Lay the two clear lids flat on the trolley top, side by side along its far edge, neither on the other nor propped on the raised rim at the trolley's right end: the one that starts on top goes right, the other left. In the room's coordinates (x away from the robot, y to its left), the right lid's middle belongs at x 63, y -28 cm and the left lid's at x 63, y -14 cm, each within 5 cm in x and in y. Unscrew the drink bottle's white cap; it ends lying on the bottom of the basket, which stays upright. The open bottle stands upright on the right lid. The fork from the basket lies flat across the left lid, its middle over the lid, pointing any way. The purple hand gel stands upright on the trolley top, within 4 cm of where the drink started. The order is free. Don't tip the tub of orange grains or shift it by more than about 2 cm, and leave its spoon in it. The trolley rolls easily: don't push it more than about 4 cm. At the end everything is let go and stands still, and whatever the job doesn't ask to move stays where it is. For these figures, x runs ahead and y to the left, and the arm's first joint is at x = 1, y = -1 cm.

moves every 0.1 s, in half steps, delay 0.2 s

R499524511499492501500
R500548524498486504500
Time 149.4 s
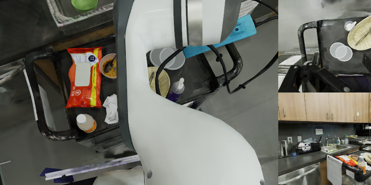C572 R541641330526597504407526475084e508579208

R501570537497478505500
R500582545497476508500
R500586548496474511500
R497584551496472511500
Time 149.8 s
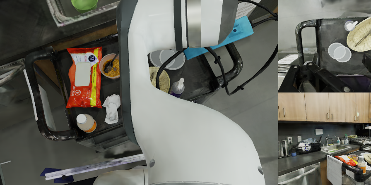C572 R541647332525597504408525470084e509578211

R496582549496472511500
R494582551498472513500
R493582549498472513500
R494582551499472511500
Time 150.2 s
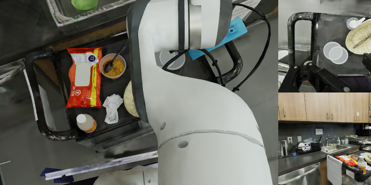C572 R542660338521598504412520457084e511576218

R494582551499474511500
R494582551499474511500
R495582552496474511500
R495582552496472511500
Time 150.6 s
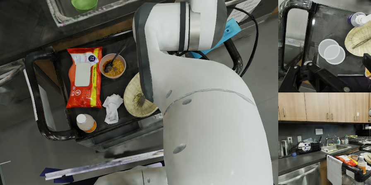C572 R541673344516599504417515446084e512575228

R498580555498472510500
R501578558498474510500
R502576560498474510500
R503576561499474508500
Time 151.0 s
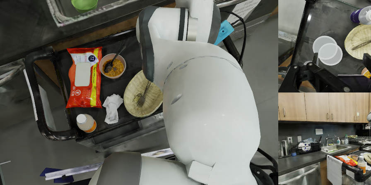C572 R541686349510599503425509435084e512575239

R505578563498474507500
R506576561498474507500
R507554553500480506500
R507548550501482504500
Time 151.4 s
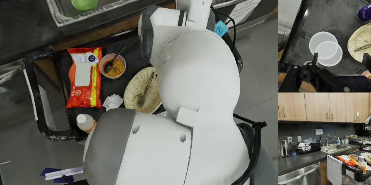C572 R540698355505600501433504426084e510576252

R506540546501484504500
R506536543501486504500
R505530539503488503500
R505526536503488503500
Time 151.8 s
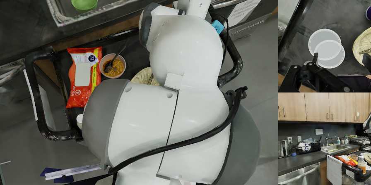C572 R540706359502600500439501420084e509579262

R505522533504490502500
R504518531504492502500
R502516530504492502500
R501514528503494503500
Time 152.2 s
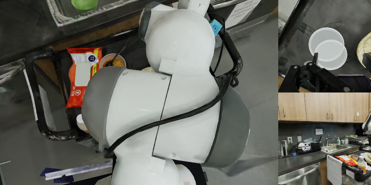C572 R541710361501600499443500418084e508581268

R501514528503494503500
R504510526503494503500
R504506523504496502500
R503502519
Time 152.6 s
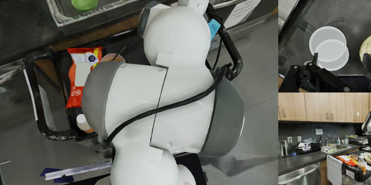C572 R540713363501600498446499416084e507582271

R502498517
R502496517505498503500
R502496517505498503500
R502498514
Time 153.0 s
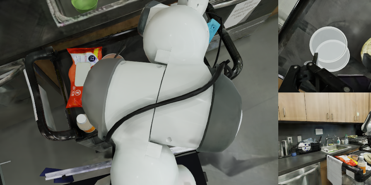C572 R541714363501600498447499416084e507583272

R501500510
R500502506
hold
hold
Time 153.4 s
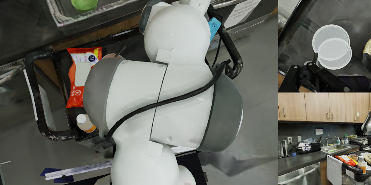C572 R541713365499600500447500415084e507583272

hold
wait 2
R519514488500500500491
R537530478500500500491
R553546466500500500484
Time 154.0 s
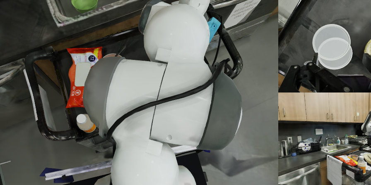C572 R541714366499600500447500415083e507583273

R559556458499500499491
R558562457499498499483
R551560461500498500490
R533544471500498500492
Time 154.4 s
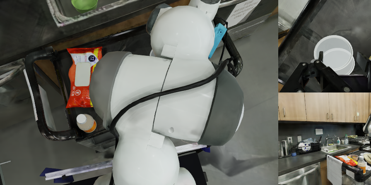C572 R549719362499600500447500415065e509585276

R517544480
R502542487
R496542490
R496540490
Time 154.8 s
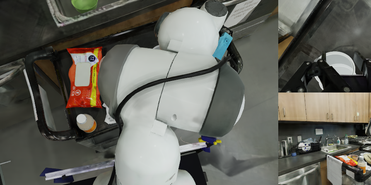C572 R555727358500600500448500415056e511588280

R498528491
R499522493
R498518494
R496516496
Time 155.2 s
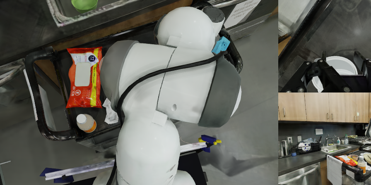C572 R555733358500600500448499415056e511590283

R496518496
R496520496
R497518497
R497512497
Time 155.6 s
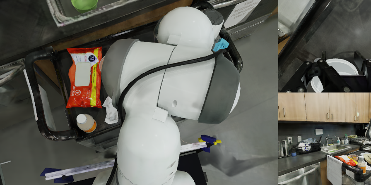C572 R555735358500600500448500415056e512591285

R499506499
hold
hold
hold
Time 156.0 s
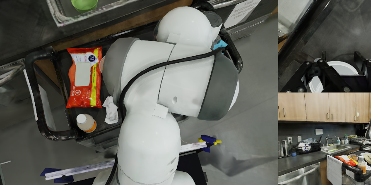C572 R555737357500600500448499415056e512592286

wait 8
R499504499
R499508499
R499514499
R500518497
R502516496
R502514496
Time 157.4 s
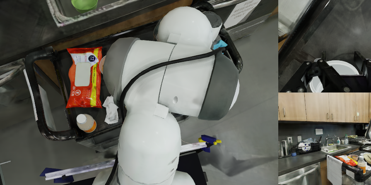C572 R555738358499600500448500415056e512592286

R500510497
R500506497
R501506499
R501506499
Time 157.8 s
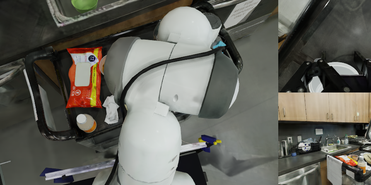C572 R555739357499600500448500415056e512593287

R501504499
hold
hold
hold
hold
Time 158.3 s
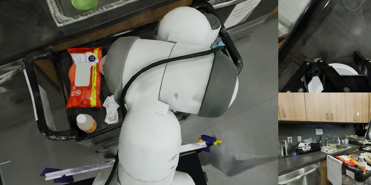C572 R555740357500600500448500415056e512593287

R482498510
R468498521
R451498532
R439498540
R436498546
R435500547
R439502546
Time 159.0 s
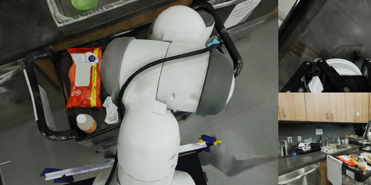C572 R549739361499600501450500414056e510593288

R441502545496506498500
R441502542496510498500
R438502539496516498500
R437502534494522500500
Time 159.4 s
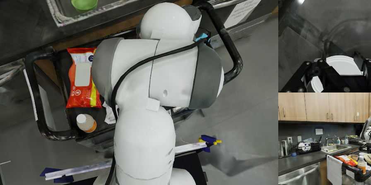C572 R539739368499600502449501414056e507594289

R434502531494528500500
R434500531494532500500
R433500530494532500500
R433500533493534498500
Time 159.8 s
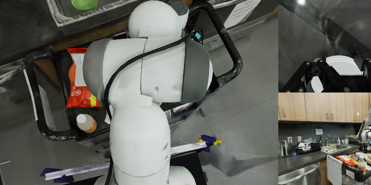C572 R529740373499600503441501419056e503596291

R434500531493534498500
R441500530493532498500
R449500529493530498500
R469500519495522497500
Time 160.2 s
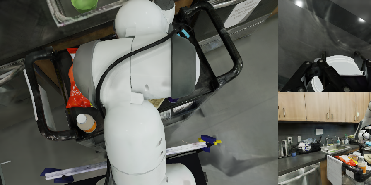C572 R518740378499600502430501429056e498597292

R488500511496514498500
R499486501496514498506
R503470497494516500506
R496464498494530500500
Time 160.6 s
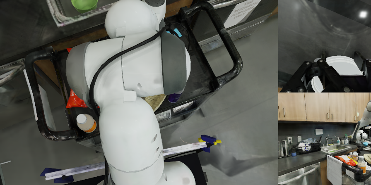C572 R512740381499600502424501435057e495598293

R485460498494542500500
R476460497494550500500
R470462497494554500500
R470462497494556500507
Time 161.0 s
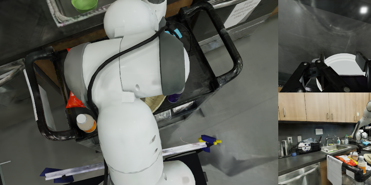C572 R513737382499600502416501446062e494598292

R473464497496558501507
R473464497496558501506
R475464496496558501500
R475462496494558500500
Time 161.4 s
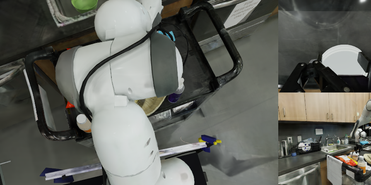C572 R509734383500600503405501469069e491597291

R475462496493558501500
R473462497494556502508
R473462497496556501508
R475464496496558501506
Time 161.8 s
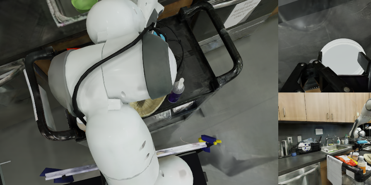C572 R505731384500600502400500496070e488596289

R475464496494558500500
R473464494493558501500
R475464496493558501500
R475464496496558501507
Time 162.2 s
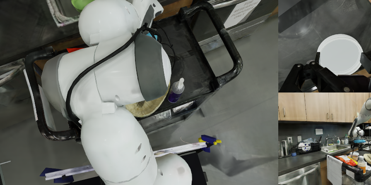C572 R502727385500600503403500523077e486596288

R475464496496558501507
R473464494496558501506
R473464494493558501500
R473464494493556501500
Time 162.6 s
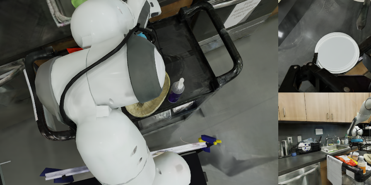C572 R499724387500600503413499549084e483595286

R475464496494556500500
R482470495494542500500
R489478491494526500500
R495484488494514500500
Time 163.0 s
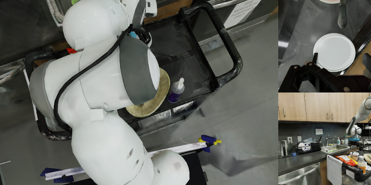C572 R495721388500600503428498569084e481595285

R499486487494510500500
R499486487494508500500
R497488487494508500500
R496488490496506501500
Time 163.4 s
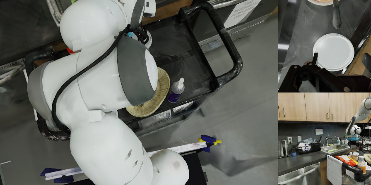C572 R495720388501600503433499574084e481595285

R495490494
R499492496
R500496497
hold
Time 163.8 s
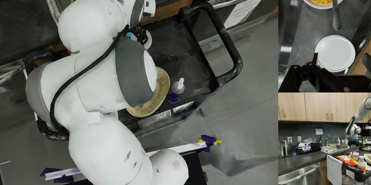C572 R494719387500600501435500576084e480594284

hold
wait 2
R490522495500504500500
R479542494500510500500
R469560492500514500500
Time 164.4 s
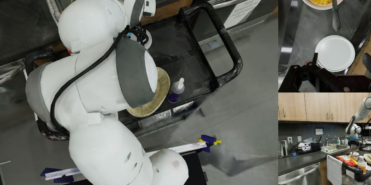C572 R494718387500600500435500576084e480594284

R463572495501516499500
R474564501503512497500
R484560506504508496500
R492554509506506498500
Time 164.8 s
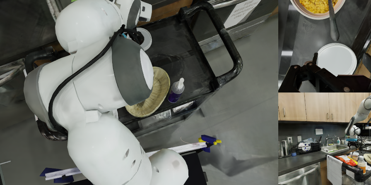C572 R490724384499600498440501580084e479596285

R496550511504506499500
R498546510506504500500
R499538511
R501534513
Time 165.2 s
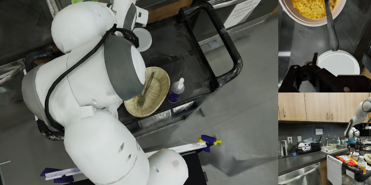C572 R488730383500600498442502582084e476599287

R502534511
R503534513
R503536513
R503534513
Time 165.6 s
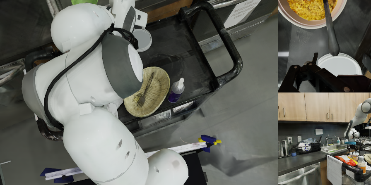C572 R487733383500600498443502582084e475600288

R503528513
R502522514
R502518514
R502516514
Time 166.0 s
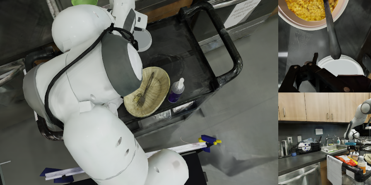C572 R488735383501600498444502583084e475601289

R502514511
R502512509
R501506507
R500502506
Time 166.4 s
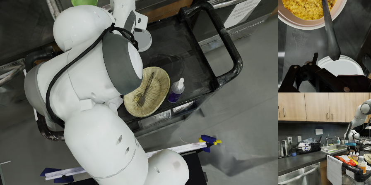C572 R488737384500600500444500583084e475602290

R498498504
hold
hold
hold
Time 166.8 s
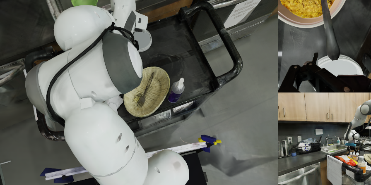C572 R488738385500600501443499582084e475603291

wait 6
R500504497
R500510497
R500514497
R500518497
R501514499
R501510501
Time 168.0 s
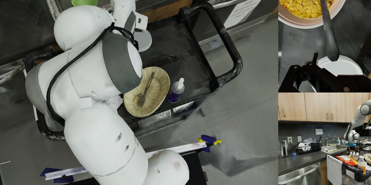C572 R488738385500600500443500582084e475603291

R501506504
R501502504
R500502506
R501502507
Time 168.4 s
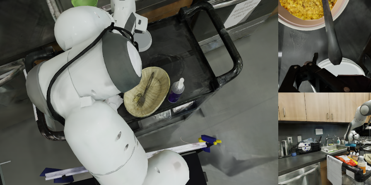C572 R488740384500600500443500582084e475604291

R501502504
R501502504
hold
hold
hold
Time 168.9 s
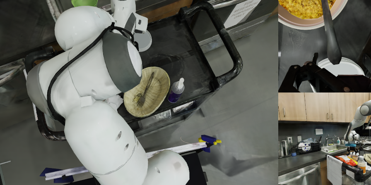C572 R488740385500600500443500582084e475604292

hold
R511500504
R522500507
R532500509499504499500
R538500512499508499500
R536500514497512500500
R535500515497516500500
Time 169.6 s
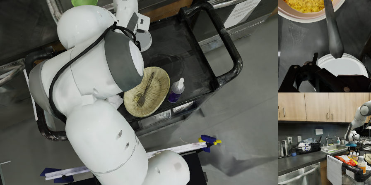C572 R491740386500600501444499583084e476604293

R532500515497522500500
R530500513497526500500
R530498513496530501500
R532498515494530500500
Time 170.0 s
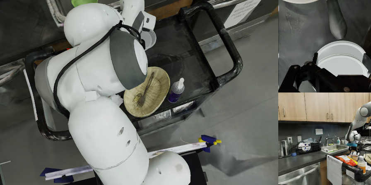C572 R496740389500600502449498586084e477606295

R533498516494530500500
R533498516494530500500
R533498516494530500500
R532498515494530500500
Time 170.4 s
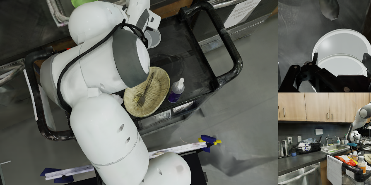C572 R501740392500600502461498592084e479608297

R536498514496522498500
R540496512496516498500
R542496508494510500500
R539496505494508500500
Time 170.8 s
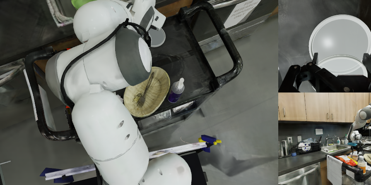C572 R506741395500600503471498596084e480610299

R535496504494506500500
R524496500494504500500
R518496500494502500500
R516496500
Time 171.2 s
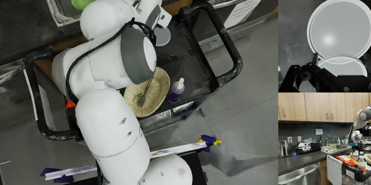C572 R512741397500600502474498597084e482611301

R517496498
R520496498
R520496498
R516494497
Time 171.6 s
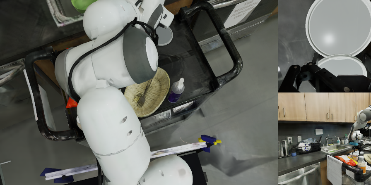C572 R515741398500600502475498597084e483612301

R509494495
R503494495
R499494493
R501496492
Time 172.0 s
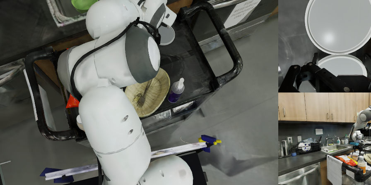C572 R517741398501600502475498597084e484613302

R502496493
R503496495
R504496496
hold
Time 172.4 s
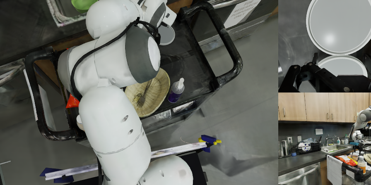C572 R517741398500600501475499597084e484613302

hold
hold
hold
hold
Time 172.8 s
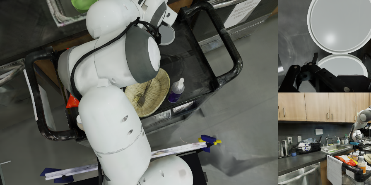C572 R517740397500600500475500597084e484612302

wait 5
R490480495500500500500
R481458493500496500500
R456456483500490500500
R432456475500484503500
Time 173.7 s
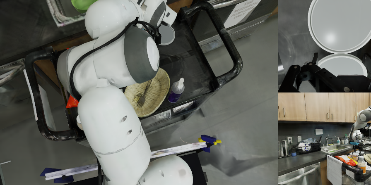C572 R517740397501600500473500596084e483612302

R416464462501480504500
R412470455501478504500
R414474454501476504500
R415476455501474504500
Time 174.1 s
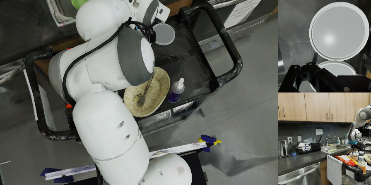C572 R509735396502600499466501594084e480609298

R418476458504474504500
R424476463504476504500
R441480469504480504500
R452492473504484504500
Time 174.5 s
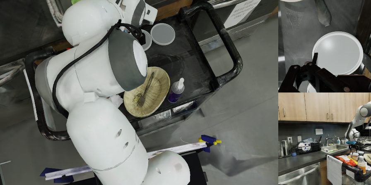C572 R496733391502600498455503589084e477605293

R462502478505486506500
R467508481507486505500
R474506486505488503500
R481508490505492503500
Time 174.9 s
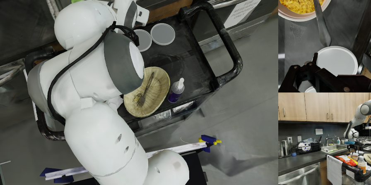C572 R489733388502600498449503586084e475603291

R486508493504494504500
R492510497505496503500
R494514500505496503500
R496518501505498503500
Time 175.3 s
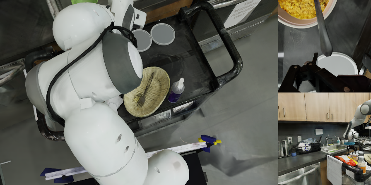C572 R487735386502600498447503584084e475603291

R496516501504498504500
R496514504504498504500
R495508507505498506500
R495506507507498505500
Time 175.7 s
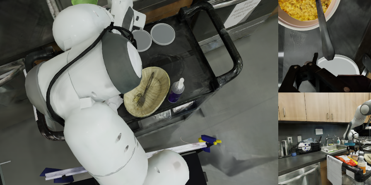C572 R487737385503600498446503584084e475603291

R494504508507498505500
R494504508505498506500
R496502504504498504500
hold
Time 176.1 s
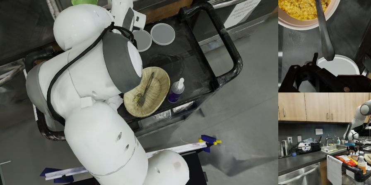C572 R487737386502600499446502584084e475603291

hold
R496498498
R495496497
R497496497
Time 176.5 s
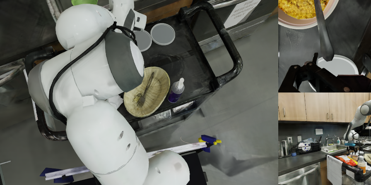C572 R487738386501600500445500584084e476603292

R497496497
R500496497
R500496497
hold
hold
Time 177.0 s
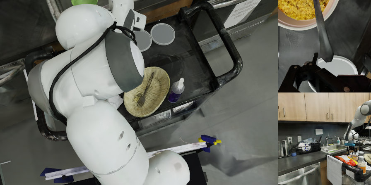C572 R486738386501600500445500584084e476603292

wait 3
R500506500
R500510500
R499516501
R500520503
R501518504
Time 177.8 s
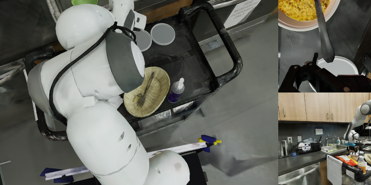C572 R486738386500600500445500584084e476603291

R502516506
R505514509
R505512509
R505512509
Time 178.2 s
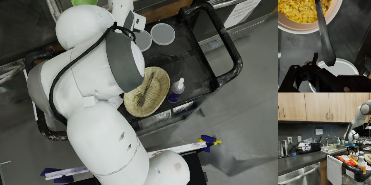C572 R486739385500600500445500584084e476603291

R502508509
R499504508
R497500508
R498498507
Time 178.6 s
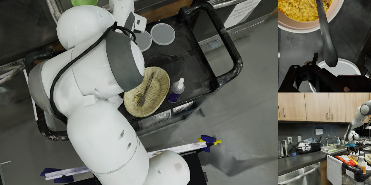C572 R487740385500600500445500584084e476604292

R498498504
hold
hold
hold
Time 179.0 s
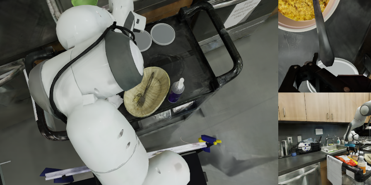C572 R486740386501600501445500583084e476604292

hold
R513500499
R523500501
R532500506499504501500
R538500509499506501500
R538500512499510501500
R535500512499512501500
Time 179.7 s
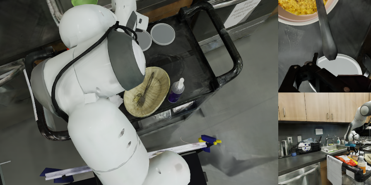C572 R490740387501600501446500584084e477605293

R532500515499518501500
R530500516497522500500
R530500519497526500500
R531500520497530497500
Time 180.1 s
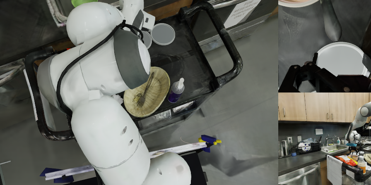C572 R495740389500600501452499588084e479606295

R533500519497530497500
R533500519497530497500
R536500519497530500500
R537500518497528500500
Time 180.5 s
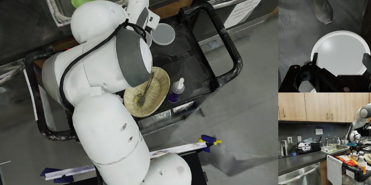C572 R500740392500600501463499593084e480607297

R543498518497522500500
R546498516497516497500
R546498513497510497500
R540498510497506497500
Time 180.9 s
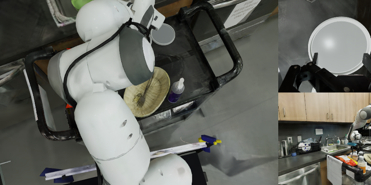C572 R506741395499600501474499597084e481610299

R535498506
R525498504
R521496503
R518496503
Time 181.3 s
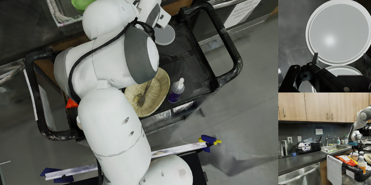C572 R512741397500600501477499597084e483611301

R521496503
R523496501
R525496502
R518496500
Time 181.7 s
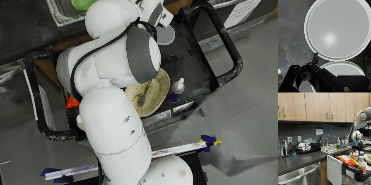C572 R514741398500600501478499597084e484612302

R513496499
R506496498
R503496497
R504496496
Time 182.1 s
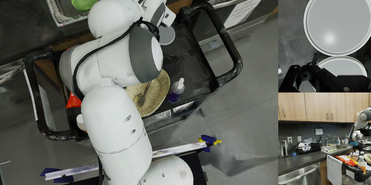C572 R516741398500600501478499598084e485612302

R504496496
R504496496
R506498498
R503498497
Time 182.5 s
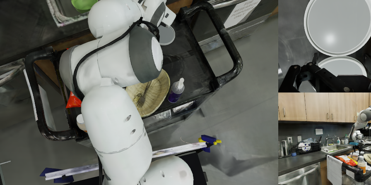C572 R516741398500600501478499597084e485612302

hold
hold
hold
hold
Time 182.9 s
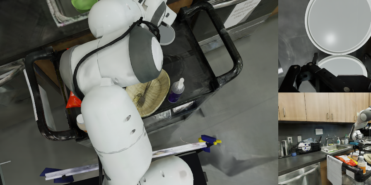C572 R517740398500600500477500597084e485612302

hold
hold
hold
hold
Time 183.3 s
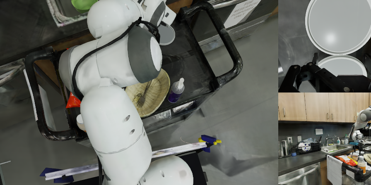C572 R517740398501600500476500597084e485612302

R499498499500496500500
R497498497500490500500
R497502497501492501500
R496506498501494501500
R496508498
R496512498
R496512498
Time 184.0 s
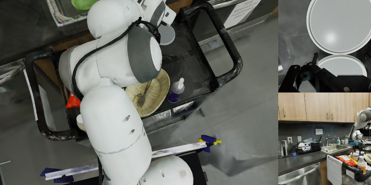C572 R517740398501600500474501597084e485612302

R494510500
R508506506
R523504511
R536502516
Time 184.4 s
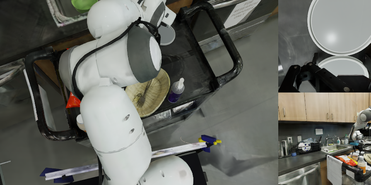C572 R517741397502600499474501597084e485613302

R546502518
R534502518
R518504514
R501484510501492504500
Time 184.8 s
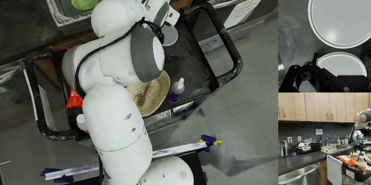C572 R522741398502600499474501597084e486613303

R491464505501486504500
R493438501501472504500
R495416494500458506500
R497398487500450506500
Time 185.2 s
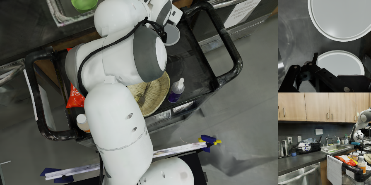C572 R524740399503600500471501596084e488613303

R497390481501446507500
R499392477501444507500
R499396472501444507500
R497426473500460506500
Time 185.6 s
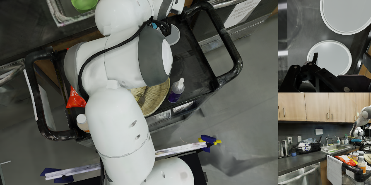C572 R524727400503600500449502586084e490607299

R494456476501476507500
R491482478500488506500
R493496483500492506500
R492500485500494506500
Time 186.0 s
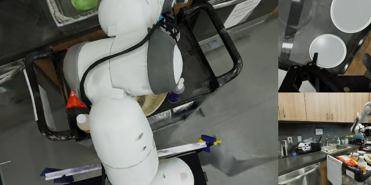C572 R525716398502600500434501575084e492601295

R491498490501496504500
R492494494
R495492497
R499492499
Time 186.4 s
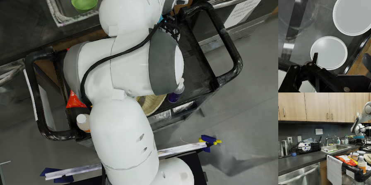C572 R524717397502600499432502574084e493600294

R500494500
hold
R501502504
R501506504
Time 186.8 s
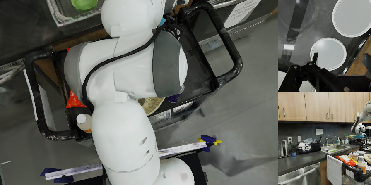C572 R524716396500600500432500573084e494598293

R501506504
R503504503
R503504503
R503502503
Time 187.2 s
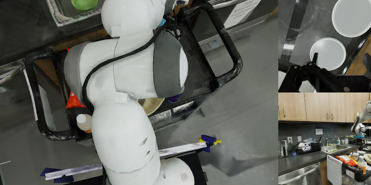C572 R524716396500600500432500573084e494598292

R503502503
R503502503
R497502476500496500494
R490502450500490500494
R483502424500486500484
R475494405499482501489
R468486395500482503491
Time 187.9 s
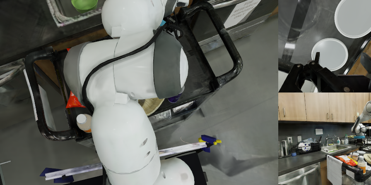C572 R524717394501600500430501572077e494597291

R467482390501480504500
R470482388501480504489
R472482386501482504489
R474484386501482504491
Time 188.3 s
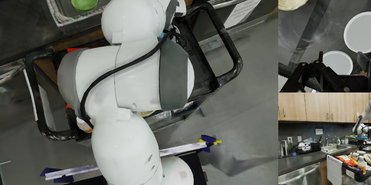C572 R521718382502600499424502565066e494591284

R473486388501482504500
R473490391501482504489
R473492391502482506489
R473496393502482506491
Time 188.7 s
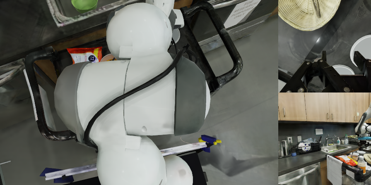C572 R518718367502600499419502558054e498584274

R473500393502482506500
R474504395502484506490
R474506401502486506490
R480502427503492503491
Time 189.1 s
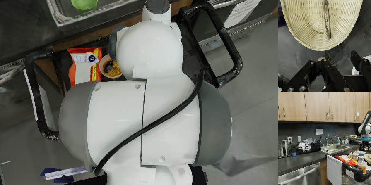C572 R515719353502600499413502550043e502579264

R481502436503496503500
R485502447503498503500
R486504451
R490504455501500504500
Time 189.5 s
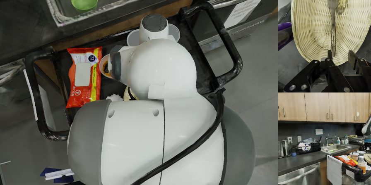C572 R512721342502600500410502543034e506577256

R492504461
R495502470
R497502476501502501500
R499500477
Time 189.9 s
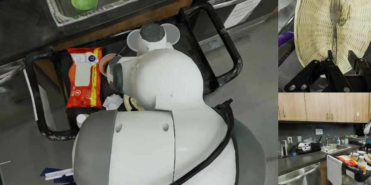C572 R510722336501600500409501541034e508576253

R500500479
R500500479
R501500483501504501500
R502498487
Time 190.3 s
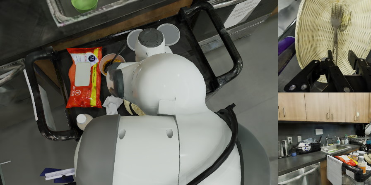C572 R510724333501600500408501540034e509576252

R505496493
R504494496501506501500
R506494498501506501500
R506494498501506501500
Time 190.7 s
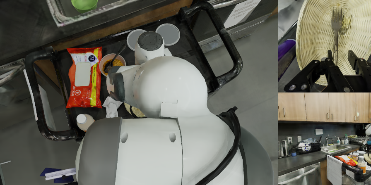C572 R509724331501600500408501539034e509576251

R504496496
R503498497
hold
hold
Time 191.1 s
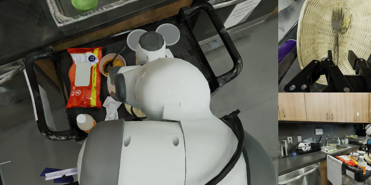C572 R510723331501600501409500541034e510576250

hold
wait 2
R497516497500498500500
R495532494500496500500
R495546494
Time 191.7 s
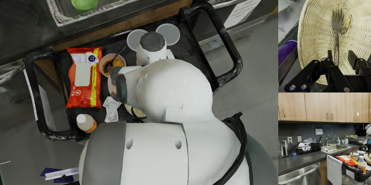C572 R510723331500600501409500542034e510576250

R496558496
R499560501
R502560506496496498500
R504552507497496497500
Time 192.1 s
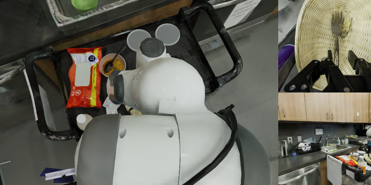C572 R509728329499600502409498542034e508576253

R502544509497494497500
R501530513497494497500
R499520514497494497500
R499512514499496499466
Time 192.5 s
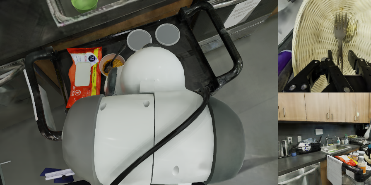C572 R509734328499600501409499542034e504578260

R499506514499496499466
R498506513499496499469
R498504513499496499478
R498504510499496499486
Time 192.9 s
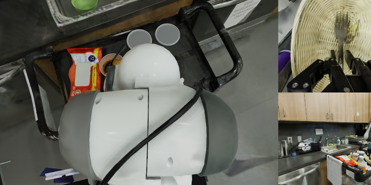C572 R509735328500600501409499541018e502578261

R498504510499496499490
R498502510499496499490
R498502510499496499490
R499480508
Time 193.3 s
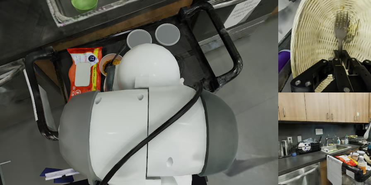C572 R509735329500600501409499541010e502578261

R500458506
R500432500
R497410497
R493396498500504506490
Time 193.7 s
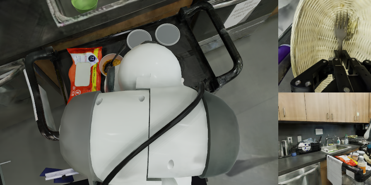C572 R510733330502600501408502538010e504578260

R494392502501506507490
R494404521498504507490
R495418539496504504490
R492444560493500504490
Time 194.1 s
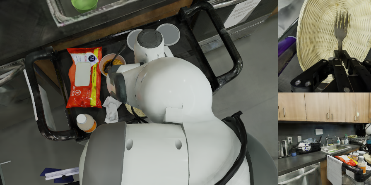C572 R509720332501600501407501538010e511575249

R488468574490500504490
R485488583487498503490
R489502590486496502490
R493508594486494499490
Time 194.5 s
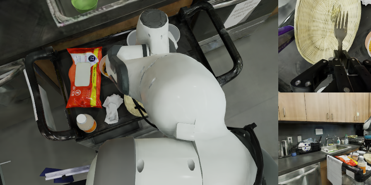C572 R508710341498600500408498539010e512575246

R494510596486494499490
R493508597486496499491
R491506599486496502490
R488506598486496502491
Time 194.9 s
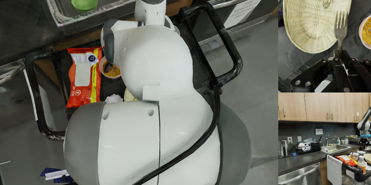C572 R506710354497600496407499537010e504578259

R488508598487494503490
R491514599487494503490
R493520597486496505491
R493534594486496505491
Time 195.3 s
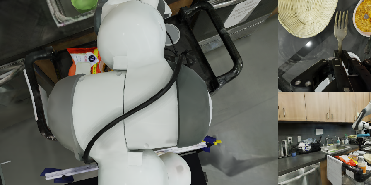C572 R504709367497600491406500535010e496583271

R493544592484496506490
R492560585485496508491
R492568576487496506490
R495556555490496506491
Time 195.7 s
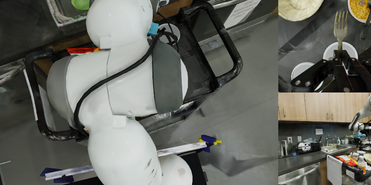C572 R503713380496599486406501533010e491591284

R496554541491496505491
R494546532493498507491
R494540527494498508490
R494534524494500508491
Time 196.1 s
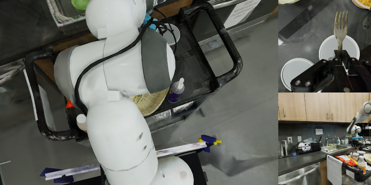C572 R503722387497598482405502531010e489601294

R496530520494500508491
R495524515494500508491
R495522512494500508491
R495518510497500508491
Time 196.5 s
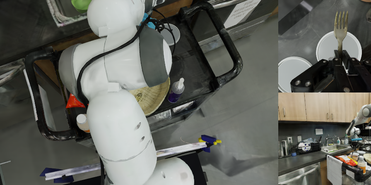C572 R502727390496598480405503530010e488606299

R495518510497500508490
R495518510497500508491
R495514507497502508491
R494508505497502508491
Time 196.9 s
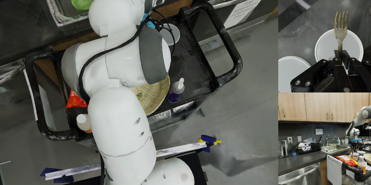C572 R502730392496598479404503529010e488609301

R496504504497502508491
R494500502497502508490
R496498501497502508490
R494498500498502507491
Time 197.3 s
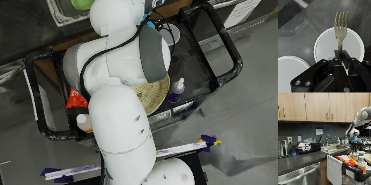C572 R502732392496598478404502529010e489611302

hold
hold
hold
hold
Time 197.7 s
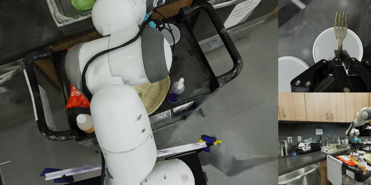C572 R502732392493597478405500530010e490611302

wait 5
R503508500
R503518500
R503524500
R501528501
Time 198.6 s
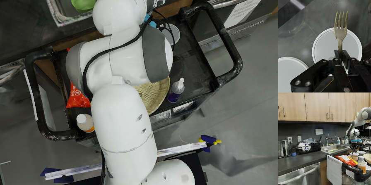C572 R502732392492597477405500530010e490611302

R501522504
R501514507
R502506511503500500521
R502502511503500500521
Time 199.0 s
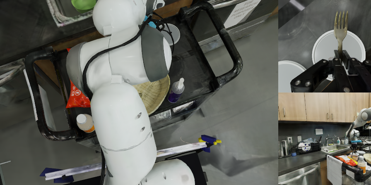C572 R502735391493597476405500530010e489612303

R502502511503500500521
R501502507503500500513
R501504504503500500505
R501504504
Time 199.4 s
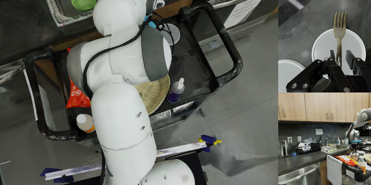C572 R502735392493597476405500530028e490613304

R500502503
hold
hold
hold
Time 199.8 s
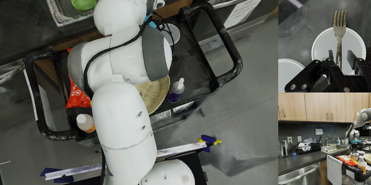C572 R502736392493597477405500530031e490613304

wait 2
R500476497
R500452497
R499424493500502500500
R497400487499504499500
R492390467499512496508
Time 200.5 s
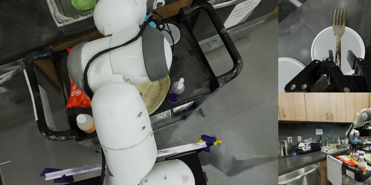C572 R501734393492597478405499530031e490612303

R488390450499518493508
R479396431498522491506
R474404416498524491500
R470412406498526491500
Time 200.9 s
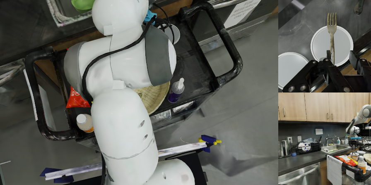C572 R500721394491598482406498534039e490605298

R471418400498528491500
R470430396501528492500
R468440395501528492500
R466452392502528493508
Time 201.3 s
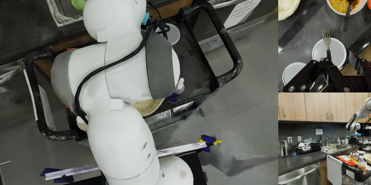C572 R495709386491598483411500545038e490595288

R463460389503528492508
R463464389503526492506
R462466387503526492500
R462466387505526493500
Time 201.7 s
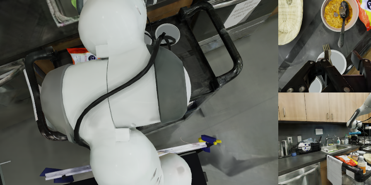C572 R488703374492598485417501556046e492586276

R463468389505526493500
R461468390504528496500
R460470391504528496500
R458472393506526495508
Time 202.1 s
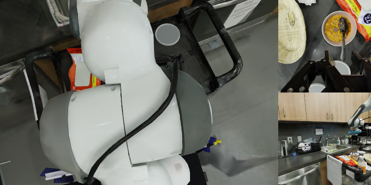C572 R482699361493599487424503565046e497579263

R458474393506526495508
R458476393506526495506
R460478394506526495500
R461482396506526495500
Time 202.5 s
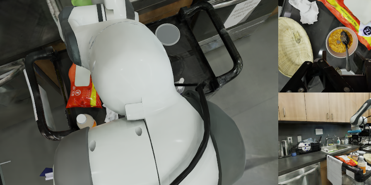C572 R475696349494599490433504574055e504576251

R460484397507526496500
R461488398507524496500
R462492400506524495500
R465494400506524495508
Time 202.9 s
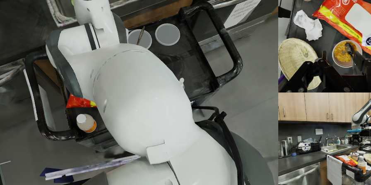C572 R467693335495600492442503581054e510575241

R465496403507524493508
R465500403507524493506
R466502404507524493500
R466504404507524493500
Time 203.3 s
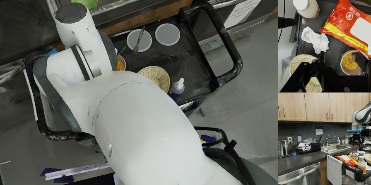C572 R460693322496600494451503587062e514575231

R467506409507524496500
R477504432506518498500
R480504438504516499500
R481502445504516499500
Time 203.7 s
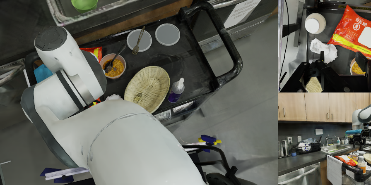C572 R454693310499600497460502592062e517576224

R479502446503516500500
R480502451503514500500
R483502456503512500500
R487502461501512501500
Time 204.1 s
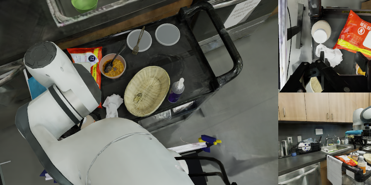C572 R451694303500600499465501594062e519577220

R488504465501510501500
R489504467500510500500
R489502470500510500500
R489502470500508500500
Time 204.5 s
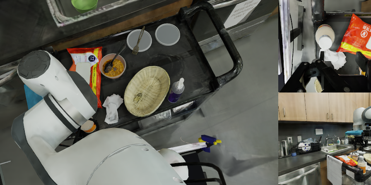C572 R449694299500600500469500595062e520578218

R492502473500508500500
R496502477500506500500
R497500481
R500500484
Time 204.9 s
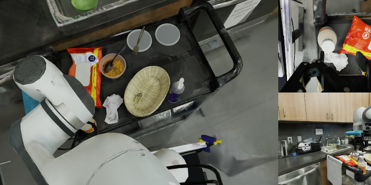C572 R447694297501600500471500596062e520578217

R500500484
R500500484
R499500487
R501500492
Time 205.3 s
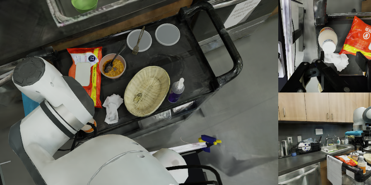C572 R447695296501600500471500596062e520578217

R500498494
R503500497
R501500499
hold
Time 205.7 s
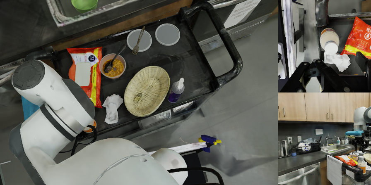C572 R447695295500600501473499596062e522579216

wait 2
R508512491
R514524485
R512524484
R509528489
R502528496
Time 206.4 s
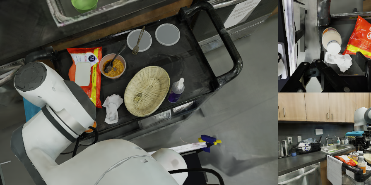C572 R448696293501600499473501596062e522579216

R499528499
R497526503
R496524504
R494524505
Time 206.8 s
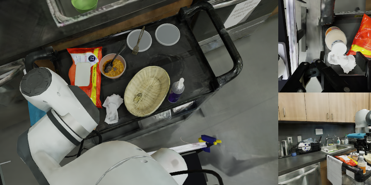C572 R450700292501600499473501596062e522579216

R493526507
R493526507
R493522507
R493516507
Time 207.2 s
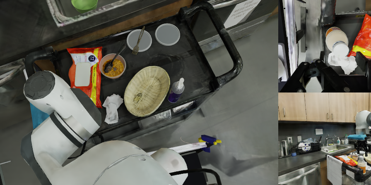C572 R450702291501600500473501596062e521578216

R491510508
R491508508
R492508509
R494506505
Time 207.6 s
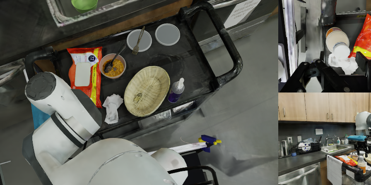C572 R450704291501600499473501596062e520578217

R496506504
R497502503
hold
hold
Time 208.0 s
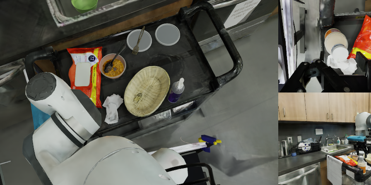C572 R449705292500600500473500596062e519577218

R501496504
R501496504
R501496504
R501498504
R501498501
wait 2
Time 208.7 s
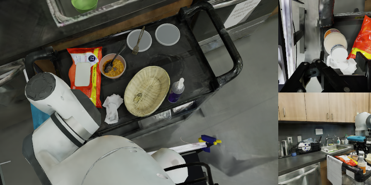C572 R449705292500600500473500596062e519577219

hold
R501500499500500500460
R501500499500500500460
R501500499500500500460
R501500499500500500460
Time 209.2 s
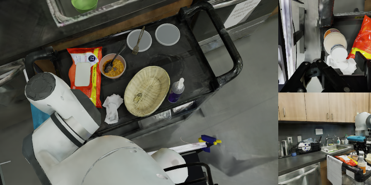C572 R449705292500600500473500596055e519577219

R501500499500500500460
R501500499500500500467
R501500499500500500467
R501500499500500500467
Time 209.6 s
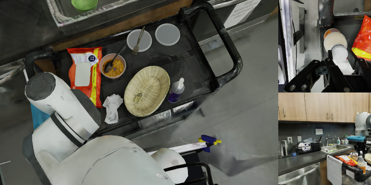C572 R449705292500600500473500596033e519577219

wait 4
R501508499
R501516499
R501516499
R501516499
R501516499500454500490
R501516499500406500490
R501516499500370500490
R501516499500352500490
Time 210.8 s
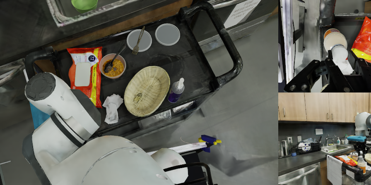C572 R449705292500600501463500593033e519577219

R501516499500344500490
R503516497500340500490
R503516497500340500490
R503516497500340500490
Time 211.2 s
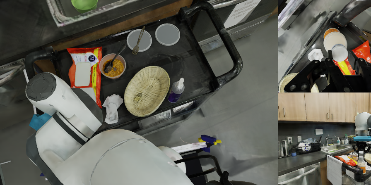C572 R449705292500600500411500545033e522577222

R503516497500338500490
R504516496500338500490
R504512496500384500490
R504510496500432500490
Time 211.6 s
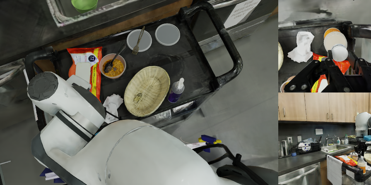C572 R449705292499600500406499466033e527578226

R506490495500466497490
R506470495500482497490
R506444495500488497490
R503422497501490499490
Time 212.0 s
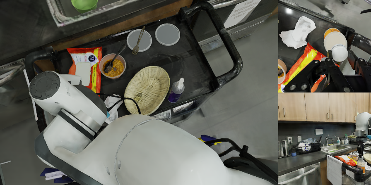C572 R449704292499600500423499436033e530579228

R500432500503492500490
R499452499503494500490
R500474497
R500486497
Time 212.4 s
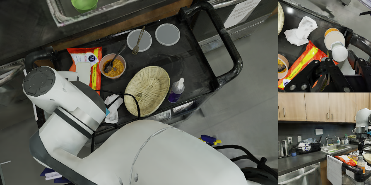C572 R449697292499600500425499434033e535581225

R500492497
R500492497
R500492500
R500492503
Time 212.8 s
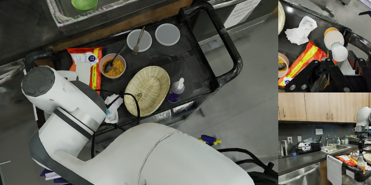C572 R449696291499600500425499433033e537582224

R500494506
R502496506
R503500503e508502509
R503500503
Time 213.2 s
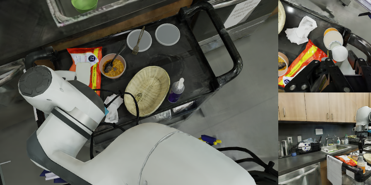C572 R449695291500600500426500432033e537582224

hold
hold
hold
hold
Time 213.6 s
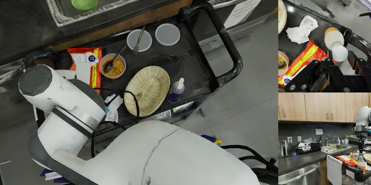C572 R449694292500600501427500432033e538582225

hold
R525502513500508500490
R549502526500516500490
R573500540500522500490
R586500546501526501490
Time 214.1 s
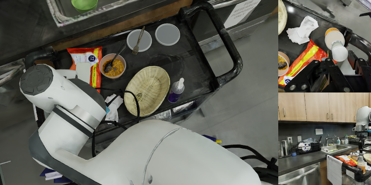C572 R450695292500600500426500433033e538583225

R591504545501526501490
R590508541501524501490
R587516538500524503490
R587522538500522503490
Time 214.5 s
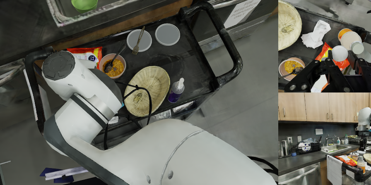C572 R462694300501600500418501443033e540584221

R587530538500522503490
R584534538501520501490
R581542540501518501490
R575548543501518501490
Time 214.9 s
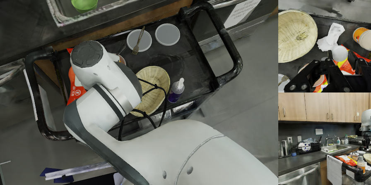C572 R475696306500600499411500455033e540585217

R574556544501518501490
R575560546503518500490
R575562546503518500490
R576562547501518499490
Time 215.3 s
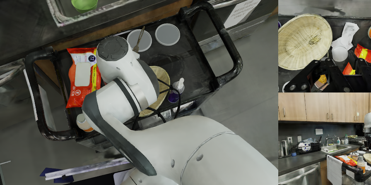C572 R487701312499600499406499466033e537584217

R576564547501518499490
R576566550501518499490
R571576547503512497490
R564586542502508496490
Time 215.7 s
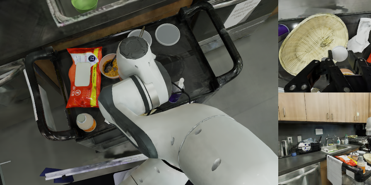C572 R497709317498600500403498477033e532580223

R550594533
R535592528
R524578524
R521568521500498494490
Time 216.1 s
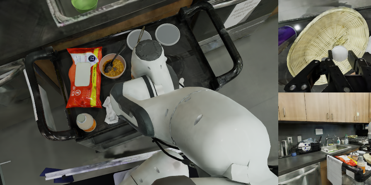C572 R505719321498600500402498482033e525577235

R519558518502496496490
R517550517503496495490
R519542515503498495490
R518530514503498495490
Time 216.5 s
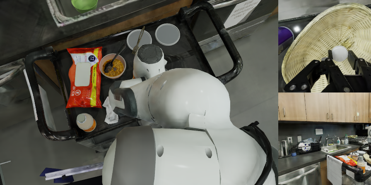C572 R506728322498600499402497482033e516576248

R519526513504498496490
R518524511504498496490
R518526508504498496490
R518526508504498496490
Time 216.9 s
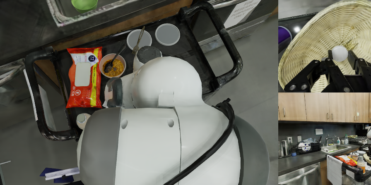C572 R506732323498600498402498482033e508577255

R518526508505498493490
R518522508505498493490
R519516507505498493490
R521512506505498493522
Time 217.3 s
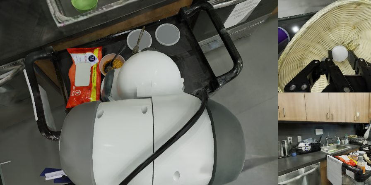C572 R505735323497600498402496482033e503577258

R522508507506498495522
R519506507504498496522
R518506505504500496516
R515506502503500497508
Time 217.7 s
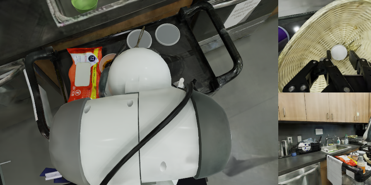C572 R506736324498600499402498482042e500578260

R511506501
R507504499
hold
hold
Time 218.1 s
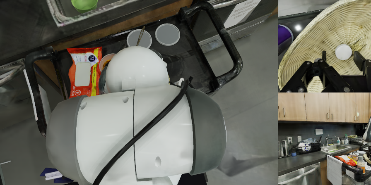C572 R508736324499600500402499482055e499578261

hold
hold
hold
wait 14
R500476497
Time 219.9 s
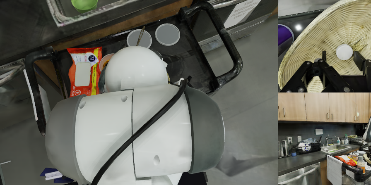C572 R508736324499600501402500481055e499578261

R500452497
R492424494e650484392
R481404487e666488359
R473390481500506506500e663498340
R470382481502508506500
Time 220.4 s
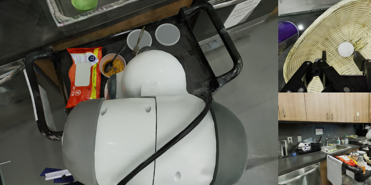C572 R509732325502600500402502478055e507577255

R459390478504508504500
R451404469501506501500
R449416460
R449424457
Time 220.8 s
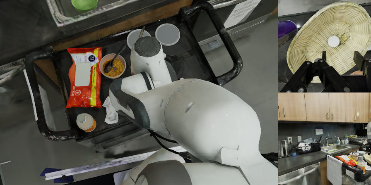C572 R503717323498600500402499480055e525577236

R450430456500504494500
R449434454500504494500
R444444451499506496500
R438452448499506496500
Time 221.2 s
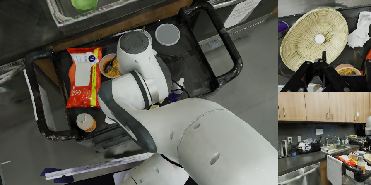C572 R494705319498600501402498479055e533581222

R430464445497506497500
R423474443496506496500
R420486443496506496500
R420496443496506496500
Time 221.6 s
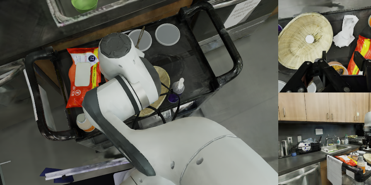C572 R484697313498600502402498479055e537584215

R420506443496506496500
R421514444496506496500
R420518445496506496500
R421520450498506494500
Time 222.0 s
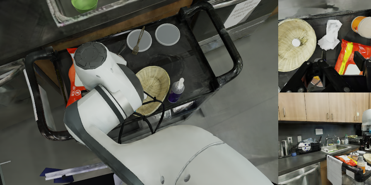C572 R471695306497600502402498479055e539585215

R441518467498506494500
R448520471498506494500
R452520476498506494500
R453520477499506496500
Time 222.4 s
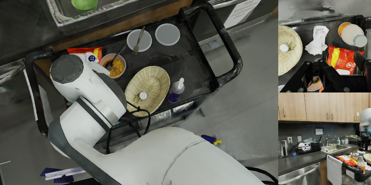C572 R461696299498600501402498479055e539584218

R457520479499506496500
R463518482499506496500
R468516485498506494500
R472516487498506494500
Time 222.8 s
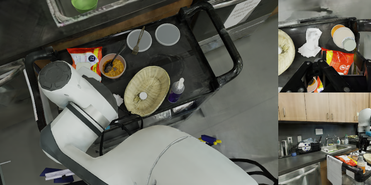C572 R455697295497600501402498479055e537583220

R475514490499506496500
R475512493500506494500
R475512493500506494500
R476512491499504496500
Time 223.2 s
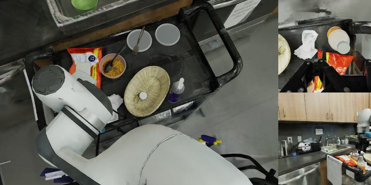C572 R452698293497600501402498479055e536582222

R482510495498504494500
R486510496498506494500
R489508499499506496500
R490508501499506496500
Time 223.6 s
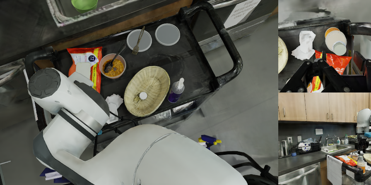C572 R450698292497600501402498479055e535581223

R490508501499506496500
R490508501499506496500
R491506502499504496500
R494504502
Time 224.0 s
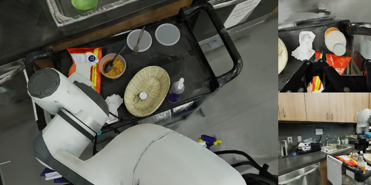C572 R450699292498600501402498480055e534581224

R497502503
hold
hold
hold
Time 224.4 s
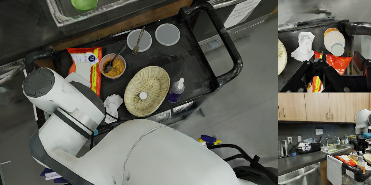C572 R448700292499600500402499482055e532580226

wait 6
R501516499
R501534499
R501542499
R504546499
R505536503
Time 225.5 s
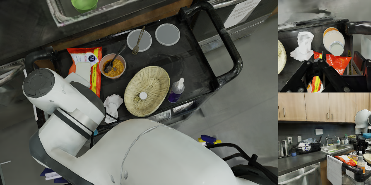C572 R448701292499600500402499482055e531580226

R507526505
R505518506500500497460
R505514506501500499460
R505512506501500499460
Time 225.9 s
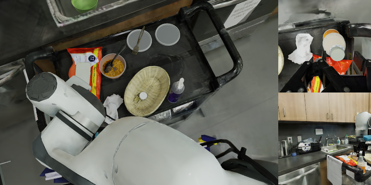C572 R448704292499600500402499481054e529578228

R505510506501500499460
R507510505499500499465
R505508503499500499471
R504508502499500499471
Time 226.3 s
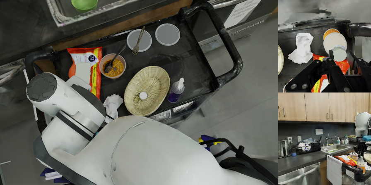C572 R448705292499600501402499481029e528578228

R504508502500500497471
R504508502
R504508502
R503508500
R504508499
R504484499
R504460499
R504430499
R503402500
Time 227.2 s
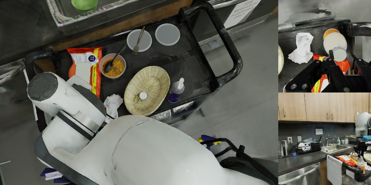C572 R448705292499600501402499481029e529578228

R505382509
R510376515
R526396530500502503490
R541418544
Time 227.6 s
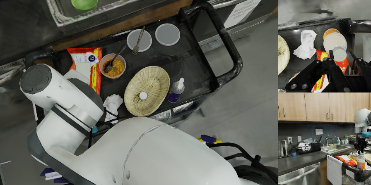C572 R449696294501600500402501482029e533580225

R557444559499502501490
R565462568499502501490
R568472571497502500490
R565474571
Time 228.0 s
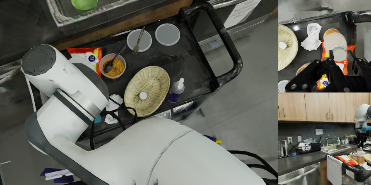C572 R454687301500600502401500485029e537583222

R562476573497502500490
R562478576
R562478579497502497490
R560478580
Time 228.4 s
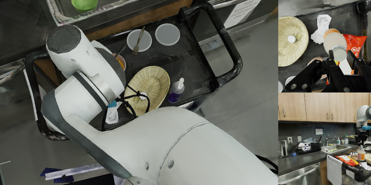C572 R464686312499600501401499489029e536582222

R559480582499500499490
R557480583499500499490
R557480586500502500490
R557480589
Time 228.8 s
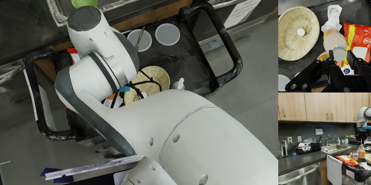C572 R474686322500600500400500492029e533580225

R557480589500500500490
R557480589500500500490e454482541
R556480587500502500490e452484545
R553480587
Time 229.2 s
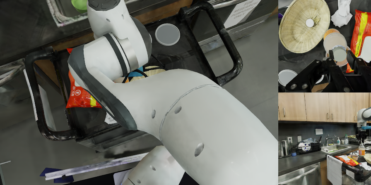C572 R484686334500600500400500495029e529578230

R550482587500502503490
R548482588
R548480588498502504490
R546480588498502504490
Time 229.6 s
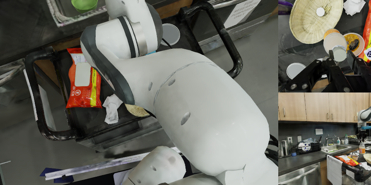C572 R494686345501600501400501498029e523577237

R543480590498502504490
R541480592500502503490
R540480593
R540480593500500503490
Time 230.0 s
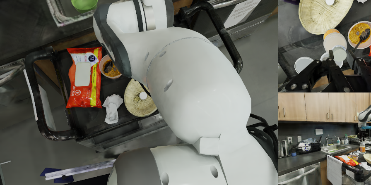C572 R504686356501600500400501501029e517576245

R541482595500500503490
R541482595500500503490
R541482595499500501490
R542482593499500501490
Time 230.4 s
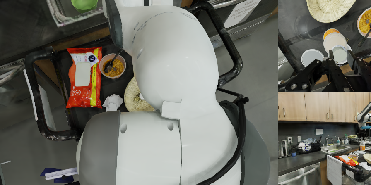C572 R513685367501600501400501505029e508577255

R543484590497500503490
R544486589497500503490
R541494589496500504490
R536502589497500505490
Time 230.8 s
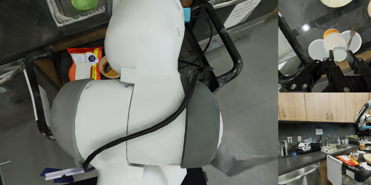C572 R522685379502600502400502508029e498581267

R530518585495500507490
R523530581497500508490
R507522563497498508490
R500524554499496508490
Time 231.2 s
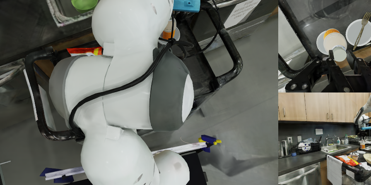C572 R532688390504600501401503512029e492588280

R490520546499496508490
R486514542499496511490
R485510537501496513490e517522528
R482506532501496513490e519516521
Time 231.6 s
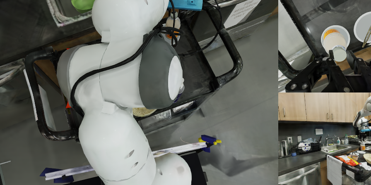C572 R537695396505600500401505513029e491595289

R480502529503496513490
R477496526503496513490
R474494525503496513490
R474494525505496512490
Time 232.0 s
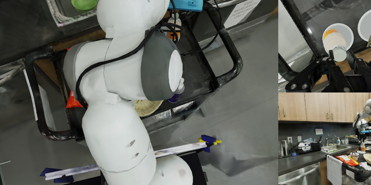C572 R539700398505600498401505514029e492599293

R476494527505496512490
R476494527505496512490
R474488525505494512490
R473484524505494512490
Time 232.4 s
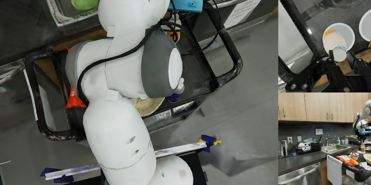C572 R539702398505600498401505515029e492600294

R473484521505494512490
R472484520505494512490
R472484520505494512490
R472484520505494512490
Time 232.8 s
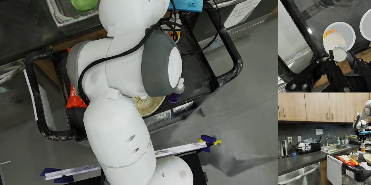C572 R540703399505600498401505515029e492601295

R476484516504496510490
R484486509501498507490
R490490501
R495494497
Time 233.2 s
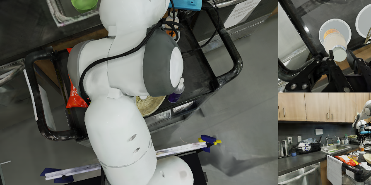C572 R537702402502600500401502513029e493601295

R498496494
R498498494
R499500496
R497498497
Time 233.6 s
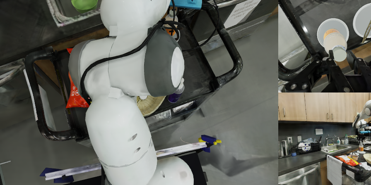C572 R536701402500600500401500513029e493601295

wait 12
R500510497
R500518497
R500526497
R503530500
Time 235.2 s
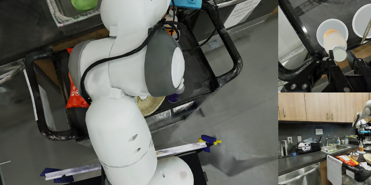C572 R536701402500600500401500513029e493601295

R504524504
R508518509
R509514510506500498529
R509514510506500498529
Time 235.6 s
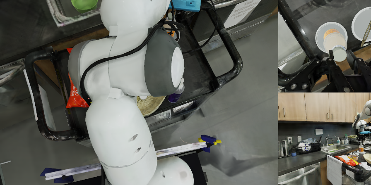C572 R535703400499600498401499513029e493601295

R509514510506500498529
R507514507503500497523
R504512504501500499515
R504508504500498500507
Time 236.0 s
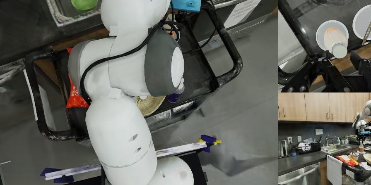C572 R536703401500600500401500513047e493601295

R503506503
R503504503
R503500503
R503498503
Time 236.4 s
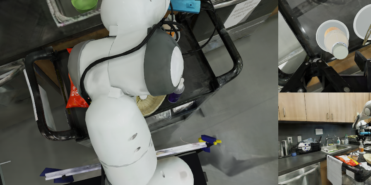C572 R536705401500600500401500513058e493601295

R503498503
R501498504
R501498504
R500474503
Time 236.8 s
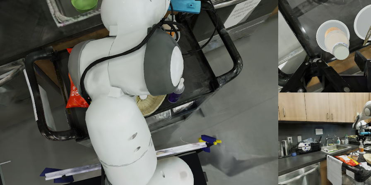C572 R536705401500600500401500512058e493601295

R500450503
R498426489500502500505
R499408472497502500505
R498410438
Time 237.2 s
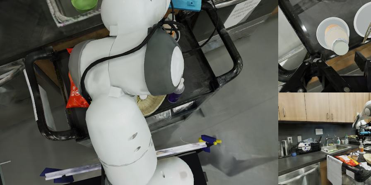C572 R536702403500600502401500512059e493601295

R497418412494506500500
R491436390494508500500
R488450375494508502500
R484460367494508502500
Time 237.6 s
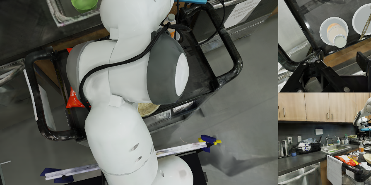C572 R538690400501600503401501512064e494595289

R484466367496508504500
R483472369498508504500
R483478369500508506500
R481486370501508507500
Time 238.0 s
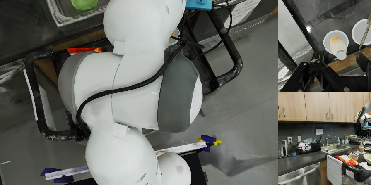C572 R539683386502600500401502514064e497586277

R478494370501508507500
R477500371502506509500
R474506374504506507500
R472510375504504507500
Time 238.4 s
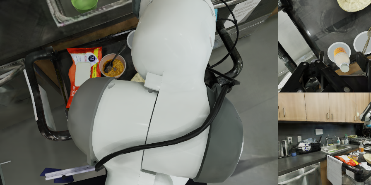C572 R541680370503600499402504518064e506579261

R469510378505504509500e591498353
R472510381505504506500e578506356
R479510383505506506500
R482510383505506503500
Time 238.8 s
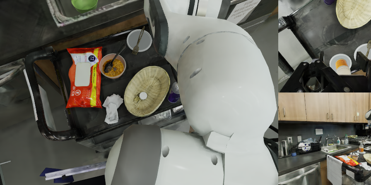C572 R540680354502600498402502520064e518576244

R482510386504506502500
R483510411
R481508418
R485508425
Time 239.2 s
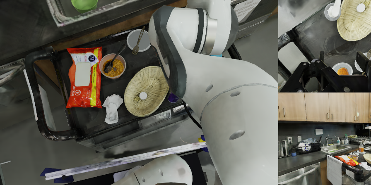C572 R540681341500600500402501522064e525577228

R488510426
R489510433499504499500
R490510440
R489508445
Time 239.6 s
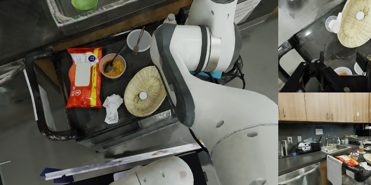C572 R539681333500600501403499522064e527580218

R492508451
R491508454
R493508456
R493510458
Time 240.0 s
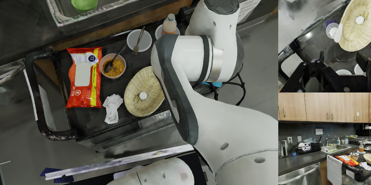C572 R539681328499600502403499523064e528582212

R494510460
R494510466
R493508471
R493508477496504498500
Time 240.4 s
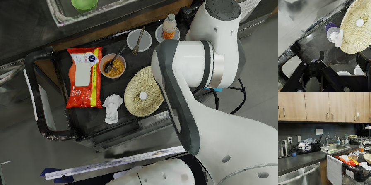C572 R539681325499600502403498523064e528583208

R494508478495504497500
R494510478495504497500
R494510478495502497500
R494508484
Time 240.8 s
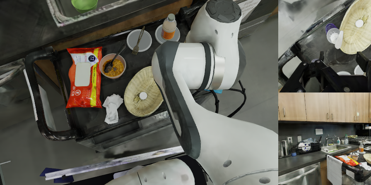C572 R539681324499600502403498524064e528583207

R495504488
R495500494
R497500497
R499498501
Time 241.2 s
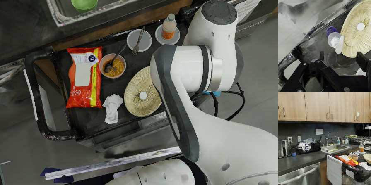C572 R539683321500600500403500525064e529584206

hold
hold
hold
R498522504
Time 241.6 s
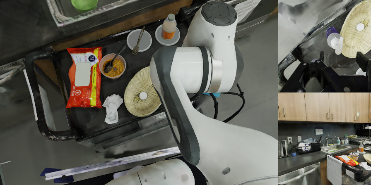C572 R538682321500600500403500525064e529584206

R498544507
R500570506
R502588509
R504586510
R505578509
R506560510
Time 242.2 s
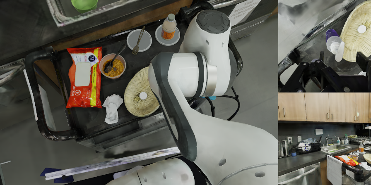C572 R537690321500600500403500524064e529583208

R508546512
R508530512
R508518512
R508512512504502499460
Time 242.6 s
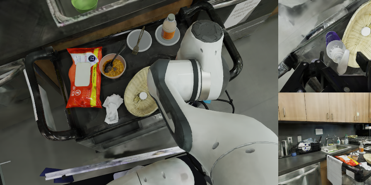C572 R537698320500600499403500524064e528581214

R506508510504502499460
R506508510503502500460
R505508509504502502460
R505508506503500500460
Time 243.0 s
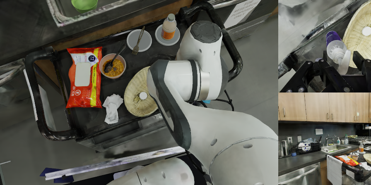C572 R537699321500600499403500524048e528581215

R504508504503500500465
R501506501500500500473
R501506501500500500473
R501506501500498500473
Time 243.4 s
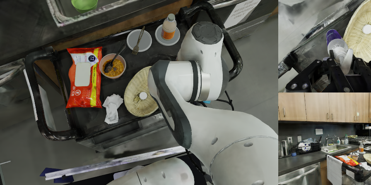C572 R538700322500600500403500525027e528581215

R501506501
R500506500
R500506500
R501506499
R503482497
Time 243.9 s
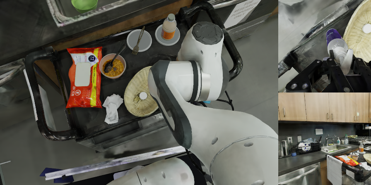C572 R538700322500600501403500525027e528581215

R506458495
R510428494
R512400492
R504380489
R491372484
R461390473501494504490
R435412466501490504490
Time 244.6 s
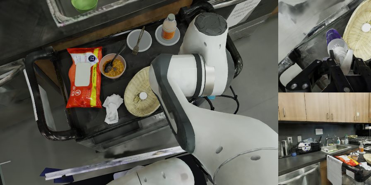C572 R539691322501600500403501524027e529582211

R415438461500488503490
R403458457500488503490
R398470454500488503490
R396476455498488504490
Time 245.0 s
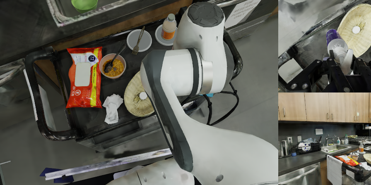C572 R531681320502600501402501519027e530586203

R398474454498488504490
R399474456500488503490
R399472456500488503490
R401472454500488503490
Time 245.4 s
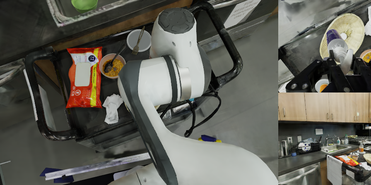C572 R517681316501600500401501511027e531588199

R401474454500490503490
R404474454500490503490
R404474454499490501490
R405474453499488501490
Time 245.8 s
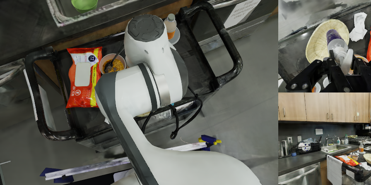C572 R502681312500600501400500504027e533590198

R405476453499488501490
R406476455499488501490
R408476456499488501490e506502500
R406476457499488501490e502498506
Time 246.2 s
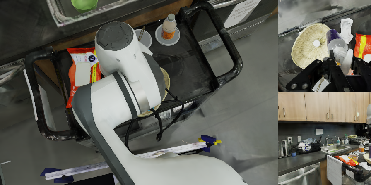C572 R487681308500600501400500496027e536590199

R406480460500490500490
R406486463500490500490
R406498466500488500490
R406508469499486499490
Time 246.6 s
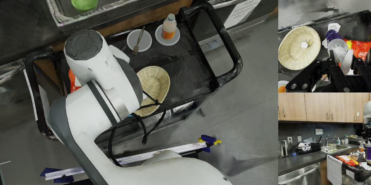C572 R474680302500600501401500489027e537589202

R413526471497486500490
R418536474497488500490
R442528479497492500490
R456530483497494500490
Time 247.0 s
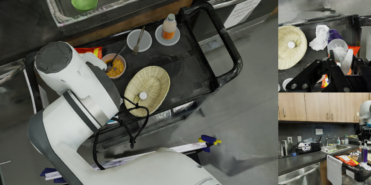C572 R461683298500600501402500481027e535586208

R464526486499496501490
R467526487499496501490
R468522485
R472516487500496500490
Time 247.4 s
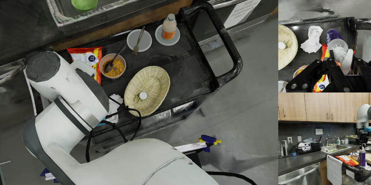C572 R454690297500600501403500476027e531582214

R477512489
R481508490
R482506492
R484504490500500503490
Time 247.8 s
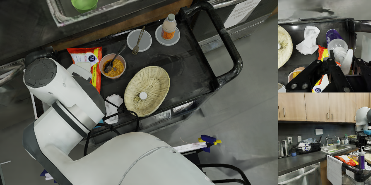C572 R452695296501600501403501474027e528580218

R484504490
R484500490
R486496491
R488490492
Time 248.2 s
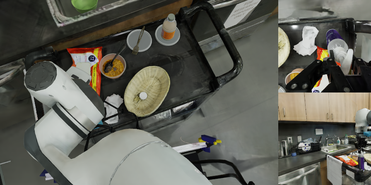C572 R451698295500600501404501473027e527579219

R488488492
R488486492
R488486492
R492486494
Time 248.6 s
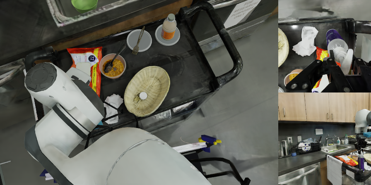C572 R450698295500600501404500473027e526579220

R495486497
R499486501
R501490501
R506494500
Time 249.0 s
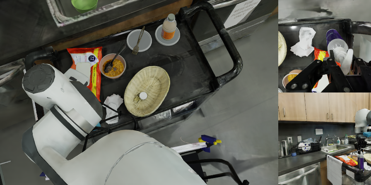C572 R449698294499600501404499473027e526579219

R507498499
R507500499
R506500500
R504500502
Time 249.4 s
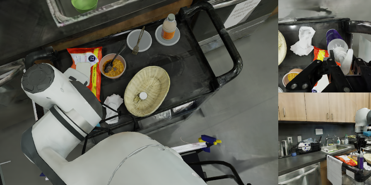C572 R449697294499600501404499474027e527579219

hold
hold
hold
hold
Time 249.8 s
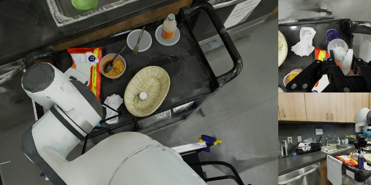C572 R449697294499600500403499474027e527579219

R500510500
R500518500
R500524500
R500532500
R499530501
R497526503
R497520503501498501537
R496516504501498501537
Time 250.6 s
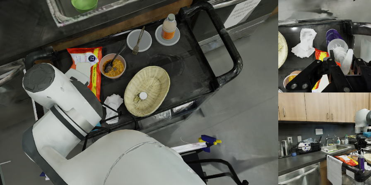C572 R450698294500600499403500474027e525579220

R496514504503498503537
R499512501501498501530
R501512499500498500521
R503510497500498500513
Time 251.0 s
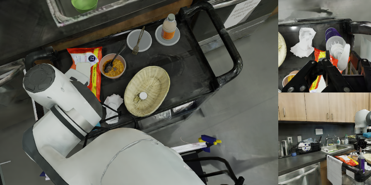C572 R449699295500600500403500474046e525578220

R503506500500498500505
hold
hold
hold
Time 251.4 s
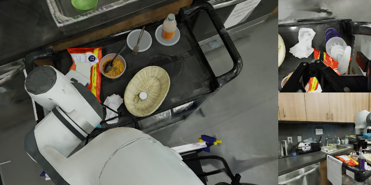C572 R449701294499600500404500474064e524578221

hold
hold
hold
hold
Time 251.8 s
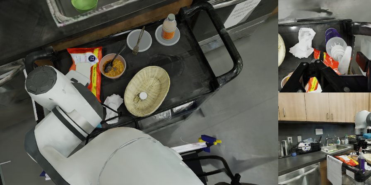C572 R449701294499600500404499473064e524578221

R500474500
R500450500
R500422500
R503402497
R504392496
R505390493
R514396504499492499506
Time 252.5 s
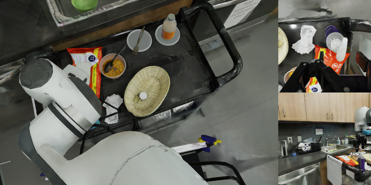C572 R449692296499600501404499473064e528580218

R522402516499482499506
R535416530497474497512
R547426544497470497507
R552434550497468497513
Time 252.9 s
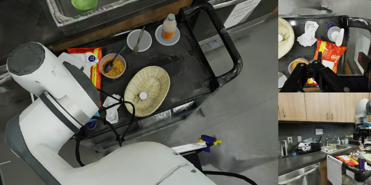C572 R451678298498600502405499468070e533583213

R551438551497468497507
R535454533496478496506
R520468514496488496500
R510482502498494494500
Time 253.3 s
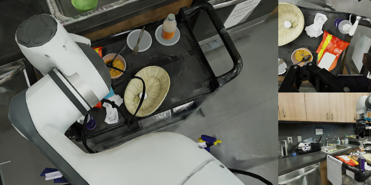C572 R457670306497600502411499454084e535584213

R504490496498496494500
R504492496498498494500
R503492495498498494500
R500492497
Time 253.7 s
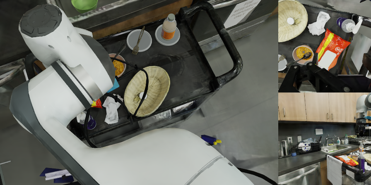C572 R459668307498600501413499451084e536584214

R499494499
R496496498
R496498498
hold
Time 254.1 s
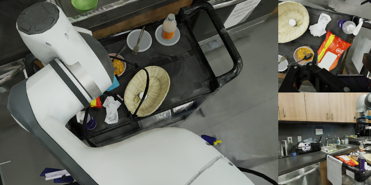C572 R460667307499600501413500450084e536584214

hold
hold
hold
hold
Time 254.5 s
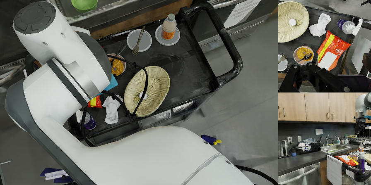C572 R459667307500600500414500450084e535584214

hold
hold
hold
hold
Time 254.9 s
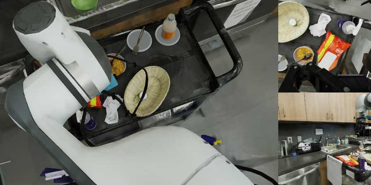C572 R459667307500600500414500450084e535584214

hold
hold
hold
hold
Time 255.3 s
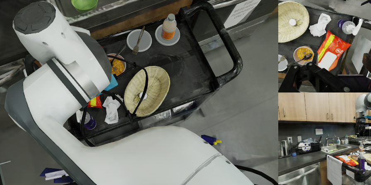C572 R459667307500600500414500450084e535584214

hold
hold
hold
hold
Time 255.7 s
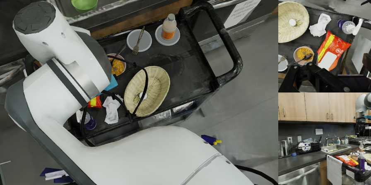C572 R459667307500600500413500450084e535584214

done
